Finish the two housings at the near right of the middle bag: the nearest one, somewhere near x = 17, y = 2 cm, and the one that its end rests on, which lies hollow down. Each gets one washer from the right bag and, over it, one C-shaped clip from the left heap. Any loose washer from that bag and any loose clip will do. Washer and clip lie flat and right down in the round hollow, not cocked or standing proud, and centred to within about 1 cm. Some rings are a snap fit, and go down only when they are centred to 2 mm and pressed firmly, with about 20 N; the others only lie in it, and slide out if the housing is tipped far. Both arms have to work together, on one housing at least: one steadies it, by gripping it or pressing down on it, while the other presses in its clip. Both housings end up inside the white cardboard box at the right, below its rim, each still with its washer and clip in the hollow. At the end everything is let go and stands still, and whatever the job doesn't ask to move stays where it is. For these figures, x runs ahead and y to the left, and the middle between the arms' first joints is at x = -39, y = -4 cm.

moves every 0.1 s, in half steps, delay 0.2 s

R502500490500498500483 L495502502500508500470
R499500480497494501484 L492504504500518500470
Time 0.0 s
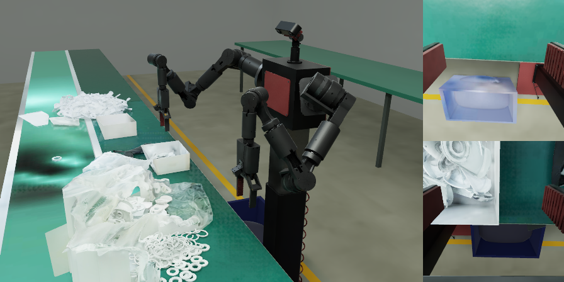C520 R437684785502600499464502593088e469652825 L529681578499600498461501592086e574654568

R501502439494486504488 L477514511500554500478e520468456
R503506403492480505500e489488477 L460524517499584497500e519456447
R506506377490472505500e486484467 L453530517497600497506
R508508371489468507500 L448532521499608497500
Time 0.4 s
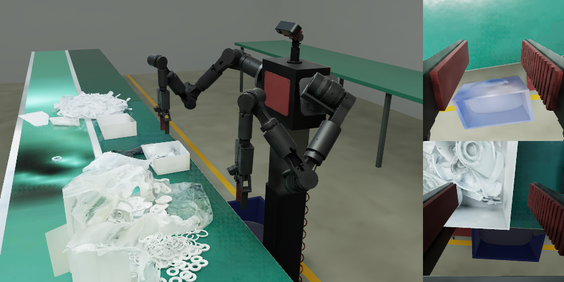C520 R438685776501600497459503591067e469652821 L524683580498600499490501600051e575651565

R509508363489470507500 L445532523499610497500
R510508361489470507500 L444532525499610497500
R510508361488470509500 L444532525501610498500
R509508363488472509500 L442534524501612498500
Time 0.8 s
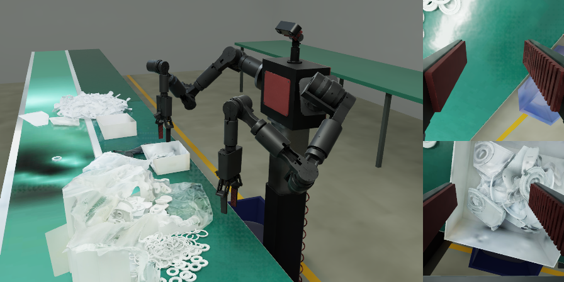C520 R440687750498599489441507580068e469650811 L513691584499600499567501574054e573644560

R511508364490472509500 L442534524501610498500
R511508364490472509500 L444532526501610498500
R510508361490472509500 L444530526500610500500
R509508363490472511500 L444532526500608500500
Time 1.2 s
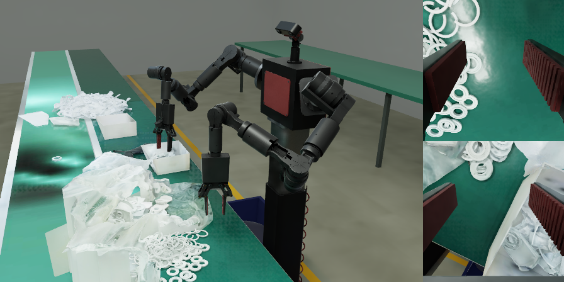C520 R442689725495598482427509568068e470649799 L502697589500600500600500508054e568640560

R509506363490472511500 L453532523500586500500
R511508364491474512500 L463532519500566500500
R511508364491474512500 L481536512501536498500
R511508364491472512500 L495540507501510498500
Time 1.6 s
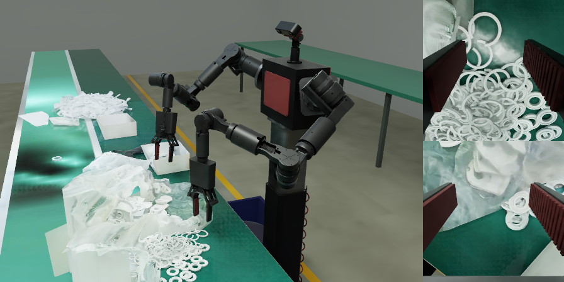C520 R444691693492596473413506549068e473644783 L490704593499600499572500431054e560636562

R508520377491476512500 L503540503
R506532389492480510500 L505538504
R503552427496488505500 L506524502
R499566461 L503510503
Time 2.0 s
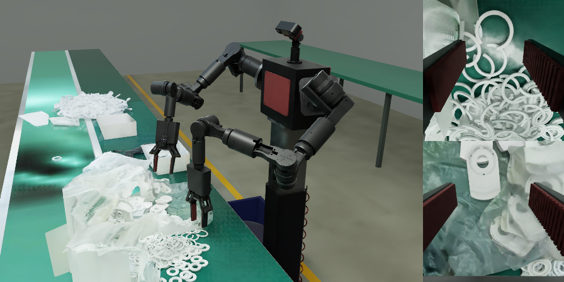C520 R446695667489593466405500531068e478638770 L487712595500600500565500424054e559637564

R495568483 L503502503
R496564492 L503502503
R494540498 L503500503
R496522501 L503500503
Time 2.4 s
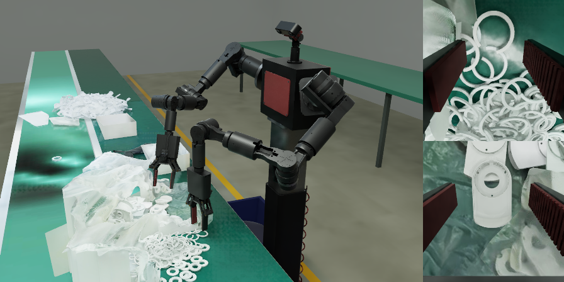C520 R447707658489593464404499528068e483638765 L487714595500600500565500424054e560638564

R493508502
R494500500
R494498500
R493498502
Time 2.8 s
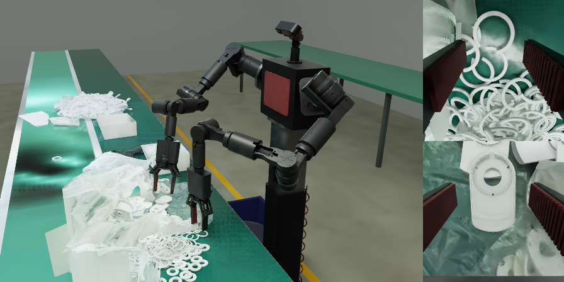C520 R447712658489593465404500528068e484639765 L487714595500600500565500424054e560638564

R493498502
R493498502
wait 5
R500508500500498500500 L504502501500516506500
R502514501 L509504505500530511500
R503526499 L515516505496548516500
R501536498500498500500 L516524508494562521500
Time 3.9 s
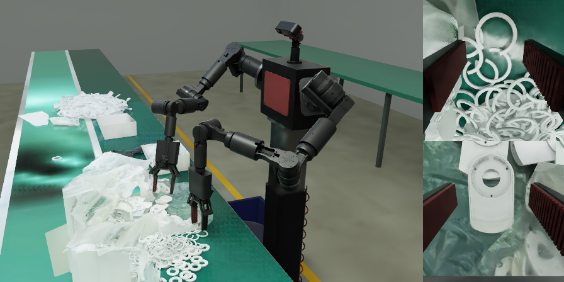C520 R446712658489593464404499527068e484639765 L488714596497600501558502418054e562638563

R501538496 L513530505497538514500
R501536496 L507530498499512504500
R501522496501500498475 L501526498
R501510498501500498475 L497524501
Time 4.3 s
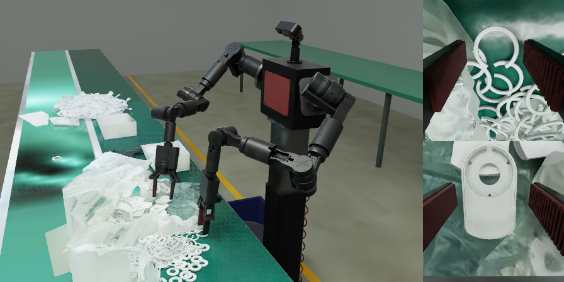C520 R446719657489593464404499526068e485640765 L490719597487599501529505405054e572640558

R502504501500500500481 L497514501500500500482
R500500500500500500492 L500506500500500500482
R500500500500500500491 L500502500500500500486
R500500500500500500491 L500502500500500500493
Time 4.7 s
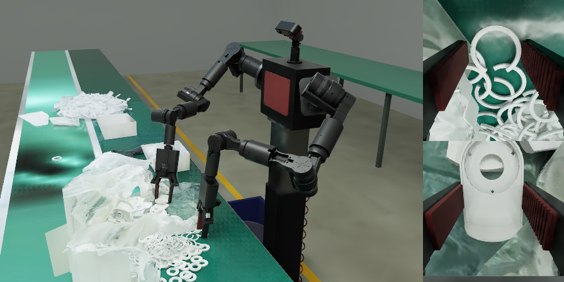C520 R446722658490593465403499526053e485640765 L490722597486599501529505404047e572640558

L501500498500500500493
L500500500500500500493
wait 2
R500486500 L500486500500500500505
R500472500 L500472500
R504450501 L506458502501490498500
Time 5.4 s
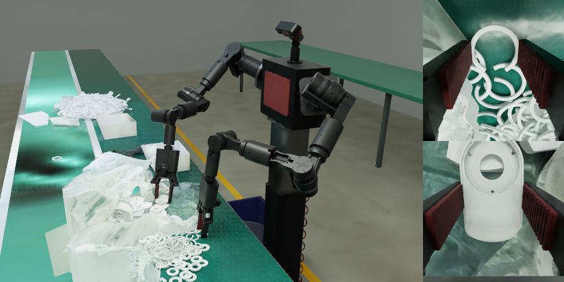C520 R446721658490593465403499526053e485640765 L490722597486599501529505404043e572640558

R508434503502498501490 L509450503503482499500
R539456514508486503490 L530466511505454498500
R572482524512478502490 L551484518508426495500
R603502539518470502490 L561496537509416493500
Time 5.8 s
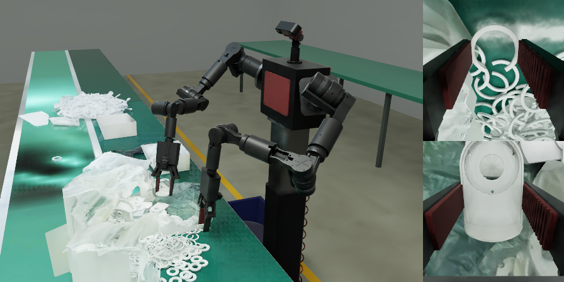C520 R448713658490593465403499525053e484639764 L491716597488599500535505406043e571639558

R622506546521462501490 L563496550509410493500
R630504547522460499490 L549496588507408492500
R630504547522460499490 L537496620507408492500
R627504544520460499490 L531494639505412493500
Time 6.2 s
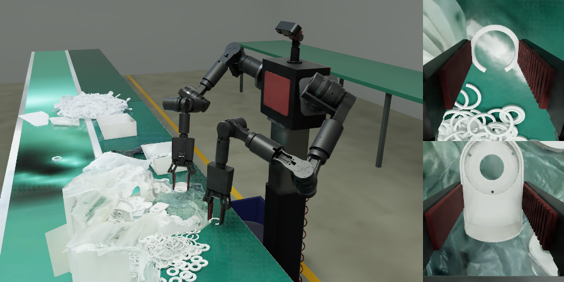C520 R469711666496597476400496501053e486641764 L504714605493600500590506456043e572646563

R622504544518462496490 L528494640503414492500
R590504533512472496490 L521494606504440495500
R561506520508482496490e502494494 L518496568503460497500
R529520508504492499490e496494499 L511498529501480498500
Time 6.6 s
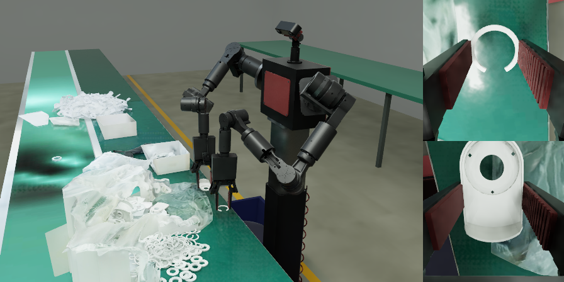C520 R494712675502599490403499474053e491642762 L511713631499600500598501521043e564657582

R507530505 L502498511
R499538502 Le502506511
R500542500 Le503508510
R499536502
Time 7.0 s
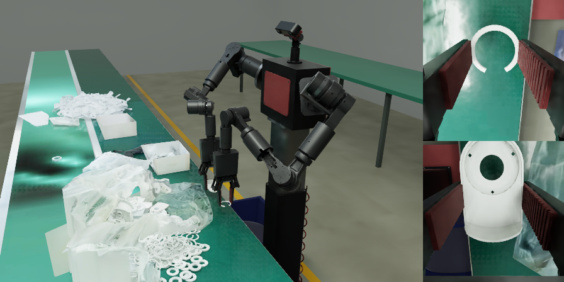C520 R500716677503600493405501468053e491642762 L513712637500600500594500534043e563660589

R501528503
R502516501e490494503
R500506500e487490502
hold
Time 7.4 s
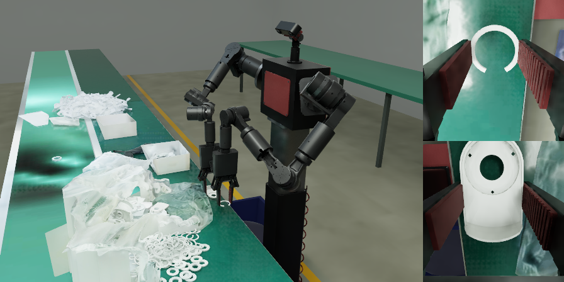C520 R499722678503600493405501469053e492644763 L512712637500600500594500533043e563661590

hold
hold
hold
R500500500500500500515
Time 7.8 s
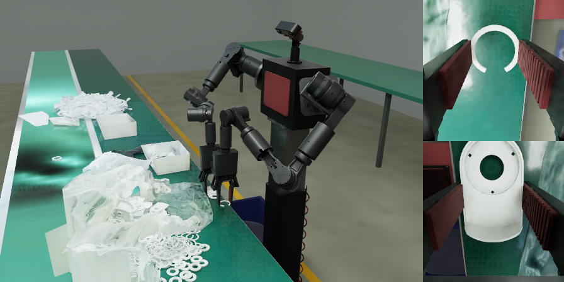C520 R500723678503600493405501467053e491643763 L512712637500600500594500534043e563661590

R500498500500500500515
R502484501500500500513
R500468500500500500505
R496444501500498500493
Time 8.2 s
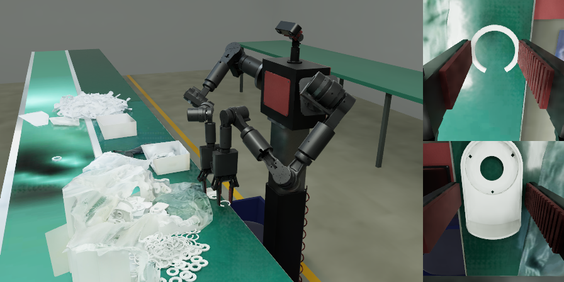C520 R500723678503600493405501467062e491643763 L512712637500600500594500534043e563661590

R490426503499498502493
R459444519500494506494e461470509
R428470534501488509500e451476525
R397482550503484514500
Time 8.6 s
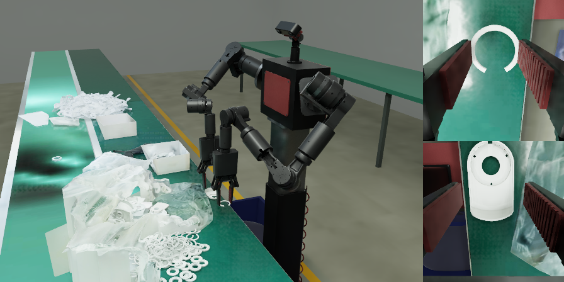C520 R498712678503600493406500466059e487639763 L512712637500600500594500534043e563661590

R381480557505482517500
R375480563507480517500
R375480563507480515500
R375480563507482515500
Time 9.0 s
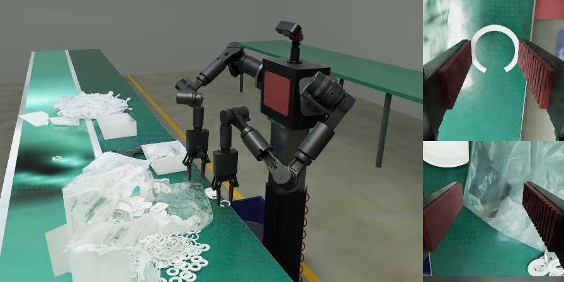C520 R481708686495600494410493456058e478635769 L512712637500600500594500534043e563661590

R373480563507482515500
R383484558505484515500
R394486553506486513500
R430506534505490508500
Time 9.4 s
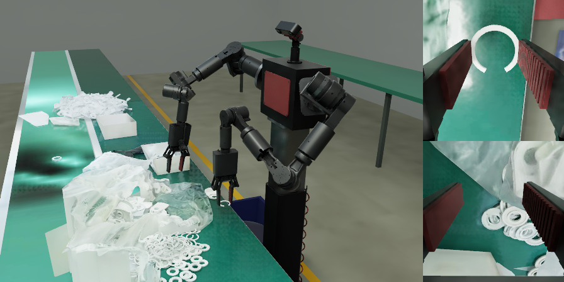C520 R453704701484599499420486441058e467630780 L512712637500600500594500534043e563661590

R459524519e498512516
R480534508e505520508
R490540505
R496530501
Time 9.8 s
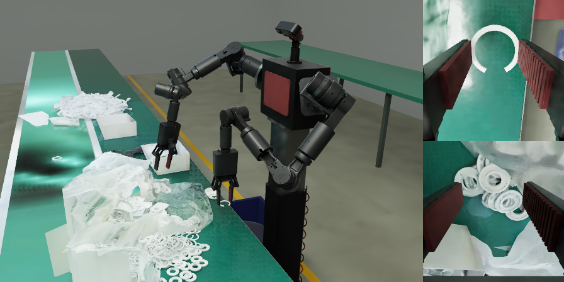C520 R440705707478598500425484436058e463628785 L512712637500600500594500534043e563661590

R497522501
R497512501
R500504500
hold
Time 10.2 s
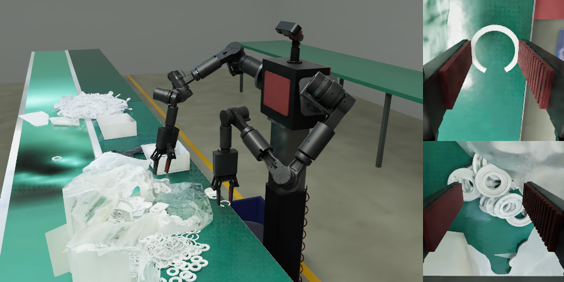C520 R438710707479598500425484436058e464631786 L512712637500600500594500534043e563661590

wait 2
R497508501491498490500
R496514501482498481500
R490524505478500477500
R490530505479500475500
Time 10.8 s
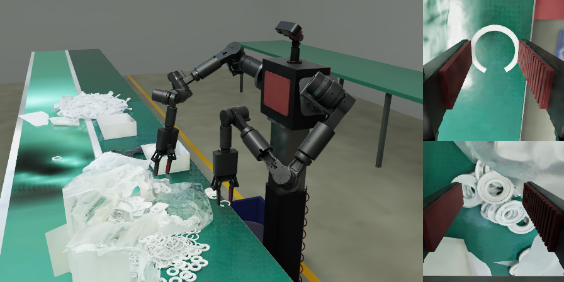C520 R439712706484599496425485435058e463632789 L512712637500600500594500534043e563661590

R494532504486502484500
R496532501496504494500
R499526497
R501518496
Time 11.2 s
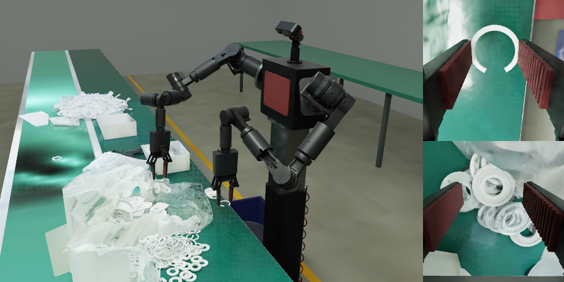C520 R437718707496599484423487437058e462636798 L512712637500600500594500534043e563661590

R501508498500500500477
R500502500500500500477
R500500500500500500484
R500500500500500500493
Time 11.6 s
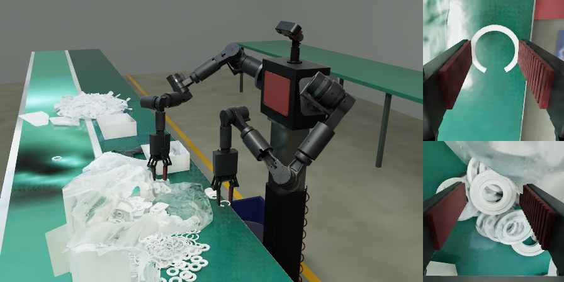C520 R437720706496599484423487437052e463637797 L512712637500600500594500534043e563661590

R500500500500500500493
R500500500500500500493
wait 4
R500488500500500500504
R500476500
R504452501
R506430502500502500490
R532442512503508499504
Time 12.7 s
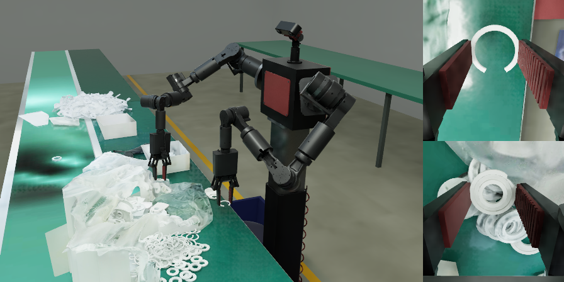C520 R438718706496599484424487437043e462636797 L512712637500600500594500534043e563661590

R560464522505512498500
R592480529508514496500
R612488532510518495490
R629490502512520496490
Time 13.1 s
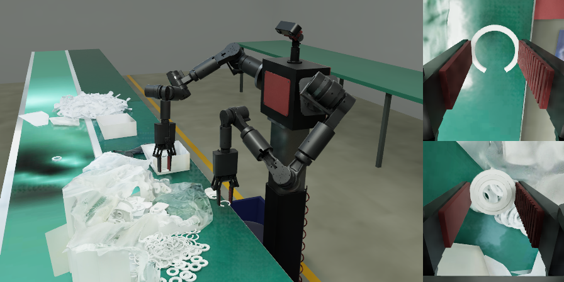C520 R446707709496599486418489444043e461634797 L512712637500600500594500534043e563661590

R640488472510520495504e548532422
R650486437510518497500e567526390
R653488419510518497500
R626490399505510498500
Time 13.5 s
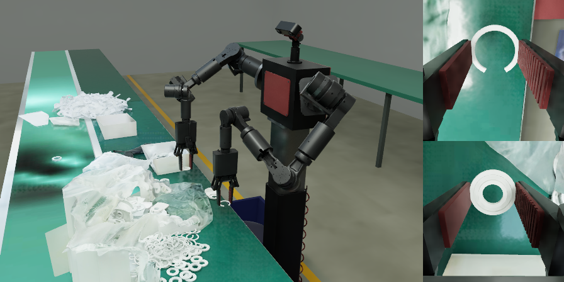C520 R472705709498600496409497458043e468638788 L512712637500600500594500534043e563661590

R598492389503504497490
R569498385503502499504
R555502384
R538514414
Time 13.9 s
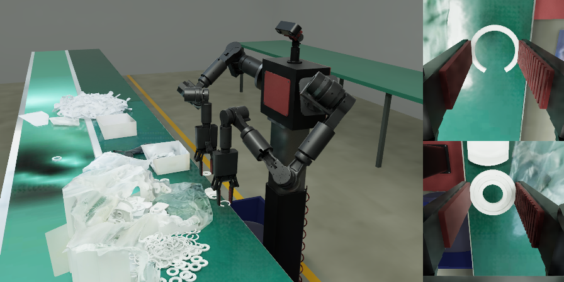C520 R495704689500600500406500466043e483636765 L512712637500600500594500534043e563661590

R527524442
R515530471
R505534491
R500530500500500500490
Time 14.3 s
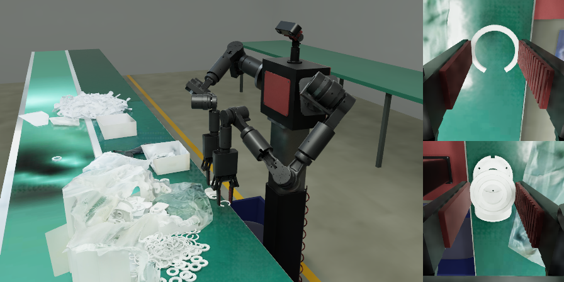C520 R501707674500600500406500465043e494629752 L512712637500600500594500534043e563661590

R499528502e492500505
R502516501500500500504e490494503
R502504501
hold
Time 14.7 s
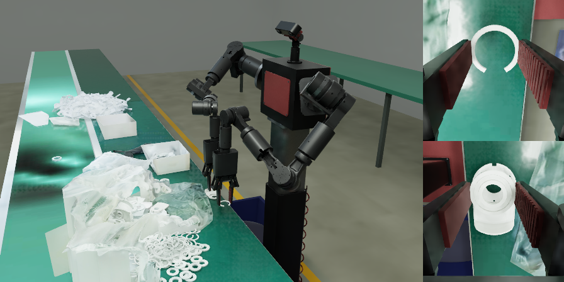C520 R503713672500600500406500465043e495630751 L512712637500600500594500534043e563661590

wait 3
R500504500
R499508502
R499514502
R499520502
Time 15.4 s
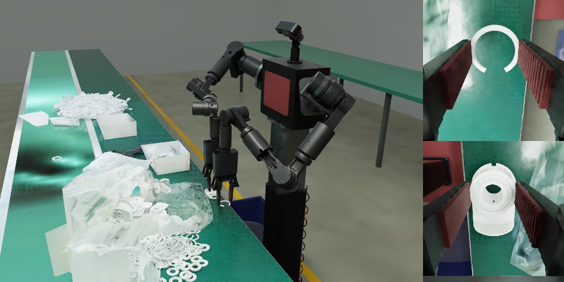C520 R502714672500600500406500465043e494629751 L512712637500600500594500534043e563661590

R500522500
R500522500
R500522500e496496501
R499522502e494494500
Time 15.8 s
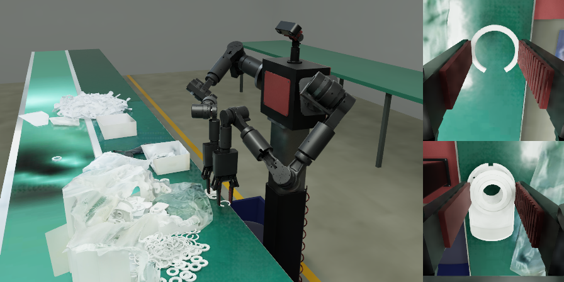C520 R502717672500600500406500466043e495630752 L512712637500600500594500534043e563661590

R499516502
R499512502
R500506500
hold
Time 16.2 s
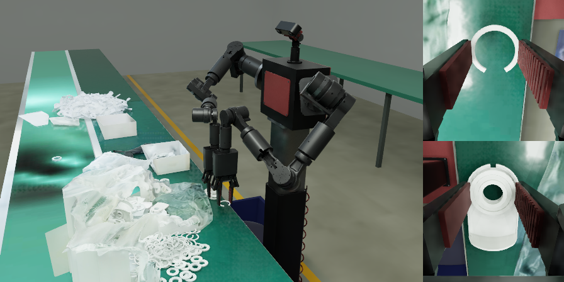C520 R502721672500600500406500465043e494630752 L512712637500600500594500534043e563661590

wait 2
R500504500
R500508500
R500508500
R500510500
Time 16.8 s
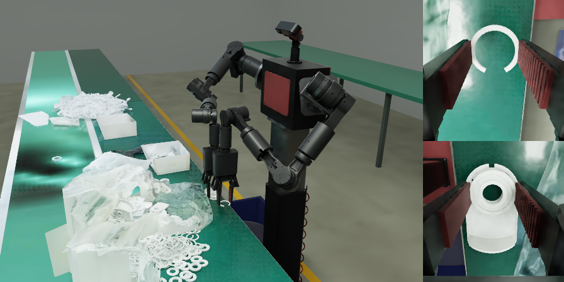C520 R502722672500600500406500465043e494630752 L512712637500600500594500534043e563661590

R500506500
hold
hold
hold
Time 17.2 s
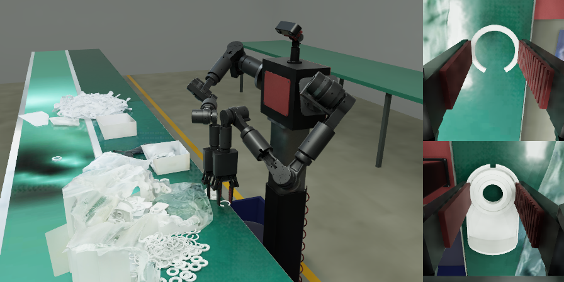C520 R502722672500600500406500465043e495630752 L512712637500600500594500534043e563661590

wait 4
R500500500500500500516
R500498500500500500516
R500486500500500500514
R499476502500500500505
R498460506491500497515
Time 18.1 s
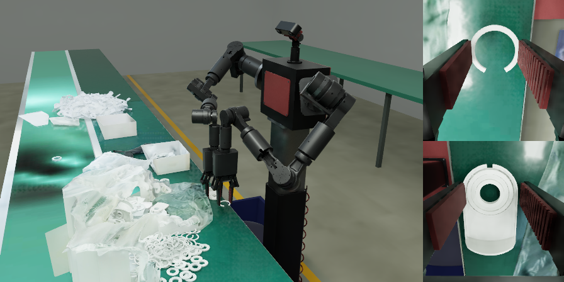C520 R501723672499600500406499465053e495630752 L512712637500600500594500534043e563661590

R495448507481500493515
R490466522457500484512
R487484531436500477500e395604715
R480498550430500475500e426606756
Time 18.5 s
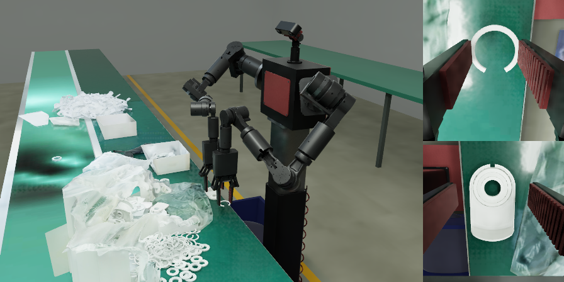C520 R502714672504599488406499465068e487635763 L512712637500600500594500534043e563661590

R482498551430502475500
R485506541452504480500
R488518532475504487500
R496522511488502493500
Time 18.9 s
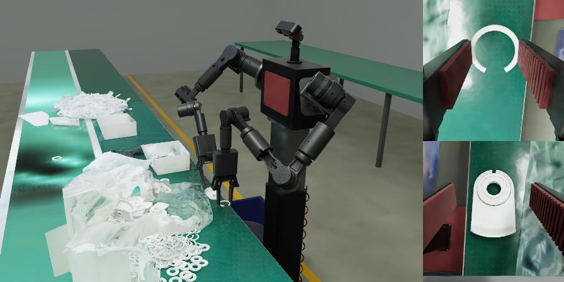C520 R501711677519582447407499464070e474653804 L512712637500600500594500534043e563661590

R499528504
R501522503
R501512503
R500504500
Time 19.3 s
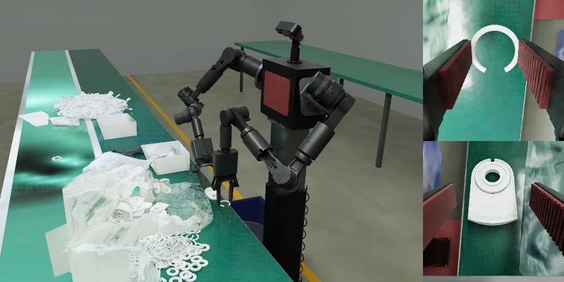C520 R499715681523574437406500466070e477658818 L512712637500600500594500534043e563661590

hold
hold
hold
hold
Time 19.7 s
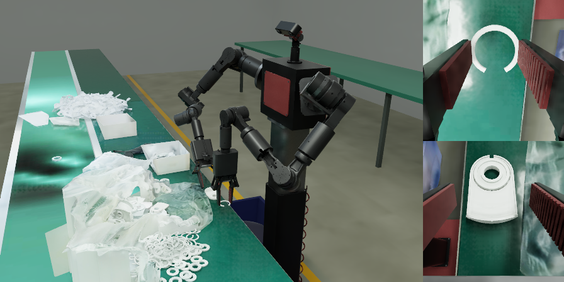C520 R499716681523574437406500466070e478658819 L512712637500600500594500534043e562661590

R503504499 L498498510
R503508499 L495496519
R503516499 L483490558
R503520499500498500500 L472482590
R503520499 L463474619
R500518500 L460470628
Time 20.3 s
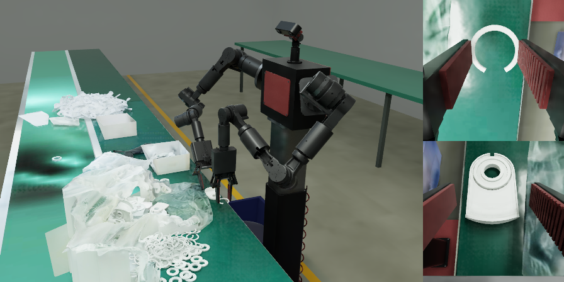C520 R499718681523574437406499466070e479659819 L510711644501600500594499534043e558660596

R500512500 L465482615
R502510501 L471496598
R500504500 L483514558
L492524527e488486498
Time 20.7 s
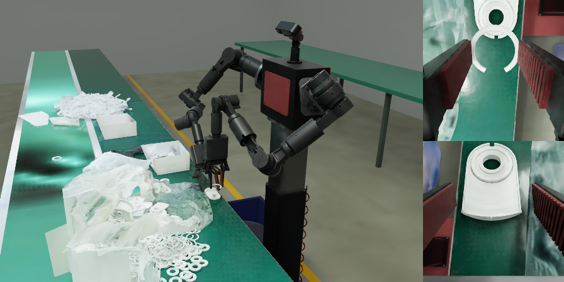C520 R499722681523574437406500465070e480659818 L503707667500600500594499534043e547655613

R500500500500500500476 L497530508e493490478
R502500501500500500476 L499532497
R500500500500500500482 L501524496
R500500500500500500493 L503514499
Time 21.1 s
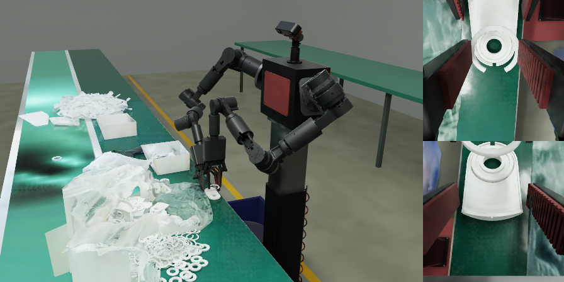C520 R499722681523574437406500465059e480660818 L501712673500600501594500533043e545653615

R500500500500500500493 L500506500
R500500500500500500492 Le495494492
Le495492492
hold
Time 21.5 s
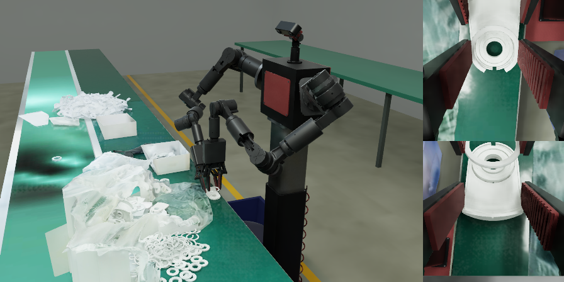C520 R499722681523574437406500465054e480660819 L502714673500600500594500534043e545654614

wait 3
L501502498
L503506497
L503510497
L503514497
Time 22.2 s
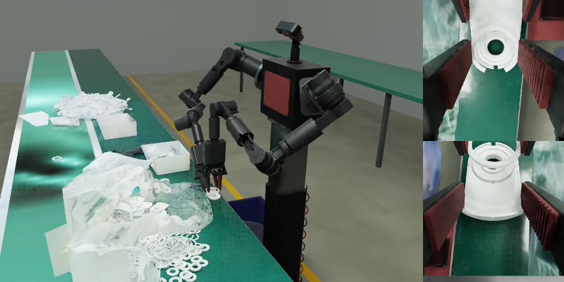C520 R499722681523574437406500465054e480660819 L501715673500600500594500534043e545653613

L503516499
L503518499e497494486
L501516498e495492485
L499516496
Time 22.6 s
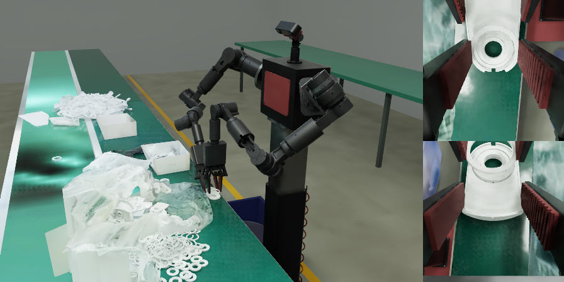C520 R499722681523574437406500465054e480660819 L502717673500600501594500533043e546654613

L501512498
L500510500
L500506500
hold
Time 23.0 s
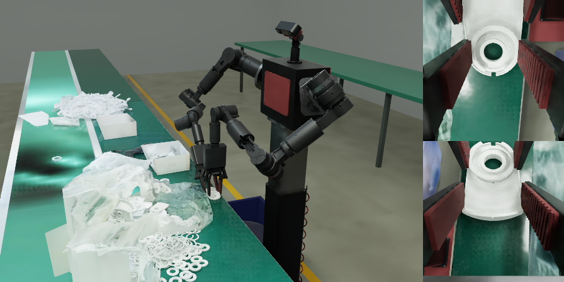C520 R499722681523574437406500465054e480660819 L502720673500600501594500533043e546653611

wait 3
L501502498
L501502496
L503502497
L503504497
L501502496
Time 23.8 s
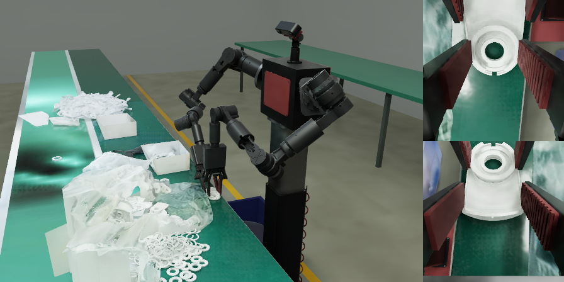C520 R499722681523574437406500465054e480660819 L502720673500600500594500534043e546654610

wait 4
L500504500
L500506500
L500506500
L500506500
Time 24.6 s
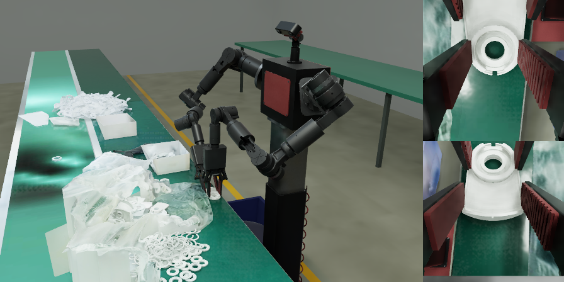C520 R499722681523574437406500465054e480660819 L502721672500600501594500534043e546654610

L502504501500498500514
L502502501500498500509
L500502500500500500506
hold
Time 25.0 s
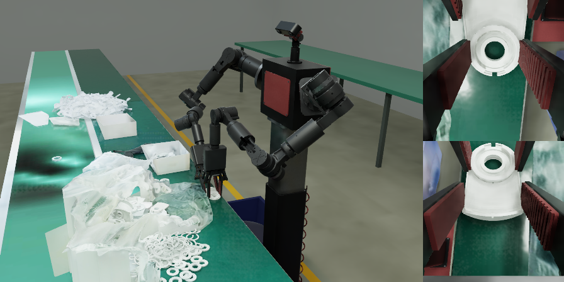C520 R499722681523574437406500465054e480660819 L502721672500600501594500534048e547654610

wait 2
L501490498
L501482498
L500478500
L500476500e485484495
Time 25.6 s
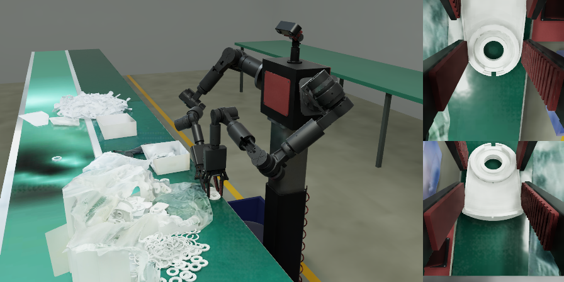C520 R499722681523574437406500465054e480660819 L502721672500600500594500534051e546654610

L498488499500500500485e489488494
L496500499500500500485
L500510500500500500489
L500514500
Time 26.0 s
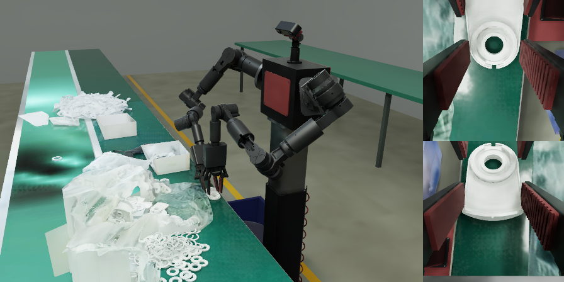C520 R499722681523574437406500465054e480660819 L502718671500600500594500534041e545652609

L500514500
L500514500
L500512500
L500508500
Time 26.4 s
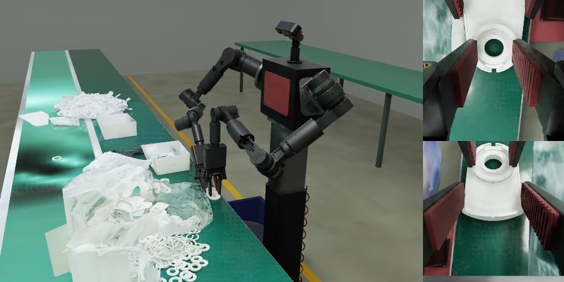C520 R499722681523574437406500465054e480660819 L502720672500600501594500534033e545653609

L500506500
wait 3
L500486500
L500470500
L502452490502500501540
L505438481504498501540
L514448443507494505531
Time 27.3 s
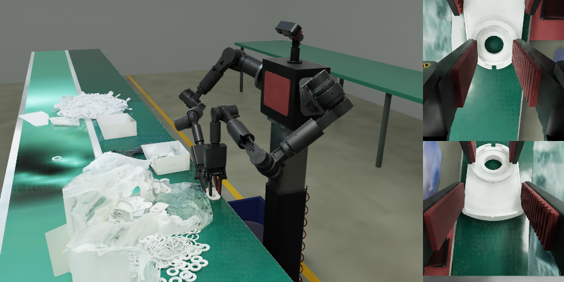C520 R499722680523574437406500465054e480660819 L503718671500600500594500534038e546653608

R500498500 L522464410512490507512
R497472508 L530470381516486508500
R495448513 L534468372518486509500
R492416523 L534468370516486508500
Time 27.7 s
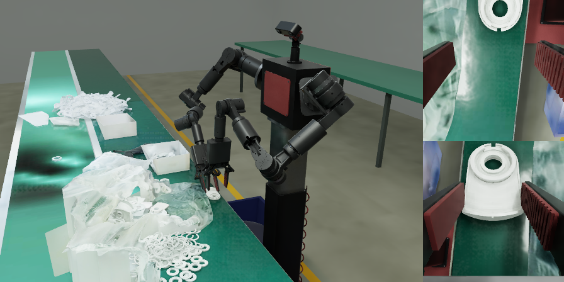C520 R499721681523574437406500465054e479659819 L505707659496600508592501539072e551653595

R487390529 L534468370516486508500
R477382539501498503490 L528472393515488505500
R468386546 L523478413511488504500
R441418564507500505490 L513488452506494502500
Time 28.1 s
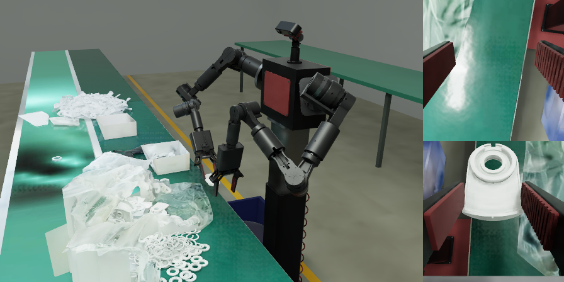C520 R498707685524574437406501465054e474654821 L511701636490598518589501546072e570655574

R418450581512500507490 L506496479e518506496
R402478590514500507490 Le504510508
R398492593514500507490
R393500595517502506490
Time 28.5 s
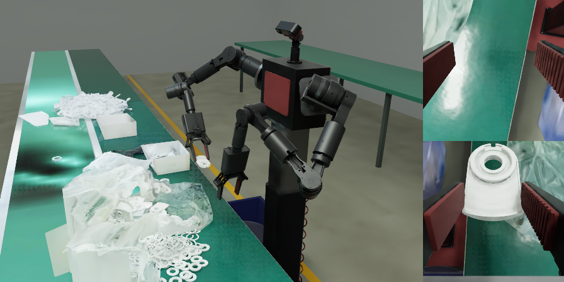C520 R486689700522578442406500465054e463641830 L515698625487597523587500550072e581654566

R395500596517502506490e487456548
R396500594517504506490e491460543
R396500594515504505490
R396500594515502505490
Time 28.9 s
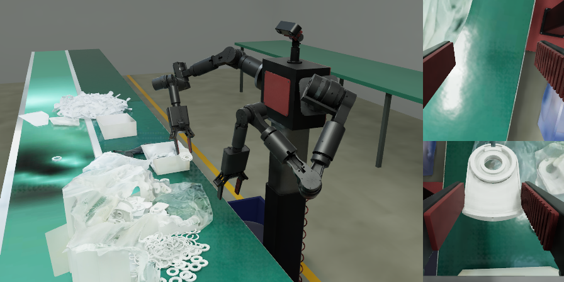C520 R465689719518585451407499464054e459630840 L515698625487597523587500550072e581655567

R398500595518502504490
R401500592518502504490
R403498586515502505490
R431508562509502503490e499494508
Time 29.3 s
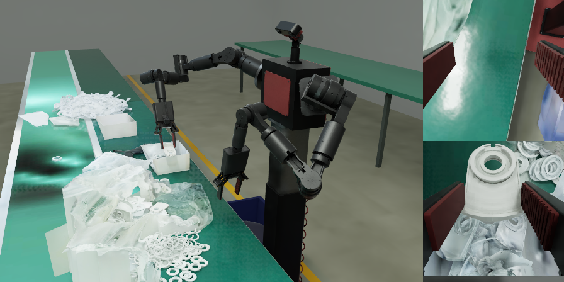C520 R444690738514591462406500465054e458622847 L515698625487597523587500550073e581655567

R456518539506502502490e503508503
R483540517 Le501508509
R496556505 Le503510510
R502566501
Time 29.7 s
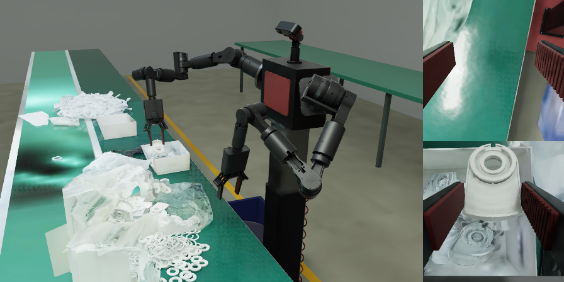C520 R431692749511594467406499465054e458620849 L515698625487597523587500549073e581655567

R503566499
R503554499
R502542501
R502522501
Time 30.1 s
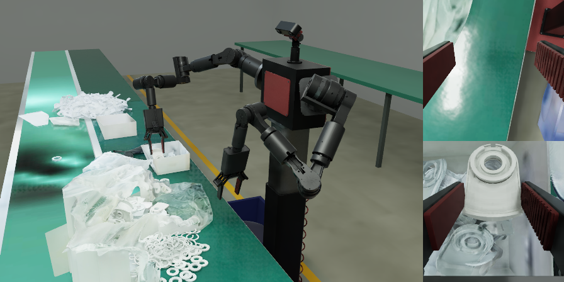C520 R431703750511594468406499465054e459624849 L515698625487597523587500550073e580656568

R502508501
hold
hold
hold
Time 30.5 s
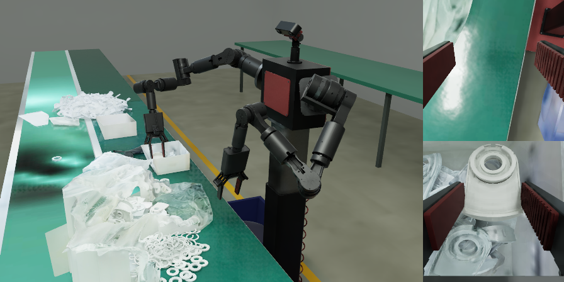C520 R431708750512594468406500465054e460627848 L515698625487597523587500550073e580656568

hold
R500502500500500500508
R500504500
R500504500
R500504500
R500506500
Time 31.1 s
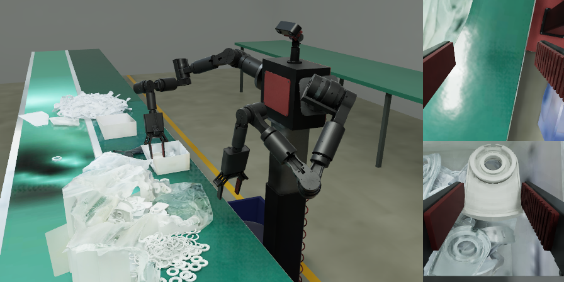C520 R431708750512594468406500465054e461627848 L515698625487597523587500550073e580656568

R500500500
R500500500
hold
hold
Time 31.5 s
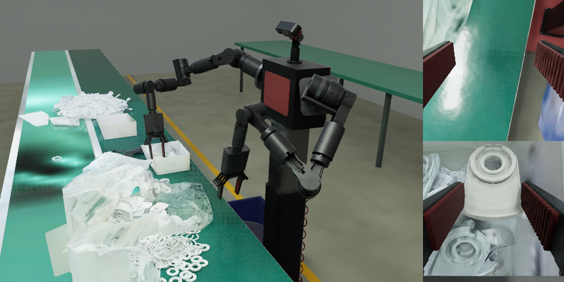C520 R431709750512594467406500465054e461627848 L515698625487597523587500550073e580656568

R500500500500500500514
R500500500500500500511
R500500500500500500509
hold
hold
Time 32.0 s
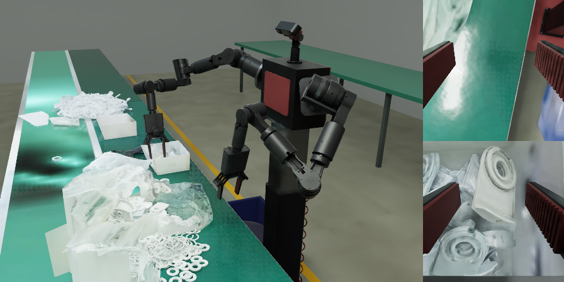C520 R431709750512594467406500465063e461627848 L515698625487597523587500550073e580656568

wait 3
R500498500
R499468504
R497440508
R495422509
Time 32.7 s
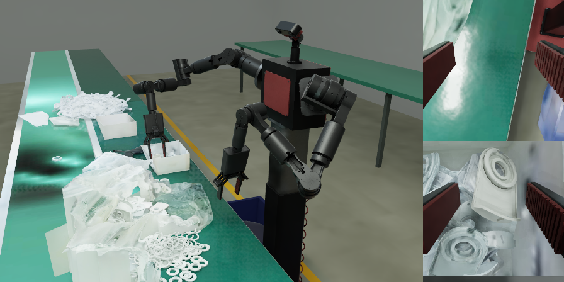C520 R431709750512594468406500465063e461627848 L515698625487597523587500550073e580656568

R495416509
R500446483499504502507
R504476459499510502508
R517492417497518501507
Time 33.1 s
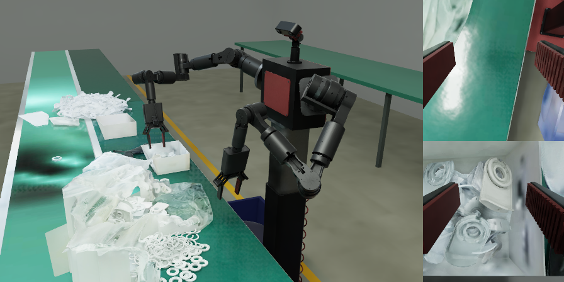C520 R430695751511594467406500466064e458621849 L515698625487597523587500550073e580656568

R523498383495524502500e496552424
R528496363492522504500e498558406
R530496360492524504500
R530496360492526504500
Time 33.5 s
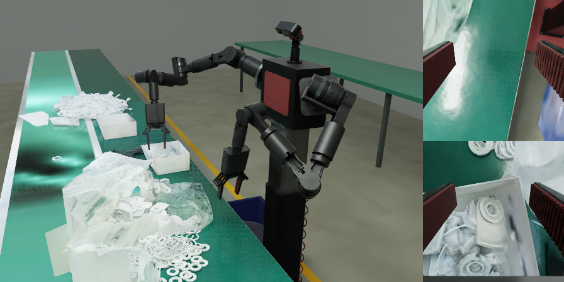C520 R432693733505593464402498482069e457626838 L515698625487597523587500550073e580656568

R531496360490524503500
R531496360491524501500
R531498360491526501500
R530496358489526500500e537532379
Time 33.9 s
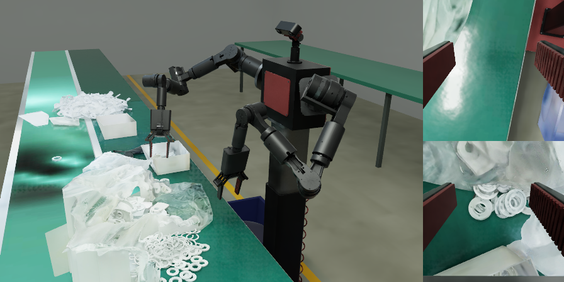C520 R438693706496592460400496502069e458634817 L515698625487597523587500550073e580656568

R531496360489524500500e545528380
R533498361489526500500
R534496359489526500500
R530510370489522500500
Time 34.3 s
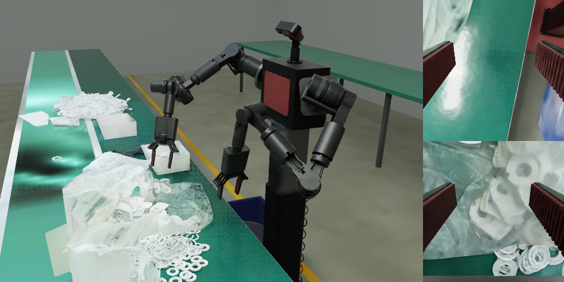C520 R443693679487589456403497523069e465639794 L515698625487597523587500550073e580656568

R525522384489518500500
R516548425494512500500
R511564457
R501570479
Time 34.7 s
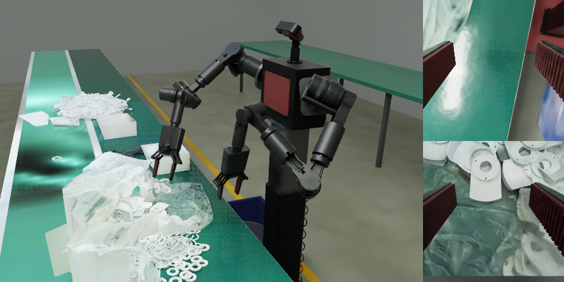C520 R447694656479585452408499538069e475639776 L515698625487597523587500550073e580656568

R500570489
R500548494
R501528498
R500512500
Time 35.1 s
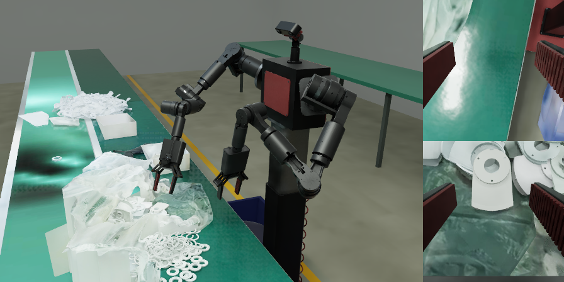C520 R447708650478585451409500540069e480642773 L515698625487597523587500550073e580656568

Re510506497
Re508506496
hold
hold
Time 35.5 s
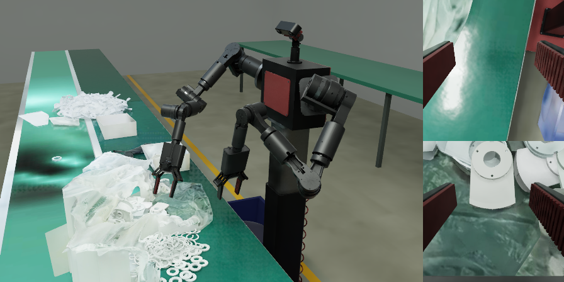C520 R447711649478585452408499540069e481644772 L515698625487597523587500550073e580656568

hold
R501506498
R500514494497500501500
R499526491496498501500
R497538490496496501500
R496540492
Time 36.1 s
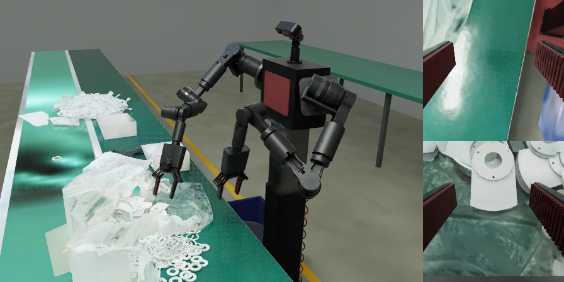C520 R447713648478584450408499540069e482644772 L515698625487597523587500550073e580656568

R496536492
R499520496500500500477
R501508498500502500477
R500502500500500500482
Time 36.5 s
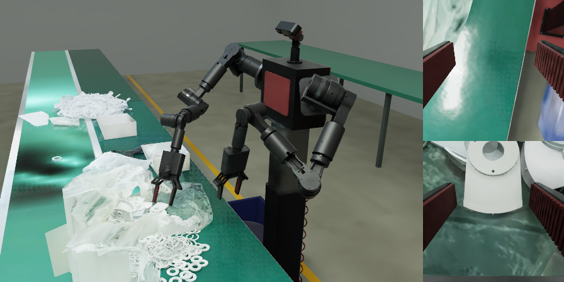C520 R446720647479583449408500538069e484646772 L515698625487597523587500550073e580656568

R501500498500500500492
R500500500500500500492
R500500500500500500492
hold
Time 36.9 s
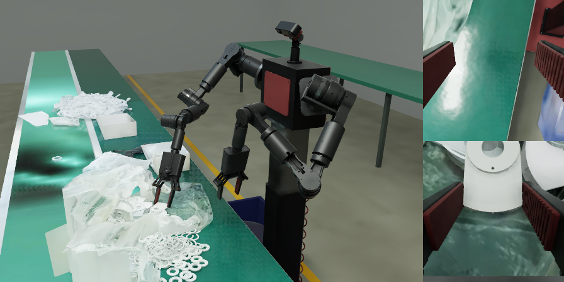C520 R447721647478583449408500538055e484646772 L515698625487597523587500550073e580656568

hold
R500486500
R500470500
R502444501499502497490
R502424501497504497490
R516434508481522476490
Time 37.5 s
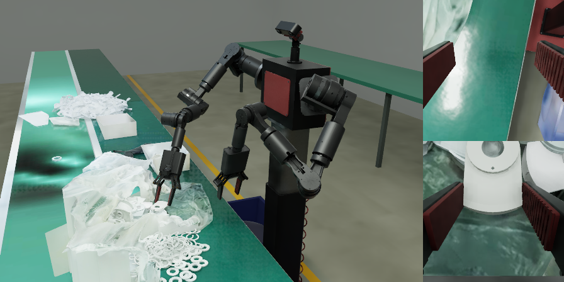C520 R447717647479583449408500538055e484646773 L515698625487597523587500550073e580656568

R532452518467538456490
R543464533461548437490 L495498507505500504500
R552464538456554422490 L488494515510504508500
R557460538459554413490 L465478538530512522500
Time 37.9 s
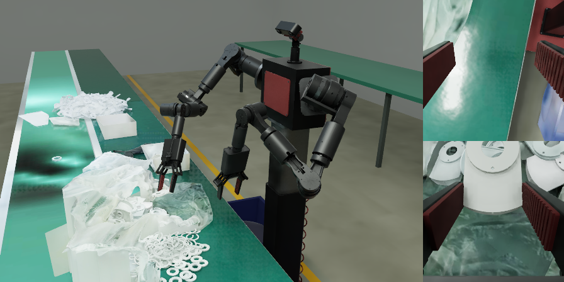C520 R452703648486578439421529554055e484652780 L514698625487596523587500549073e582656568

R558462540464550406490e590576552 L443462562548516537500
R558458538468544401490e593562531 L433454574558516546500
R558460538472540396490 L428450580563516550500
R557456536479534394490 L432452577561512550500e574560584
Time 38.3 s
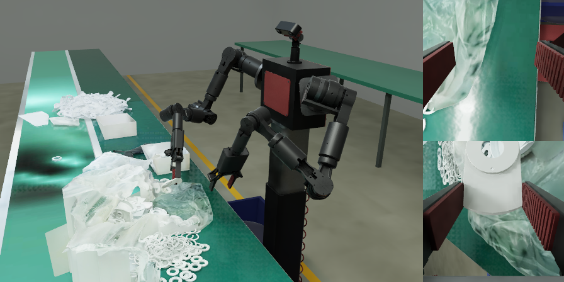C520 R463694655505560420481579559055e497667793 L505692635471583548591509540073e592661570

R557456536481528393490 L435456574556510546500e546556595
R555454535486520393490 L450476563538504529500
R555458535490512392490e540514512 L463494550523500513500
R542466526494506417490e517508519 L479502535510500508500
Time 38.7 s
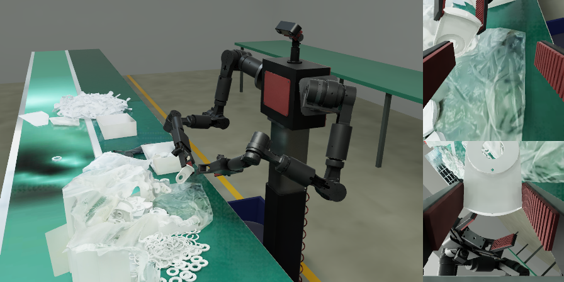C520 R476685663523536410557570543055e512674795 L491684650456546577590527536073e606671584

R531478520498502442490 L489504519
R517490511500500470490 L497504509
R505498504499500491490
Re486502521
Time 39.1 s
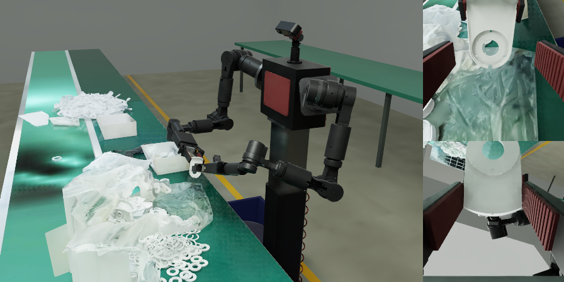C520 R483679667533518407587533538055e517676797 L487683656453537580588528538073e606674591

Re484502520
hold
hold
hold
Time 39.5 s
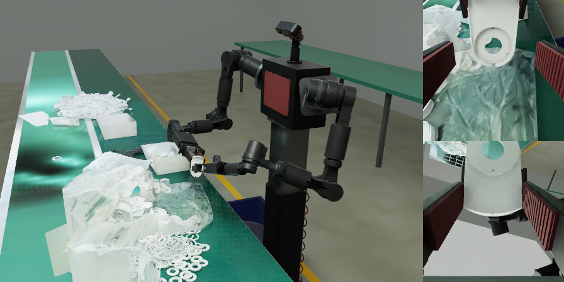C520 R484678668534516407588530538055e516676799 L487683657453537580588528538073e606674591

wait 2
L495502507502502501500
L491506514
L483510524504502501500
L479514535503502503500
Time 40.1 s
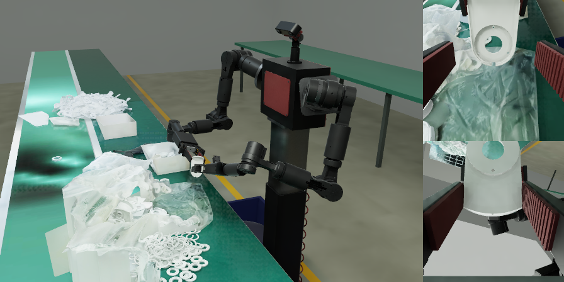C520 R484678668534516407588530538055e516676799 L487684657454537581588528538073e605674592

L481514536
L483512534
L488508521502502501469
L497502509500502500469
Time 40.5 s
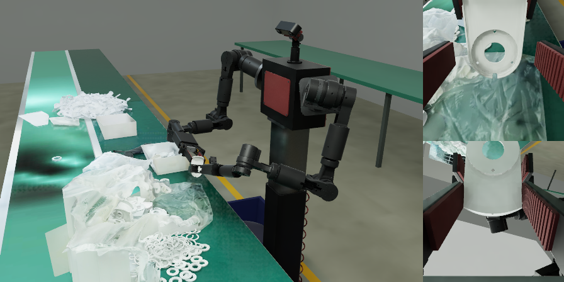C520 R484678668534516407588530538055e516676799 L484686663454535582588529537073e602675595

L499500502500500500477
L498498499500500500492
L500500500500500500491
L500500500500500500491
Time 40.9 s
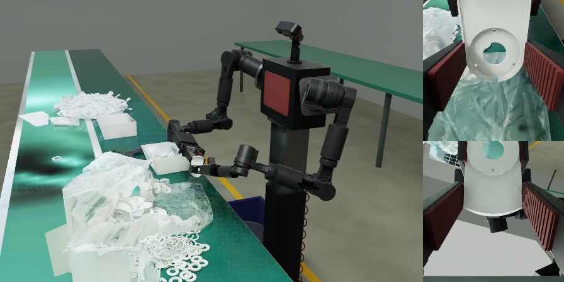C520 R484678668534516407588530538055e516676799 L482688665455535582588529536051e601676596

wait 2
R500500500500500500518
R500500500500500500518
R500500500500500500515
R500498500500500500505
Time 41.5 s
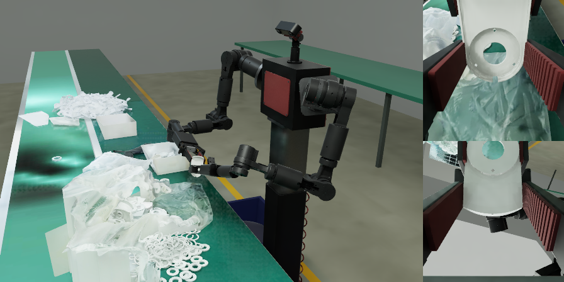C520 R484678668534516407588530538061e516676799 L482688665455535582588529536051e601676596

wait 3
R499500504
R497500508
R484496537501500504488 L506496489
R474492565502498507488e475504552 L512490479
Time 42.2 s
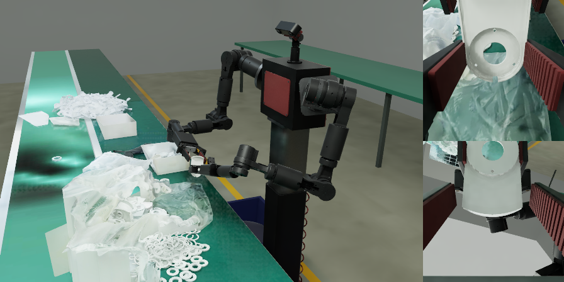C520 R484678668534516407588529538070e516676800 L482688665455535582588529536051e601676596

R465504562504492536491e451496554 L518498479490498492490
R464520547507486564500 L525510484481498487490
R458528540511476587500 L533536503458498474490
R453534542514466601500 L537558520440496461490
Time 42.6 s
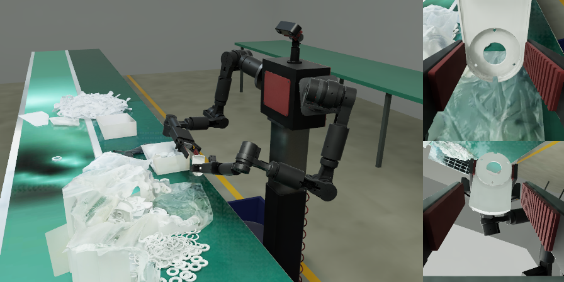C520 R479679679534523409580543541055e509676808 L484686663455539581589527536051e599674593

R449532546516454602500 L538560531429500461490
R449534546518448598500 L535562532428498459490
R448532545520440592500 L533560531427496461490
R449532546522434587500 L535558534427496461490
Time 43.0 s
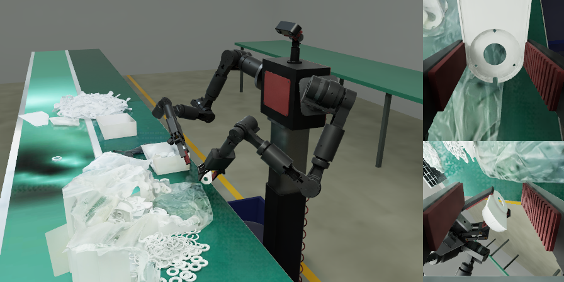C520 R469686687530554422520577561056e490668814 L493700666471580554594512533051e582669591

R445530546525428579500e416422474 L529546532439498467490
R447532547526422575500e429422466 L521536529450500473490
R448530543527416565500 L510530519471498485490e447462551
R448530545532414558500 L507528511489500494490e477480504
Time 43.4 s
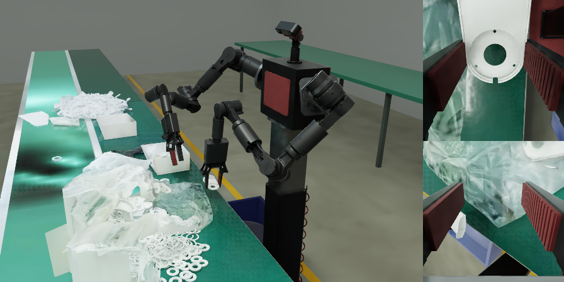C520 R460693697521581446442555560056e472653811 L501712672495599510594501533051e553660610

R448528545535412551500 L499532497
R450528544537408543500 L499540496
R454528539535416532500 L501536498
R461526533534426523500 L501530498
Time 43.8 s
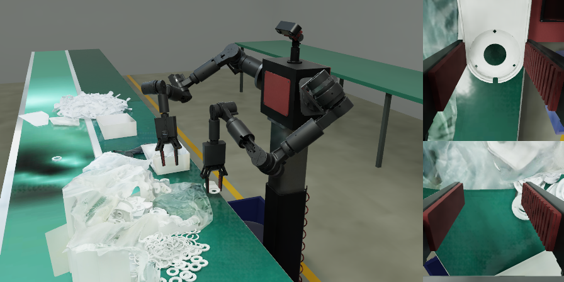C520 R449700707509597477401512510056e462637801 L501718674500600501594500534051e547656615

R475532521523456513500 L500516500e495492483
R489536507511482506500 L500506500e489488483
R497540503504494501500 L499502496
R500540500
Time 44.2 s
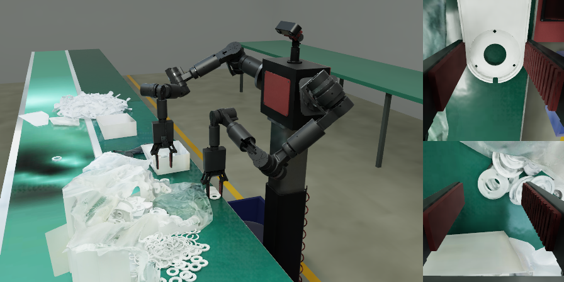C520 R443706712500600499405500468056e460628791 L502723673501600500594499534051e549656613

R502530501
R502520501
R500508500
Re505510498 Le495494492
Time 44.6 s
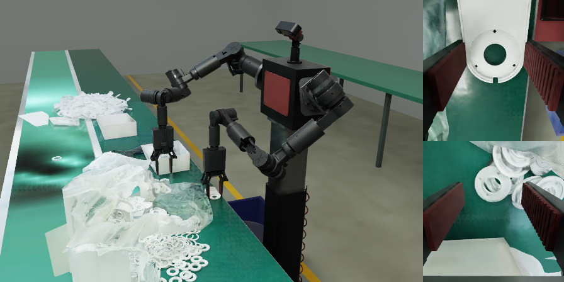C520 R442713713500600500406500466056e462630790 L502723673501600500594499534051e548656612

Re505510498 Le495492492
hold
hold
hold
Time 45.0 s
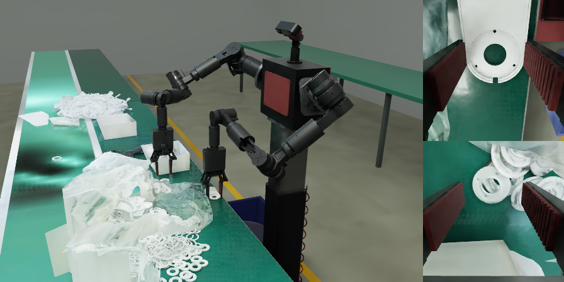C520 R442715713499600500406500466056e462631790 L502723673500600500594500534051e547655612

hold
R502504501500498500460 L500498500500500500516
R504508501500498500460 L500498500500500500517
R506514502500500500464 L500484500500500500514
R508518503500500500484 L500470500500500500505
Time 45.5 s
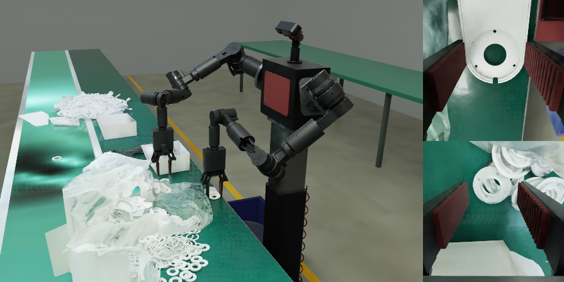C520 R442715713500600500406500466038e463632790 L502723673500600500594500534057e547655611

R508522503 L497444497500498500491
R506524502500500500505 L496426492500494500491
R504518501 L485446460502474501492e485480471
R502514501 L475472429502456501500e500492453
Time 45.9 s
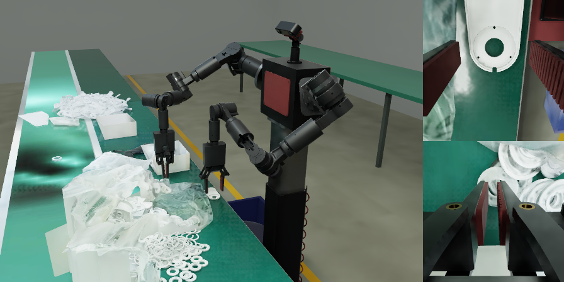C520 R444718714500600500406500465009e463633791 L502715672500600500594500535060e545653611

R509510503 L465484392500438500500
R517506506 L462486376498426499500
R532506516 L461488367498422499500
R543506522 L460486369500422500500
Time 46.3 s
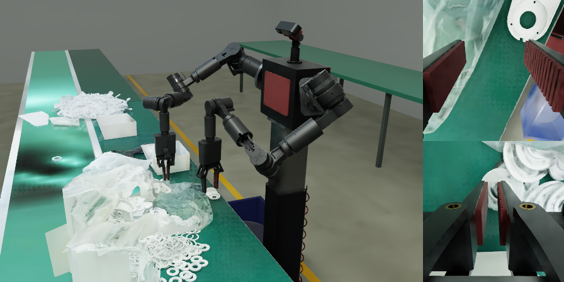C520 R445721714500600500406500465009e464635792 L496708657500600501575499566055e545651603

R549508524 L458486368500422500500
R549508524 L458486368500422500500
R538508518 L460486369500422500500
R527506514 L462486369500424500500
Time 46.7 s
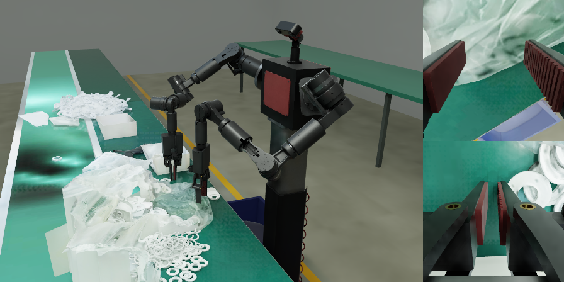C520 R454722717499600499406499465009e464638796 L488706631500600501526499597055e548650592

R511492506 L467494390500436500500
R497480501 L473502411500448500500
R489464496500502500540 L484518451500472500500
R488452493500500500540 L494532481500490500500
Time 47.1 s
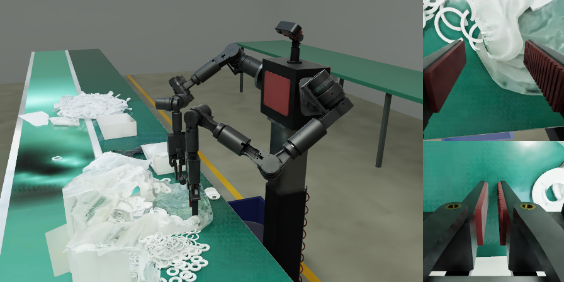C520 R458722720500600500406500465009e465640799 L481705606500600500475500597055e550648585

R488458493500500500539 L499538496
R491470495500500500520e499496491 L503538499
R497494497500500500508e503506497 L502526501
R498512499 L502514501
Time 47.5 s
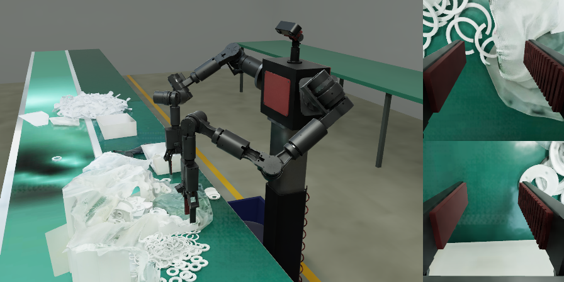C520 R457715719500600500406500465050e463637797 L479709601500600501466499594055e551648584

R500512500 L500504500
R500506500
hold
hold
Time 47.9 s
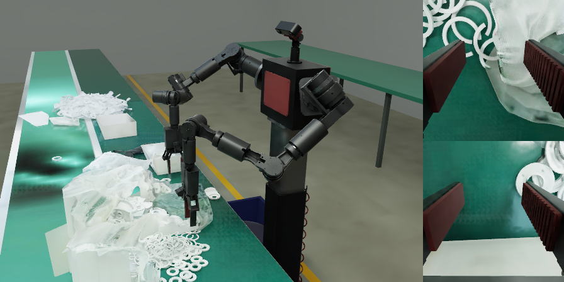C520 R456714719500600500406500466056e463637797 L479713601500600501466499594055e552650584

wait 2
R489506496500500500460 L500506500500506500500
R480510491500500500460 L499514497500510500500
R465516485500502500464 L499524497500510500500
R454520479500502500484 L499530497500510500500
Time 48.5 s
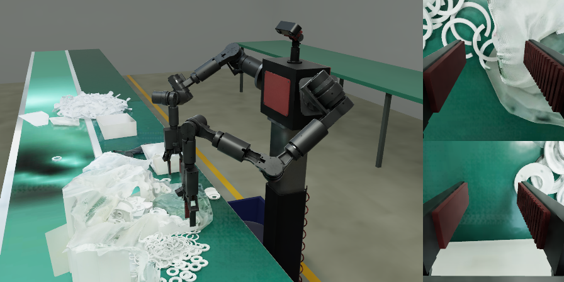C520 R455716719500600501406500465038e464637796 L479713602500600501469499595055e552650584

R462522482 L501532498500506500500
R473522486 L501534498
R486518493 L501526498
R497514497 L502520501
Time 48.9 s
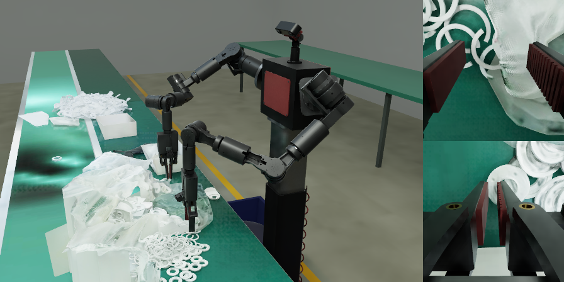C520 R448719716500600501406500466009e464636793 L478718601500600501474499597055e553651584

R508508503 L502510501500500500481
R517502506 L502504501500500500481
R531504513 L499500502500500500486
R540506519 L505506504
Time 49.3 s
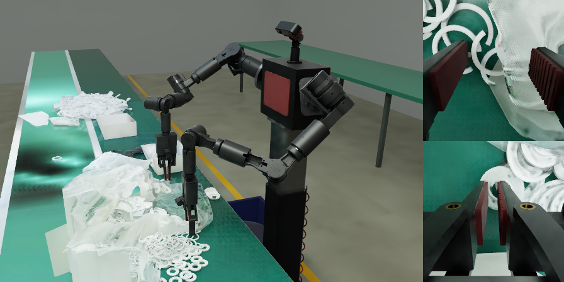C520 R446721714499600500406499466009e465637792 L478722600499600500474500596044e554652584

R544506525
R544506525
R536506519
R526504516
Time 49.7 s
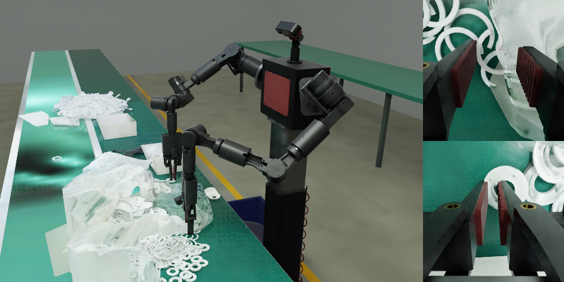C520 R454722717499600499406499466010e465639796 L478722600499600500474500597034e554652584

R512492507
R501480503
R492464497500500500540
R486452493498500499540
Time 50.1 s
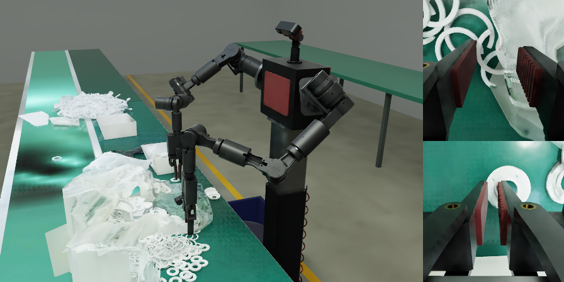C520 R458722719500600500406500465010e465641798 L478722600499600500474500597034e554652584

R488458493498500499539
R491470497500500500519e499496491
R495494496500500500508e505506493
R499512497
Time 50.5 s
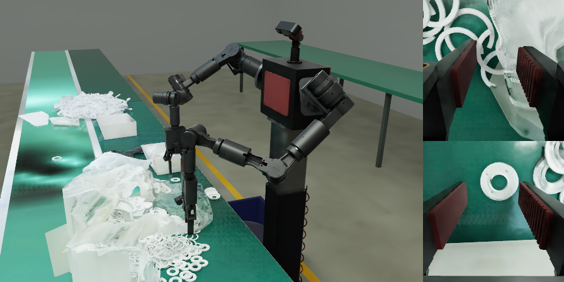C520 R456714719500600500406500466053e464638798 L478722600499600500474500597034e554652584

R503512499
R502506501
hold
hold
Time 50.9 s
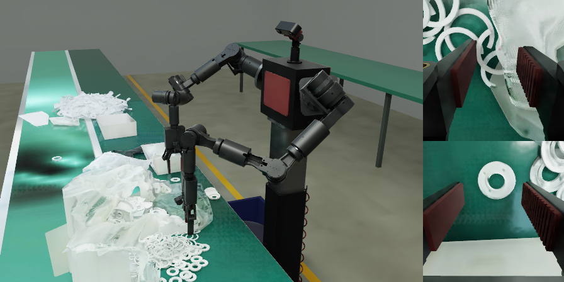C520 R456714719500600500406500466056e464639797 L478722600499600500474500597034e554652584

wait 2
R499506497 L502494501
R498512495 L500486500
R498522493 L501482498501508498522
R501528492 L501480496500516500522
R501530496 L501482492502544501516
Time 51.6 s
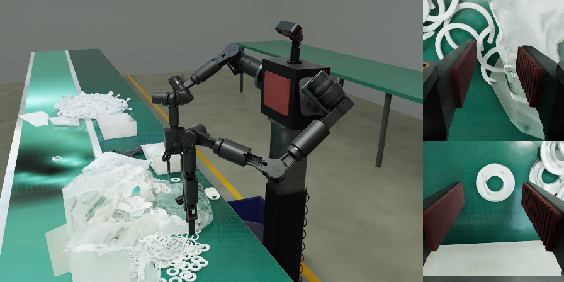C520 R455716718500600500406500466056e465639797 L479721600500600500475500597037e554651584

R501530498 L503488486502572501500
R500524500 L503490480502584501500
R500518500 L503488480504592501500
R502508501500500500479 L504488478503592503500
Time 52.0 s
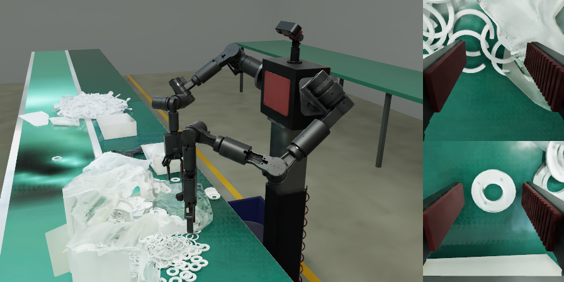C520 R455722717500600500406500466056e466641796 L480718599501600501516498599054e554648580

R501502503500500500479 L504488478503592503500
R499500502500500500484 L504488478503594503500
R500500500500500500488 L503488480502592505500
R500500500500500500488 L503488480502592505500
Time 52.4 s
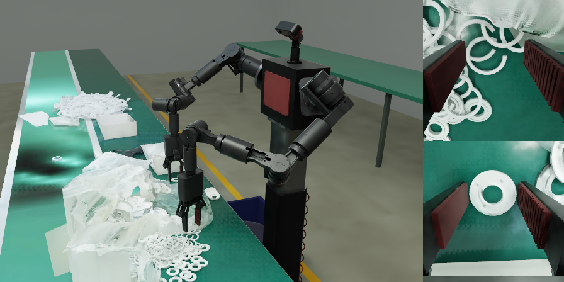C520 R456724717500600500406500466048e467642796 L480716596500600504572497569054e555644574

R500502500500500500488 L505488481502590505500
L504492482501568504500
L503494486501546503500
L500506494502524501500
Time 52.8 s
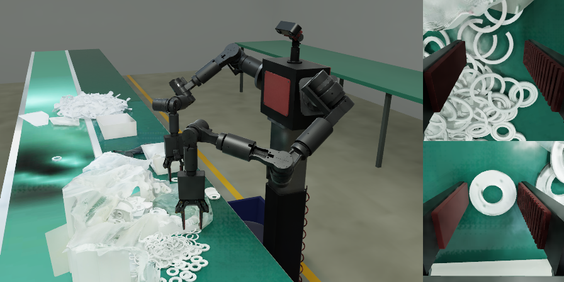C520 R456724717500600500406500466048e467642796 L481713591500600506600500499054e557639568

L499518497
L499520502
L501520503
L501512503
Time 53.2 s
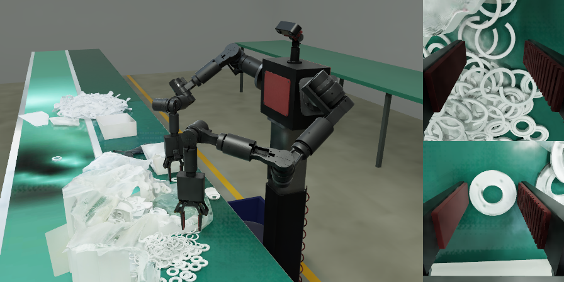C520 R456724717500600500406500466048e467642796 L481714590500600507599501483054e557638566

L502504501
hold
hold
hold
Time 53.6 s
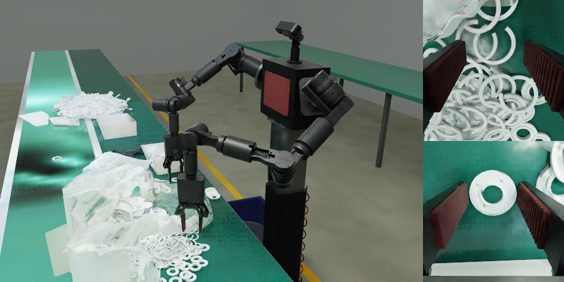C520 R456724717500600500406500466048e466641796 L481716591500600508599501483054e558639567

hold
R500488500 L500504500
R500476500 L500510500501500503500
R501450503 L501516503
R506428502 L501520503503500503500
R533436510 L501522503
R559454519 L501524503
R586466527 L501518503
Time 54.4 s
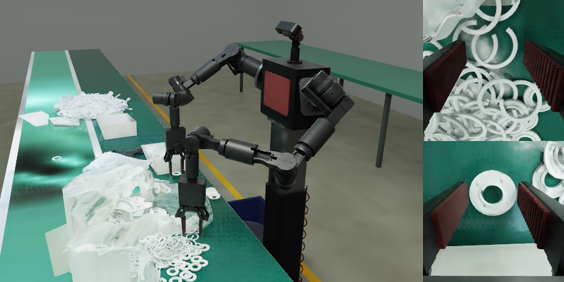C520 R457714718500600500406500466048e465639796 L481720591498600509598503483054e559640566

R604470531 L500514500
R602476494 L500506500500500500482
R595480456e539518433 L502502501500500500481
R576488413e549508401 L500500500500500500486
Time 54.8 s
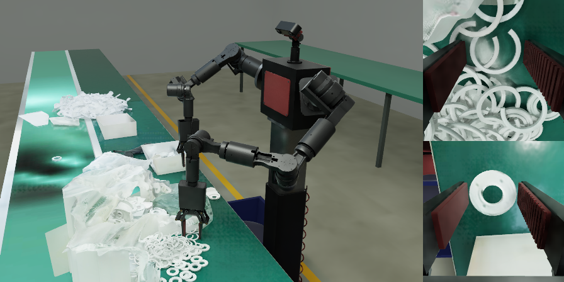C520 R472707722500600499406500467048e465641798 L481723592498600509598504483054e560642567

R561494386 L502502501500500500493
R552496374 L502502501500500500493
R550496373 L500500500500500500493
R549498375
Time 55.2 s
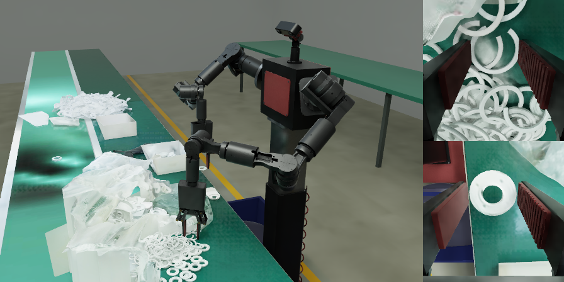C520 R489705705500600500406500466048e475641779 L480723592497600509598505483044e560642567

R549498375
R541508398
R534520419
R520528456
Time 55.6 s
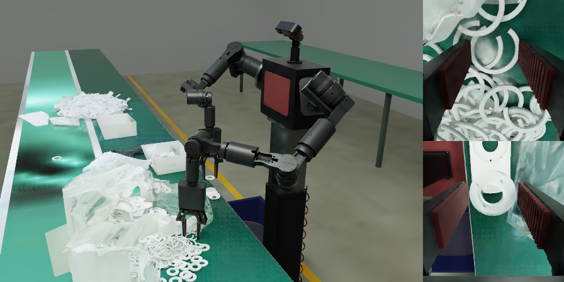C520 R498705681500600500406500466048e487633759 L480723592497600509598505483044e560642567

R510530484
R504530495
R501532498
R500520500e496494501
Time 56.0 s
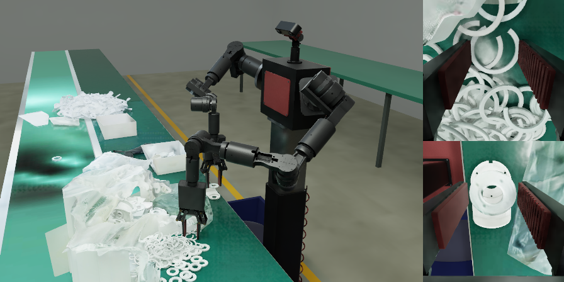C520 R501710672500600500406500466048e494629751 L480723592497600509598505483044e560642567

R501510503e491490501
hold
hold
hold
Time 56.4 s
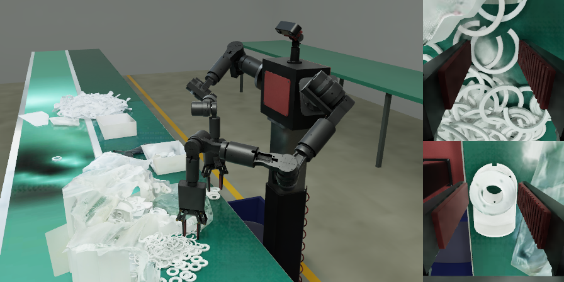C520 R502714672501600500406501465048e494629752 L480723592497600509598505483044e560642567

hold
R498504499 L502498501500500500504
R498508499 L502494501
R500514500 L508494496
R502518501 L515496493
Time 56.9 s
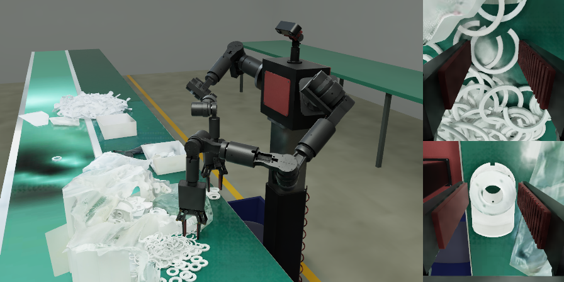C520 R502714672500600500406500465048e494629752 L480723592497600509598505483044e560642567

R501520503 L520498490
R502520501 L520500490
R500520500e498494499 L513478494
R500520500e496492499 L505456498
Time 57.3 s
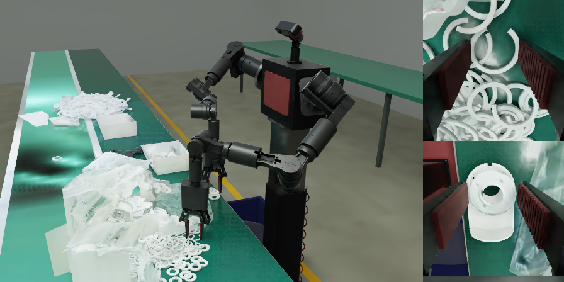C520 R501717672500600500406500466048e494630752 L483723591497600509598504482044e563642565

R499516502 L518456504498494499500
R499512502 L531460513498486499500
R500506500 L567478526496476499500
L596490535495466496500
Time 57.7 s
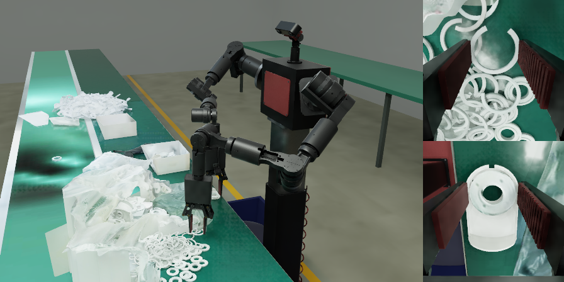C520 R502721672500600500406500465048e494630752 L487715591498600508599503487044e565641563

L605496557495464496500
L602498577493464495500
L582498615494468498500
Re494488498 L562498641494470498500
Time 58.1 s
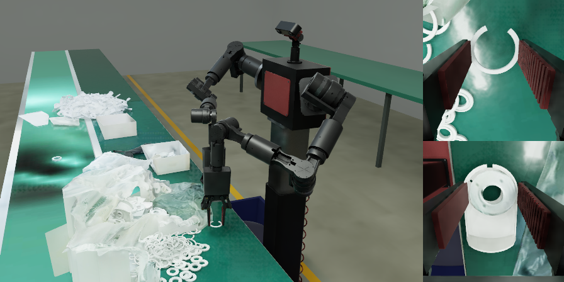C520 R501722672500600500406500465048e494630752 L505713600499600504599501515044e573646562

Re492486497 L522498644498482499500
L491496635500494500500
L480496597e449522577
L481498565e467514556
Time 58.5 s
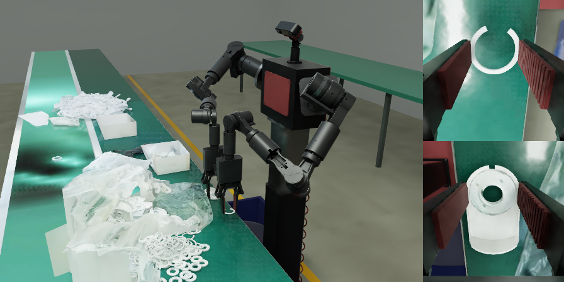C520 R502722672501600500406500465048e494629752 L516713622501600500594499534044e569654573

L488500532
L496498511
hold
hold
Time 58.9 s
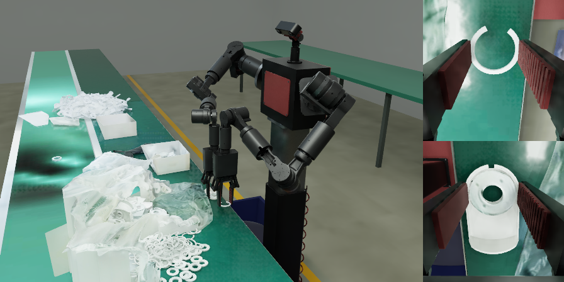C520 R502722672500600500406500465048e494629752 L513713637501600501594499534044e561656584

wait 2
R500502500
R500504500
R502504501
R499504502
hold
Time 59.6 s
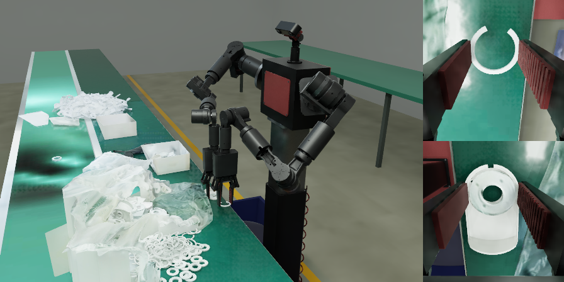C520 R502722672500600500406500465048e493629752 L513713637501600500594499535044e561656584

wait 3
R500498500500500500514
R500496500500500500511
R500484500500500500509
R500472500
R499458504491500497514
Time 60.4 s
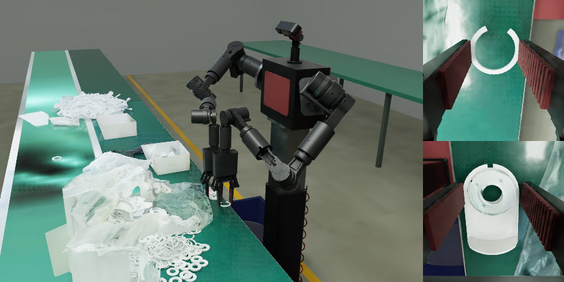C520 R502722672500600500406500465056e493629753 L513713637501600500594499535044e561656584

R497448508481498493514
R487466523459498485512
R485484531438498478500
R478498549430498475500
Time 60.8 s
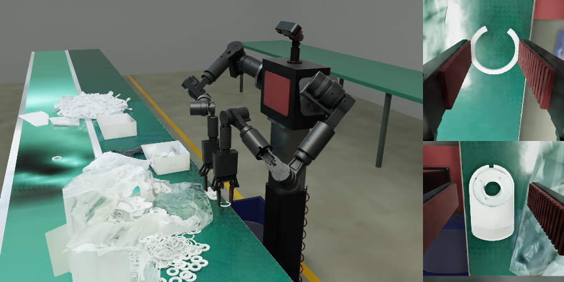C520 R502713672505599488407500464068e485633763 L513713637501600500594499535044e561656584

R482500551429500472500
R483508541452502480500
R487516531475504487500
R498520512488502493500
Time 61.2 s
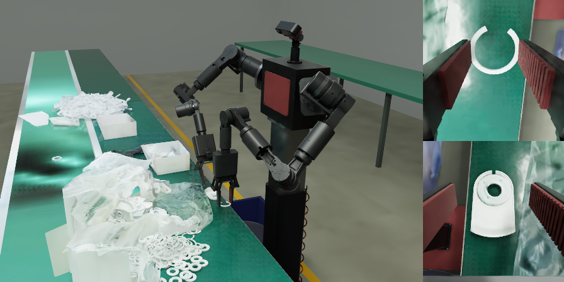C520 R499712679522581445407499463069e472651806 L513713637501600500594499535044e561656584

R501528504
R499522502
R500512500
hold
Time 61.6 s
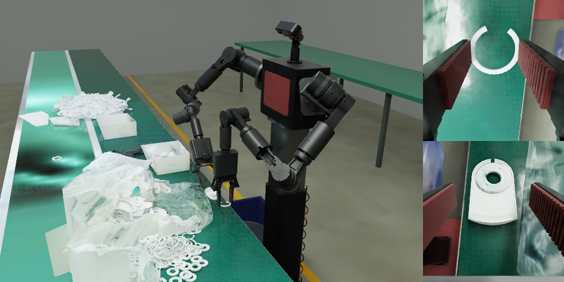C520 R498715681524574437407500464069e475655818 L513713637501600500594499535044e561656584

hold
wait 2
R500504500 L497498509
R502510501 L495496519
R504518499500498500500 L483486558
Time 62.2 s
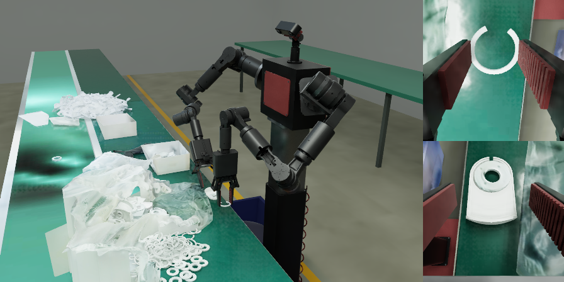C520 R498716681524574437407500464069e475655818 L512712637501600501594499535044e560656585

R504524499 L474478590
R502522501 L463472619
R500518500 L463470627
R500512500 L467482614
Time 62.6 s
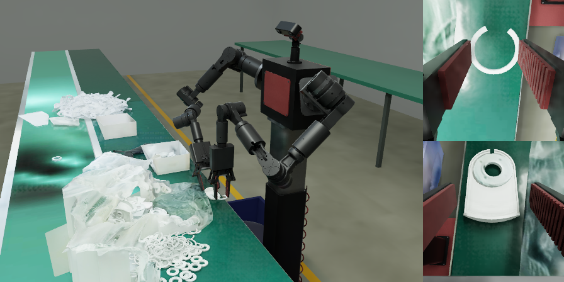C520 R499720681524574437407499463069e476656818 L508709650501600500593499536044e553655595

R500508500 L472496594
R500504500 L485514554
L494526523
R503500499500500500476 L500530506
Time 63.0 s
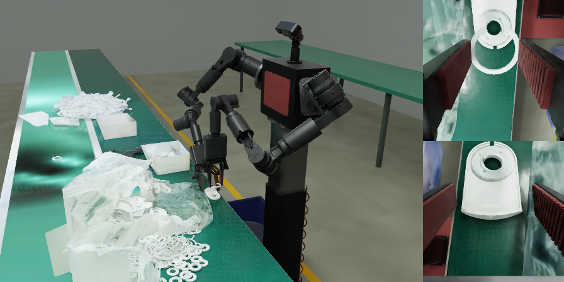C520 R498722681524574438407500463069e477657818 L503707670501600501594499534044e543651611

R500500500500500500476 L502532501
R500500500500500500482 L501522498e501498485
R499500502500500500493 L501512498e497492486
R499498502500500500492 L499506497
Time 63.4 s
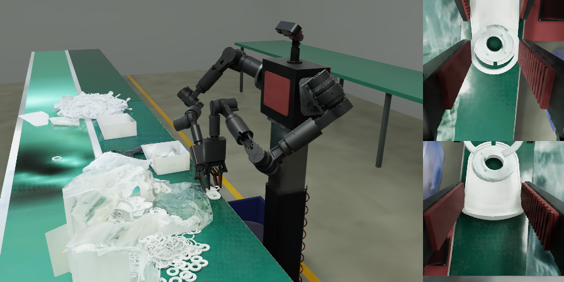C520 R499722681525574437407500463054e477657818 L502712672500600500594500535044e544652612

R499498502500500500492
hold
hold
L500504500
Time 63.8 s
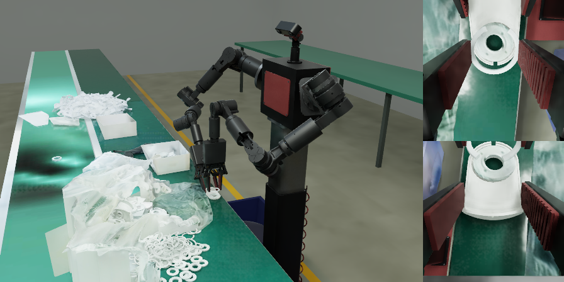C520 R499722681525574437407500463054e477657818 L502714672500600500594500534044e544652611

L502506501
L502512501
L502516501
L502518501
L500518500
L500518500
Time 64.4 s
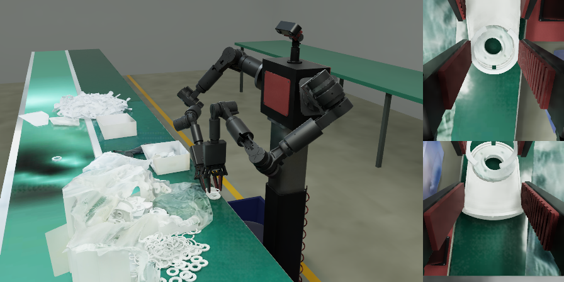C520 R499722681525574437407500463054e477657818 L502716673500600500594499534044e544652611

L501518498e500498489
L501514498e498496489
L499510497
L500504500
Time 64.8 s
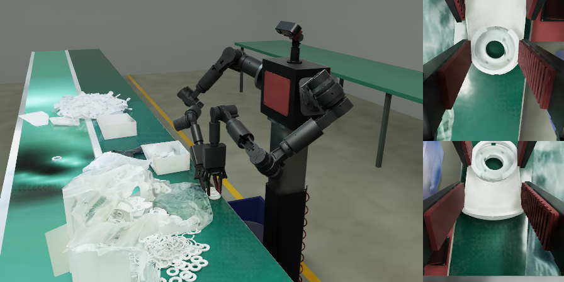C520 R499722681525574437407500463054e477657818 L502720672500600500594500534044e545653610

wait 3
L500504500
L503506499
L504506499
L503506499
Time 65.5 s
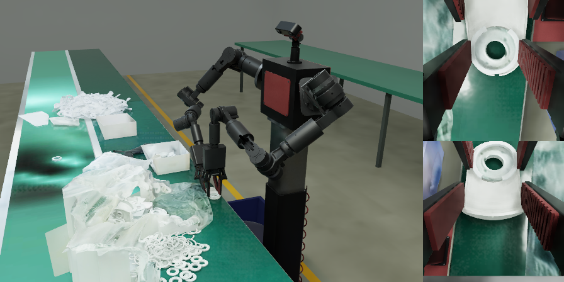C520 R499722681525574438407500463054e477657818 L502721672500600500594500534044e545652609

L501504498500502500514
L501502498500500500509
L501502498500500500506
L500500500
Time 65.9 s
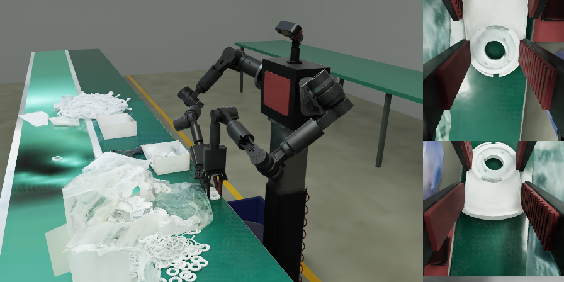C520 R499722681525574438407500463054e477657818 L502721672500600500594500534049e545653609

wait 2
L501490503
L501480503
L499476502
L499476502
L500488500500500500484
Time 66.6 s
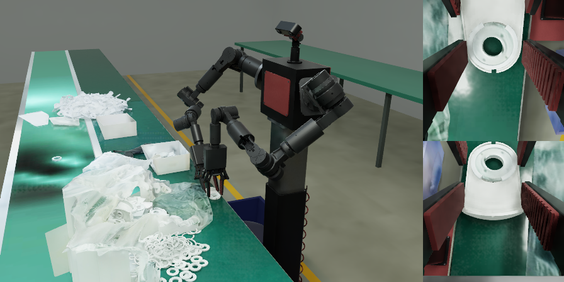C520 R499722681525574438407500463054e477657818 L503721672500600500594500534052e545653609

L500500500500500500484
L500508500500500500489
L500512500
L500514500
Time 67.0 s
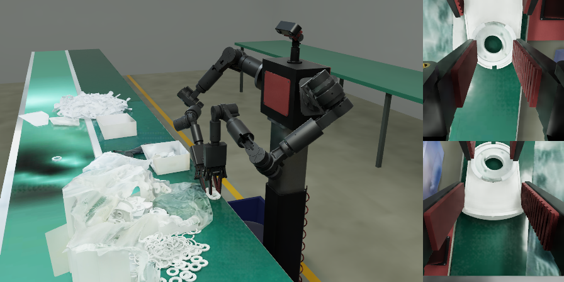C520 R499722681525574438407500463054e477657818 L503718672500600500594500534034e544652609

L500516500
L500512500e498496493
L500508500e496494492
L498504499
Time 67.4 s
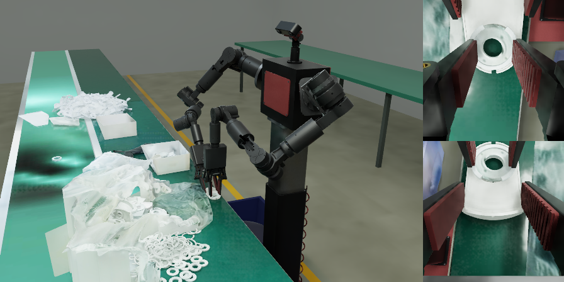C520 R499722681525574438407500463054e477657818 L502720672500600500594500534033e545652609

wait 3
L499486502
L501470503
L503452491502498501540
L503438480503498503540
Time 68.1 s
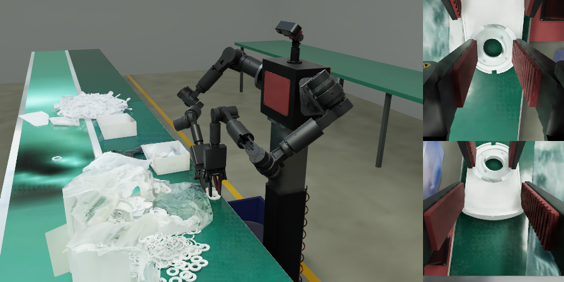C520 R499722681525574438407500463054e477657818 L503720672500600500594500534033e544651608

L513448441507494505540
R500498500 L522464410512492507522
R497474508 L528472381516488508511
R493450514 L532468371516486508500
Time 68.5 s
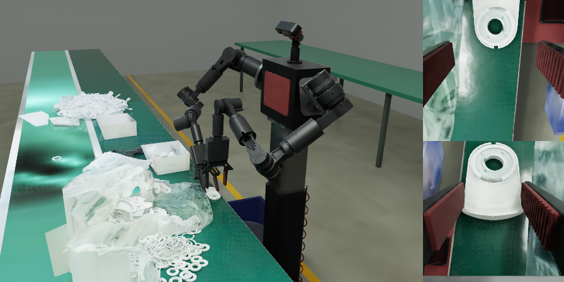C520 R499722681525574438407500463054e477657819 L504709665497600505593501537077e547651600

R489416526 L533468367516484508500
R487390531 L534468370516486508500
R477386545 L529474389515488505500
R466394558 L524480411511488504500e593500444
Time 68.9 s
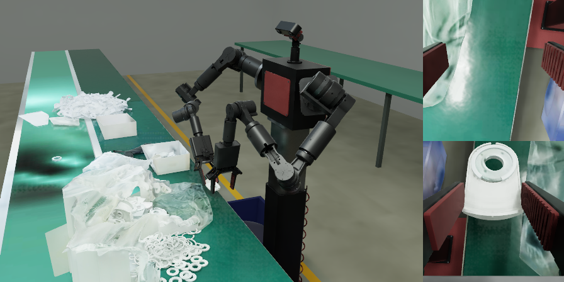C520 R498709685525574438407501463054e472652822 L510702640490598516589501545082e565653576

R446430585503500503490 L513490447506492502500e553504477
R431460603505500504490 L507496479
R422488614508502503490 L503500497
R423502619506502502490e503442610
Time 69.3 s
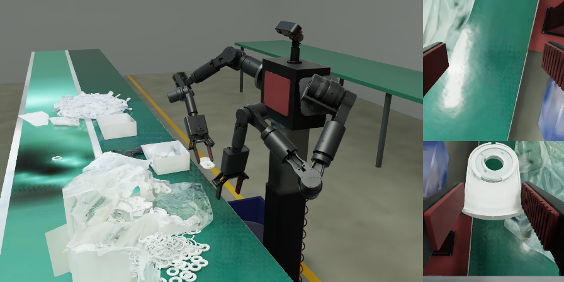C520 R492691695525574437407500463054e464642831 L514699624487597521586500551082e580653565

R421504618506504502490e512440608
R421506618506504500490
R421504618506502500490
R420506620508506501490
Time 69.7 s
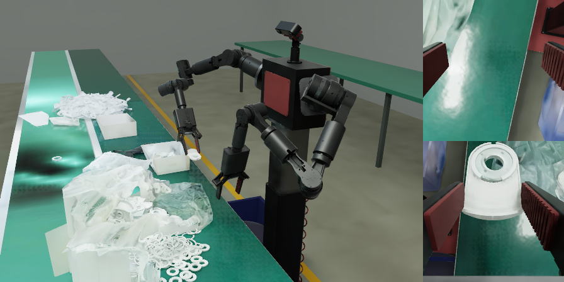C520 R475690722523577441407499463054e464627855 L514699625487597522586500551082e581653565

R420504620508506501490
R422506621506504500490e533454563
R423506619506504500490e540496553
R427508620507504498490
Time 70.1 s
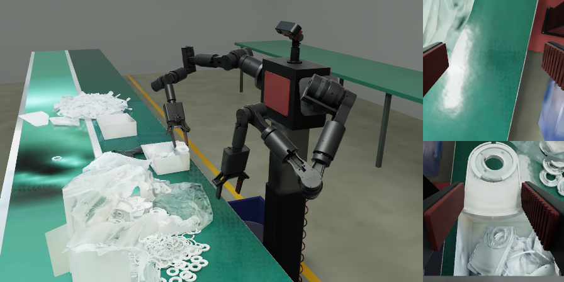C520 R459690745521579443407499464054e468613871 L514699625487597522586500550082e581653565

R435506604506504500490 Le501510509
R443506588 Le501510509
R466520554e518526509
R483536524e511524500
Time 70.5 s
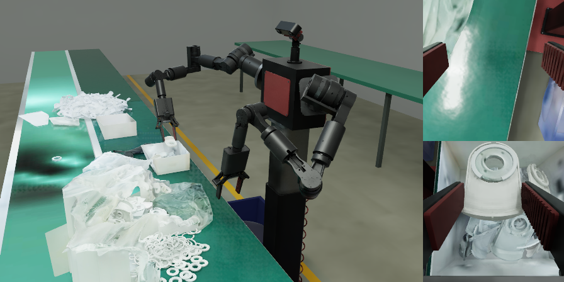C520 R444691767520582446406499465054e475613879 L515698625487597522587500550082e580653565

R495554507
R497564501
R500560500
R500554500
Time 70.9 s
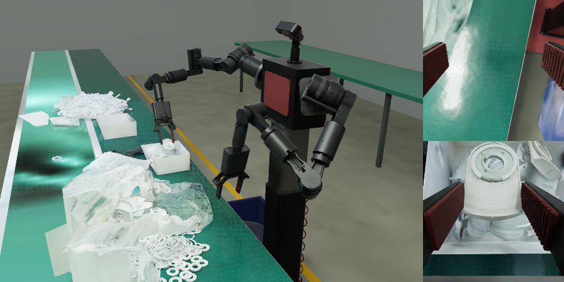C520 R441699773520582446406500465054e477617880 L515698625487597522587500550082e580654566

R501532498
R501516498e504518495
R500506500e503514497
hold
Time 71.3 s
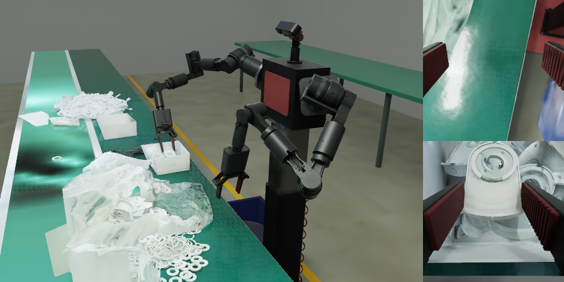C520 R442708773520582446406501465054e478621879 L515698625487597522587500550082e580654566

hold
hold
R500502500500500500508
R500504500
hold
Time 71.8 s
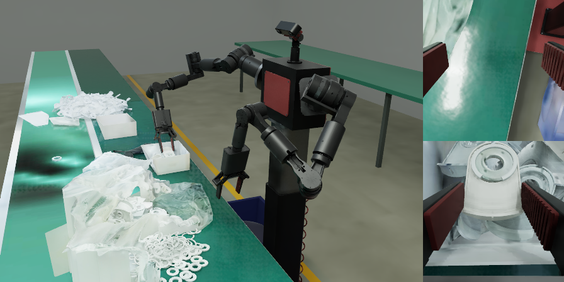C520 R441709772520582446406500466054e478622878 L515698625487597522587500550082e580654566

R500504500
R500504500
R500506500
R500506500
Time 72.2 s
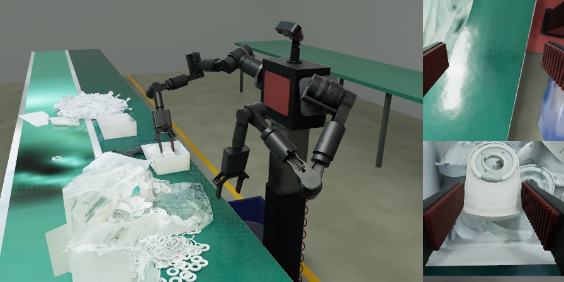C520 R441709772520582446406500466054e478622878 L515698625487597522587500550082e580654566

R500504500
R500504500
R500504500
R500504500
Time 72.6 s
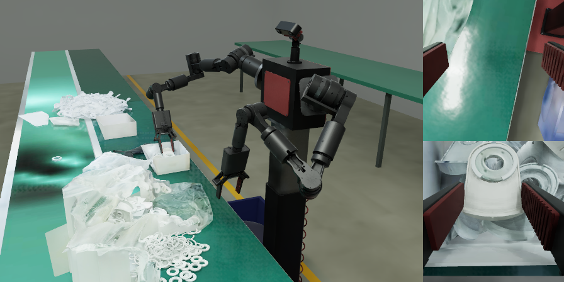C520 R441710772520582446406500466054e479623878 L515698625487597522587500550082e580654566

R500500500
hold
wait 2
R500500500500500500514
R500500500500500500510
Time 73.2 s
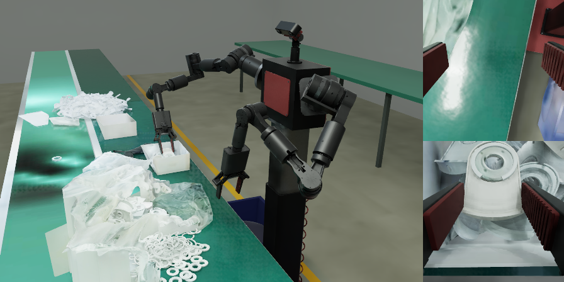C520 R441710772520582446406500466054e479623878 L515698625487597522587500550082e580654566

R500500500500500500508
hold
hold
hold
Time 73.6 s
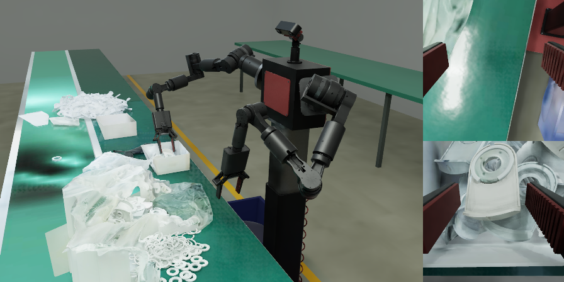C520 R441710772520582446406500465063e479623878 L515698625487597522587500550082e580654566

hold
hold
R499490504
R498480506
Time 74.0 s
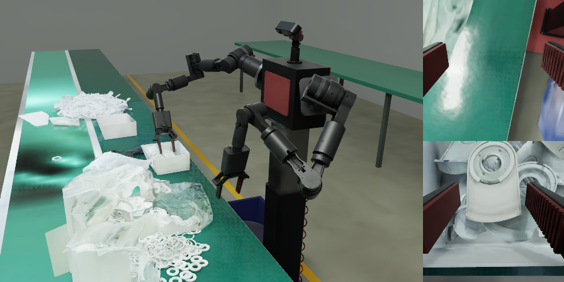C520 R441710772520582446406500465063e479623878 L515698625487597522587500550082e580654566

R495458513
R493440519
R499420504500500500522
R508406484500500500522
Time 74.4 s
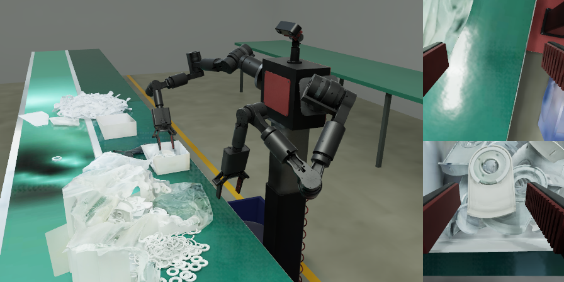C520 R440705774519582445406499466063e478621879 L515698625487597522587500550082e580654566

R509420480499498502518e491496497
R506442483499498502506e492504493
R502470490
R499490496
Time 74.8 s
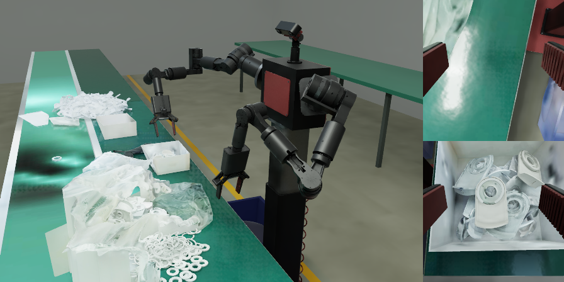C520 R440689772519581445406499466084e477617880 L515698625487597522587500550082e580654566

hold
hold
hold
hold
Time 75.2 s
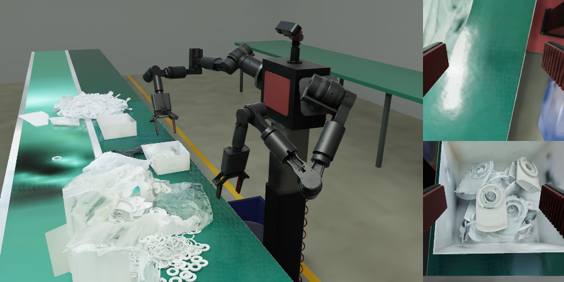C520 R441686771519581445406499466084e477617880 L515698625487597522587500550082e580654566

hold
hold
hold
hold
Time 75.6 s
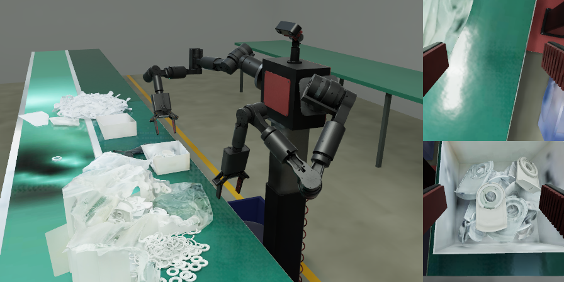C520 R441686771519581445406499466084e477617880 L515698625487597522587500550082e580654566

hold
hold
hold
hold
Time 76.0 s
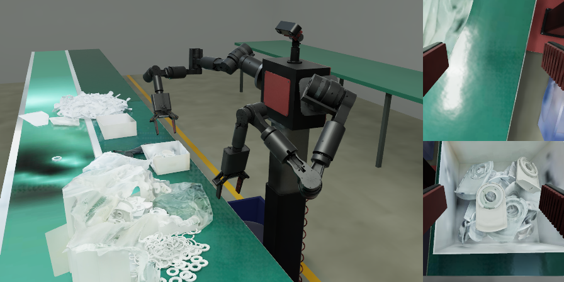C520 R441686771519581445406499466084e477617880 L515698625487597522587500550082e580654566

hold
hold
hold
hold
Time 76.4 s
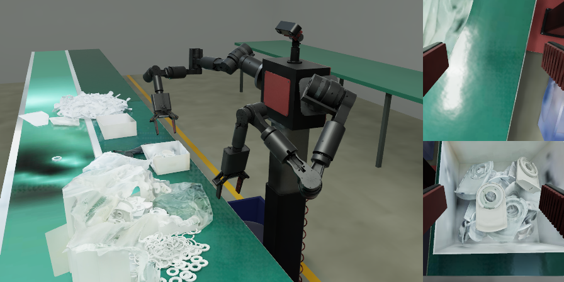C520 R441686771519581445406499466084e477617880 L515698625487597522587500550082e580654566

done
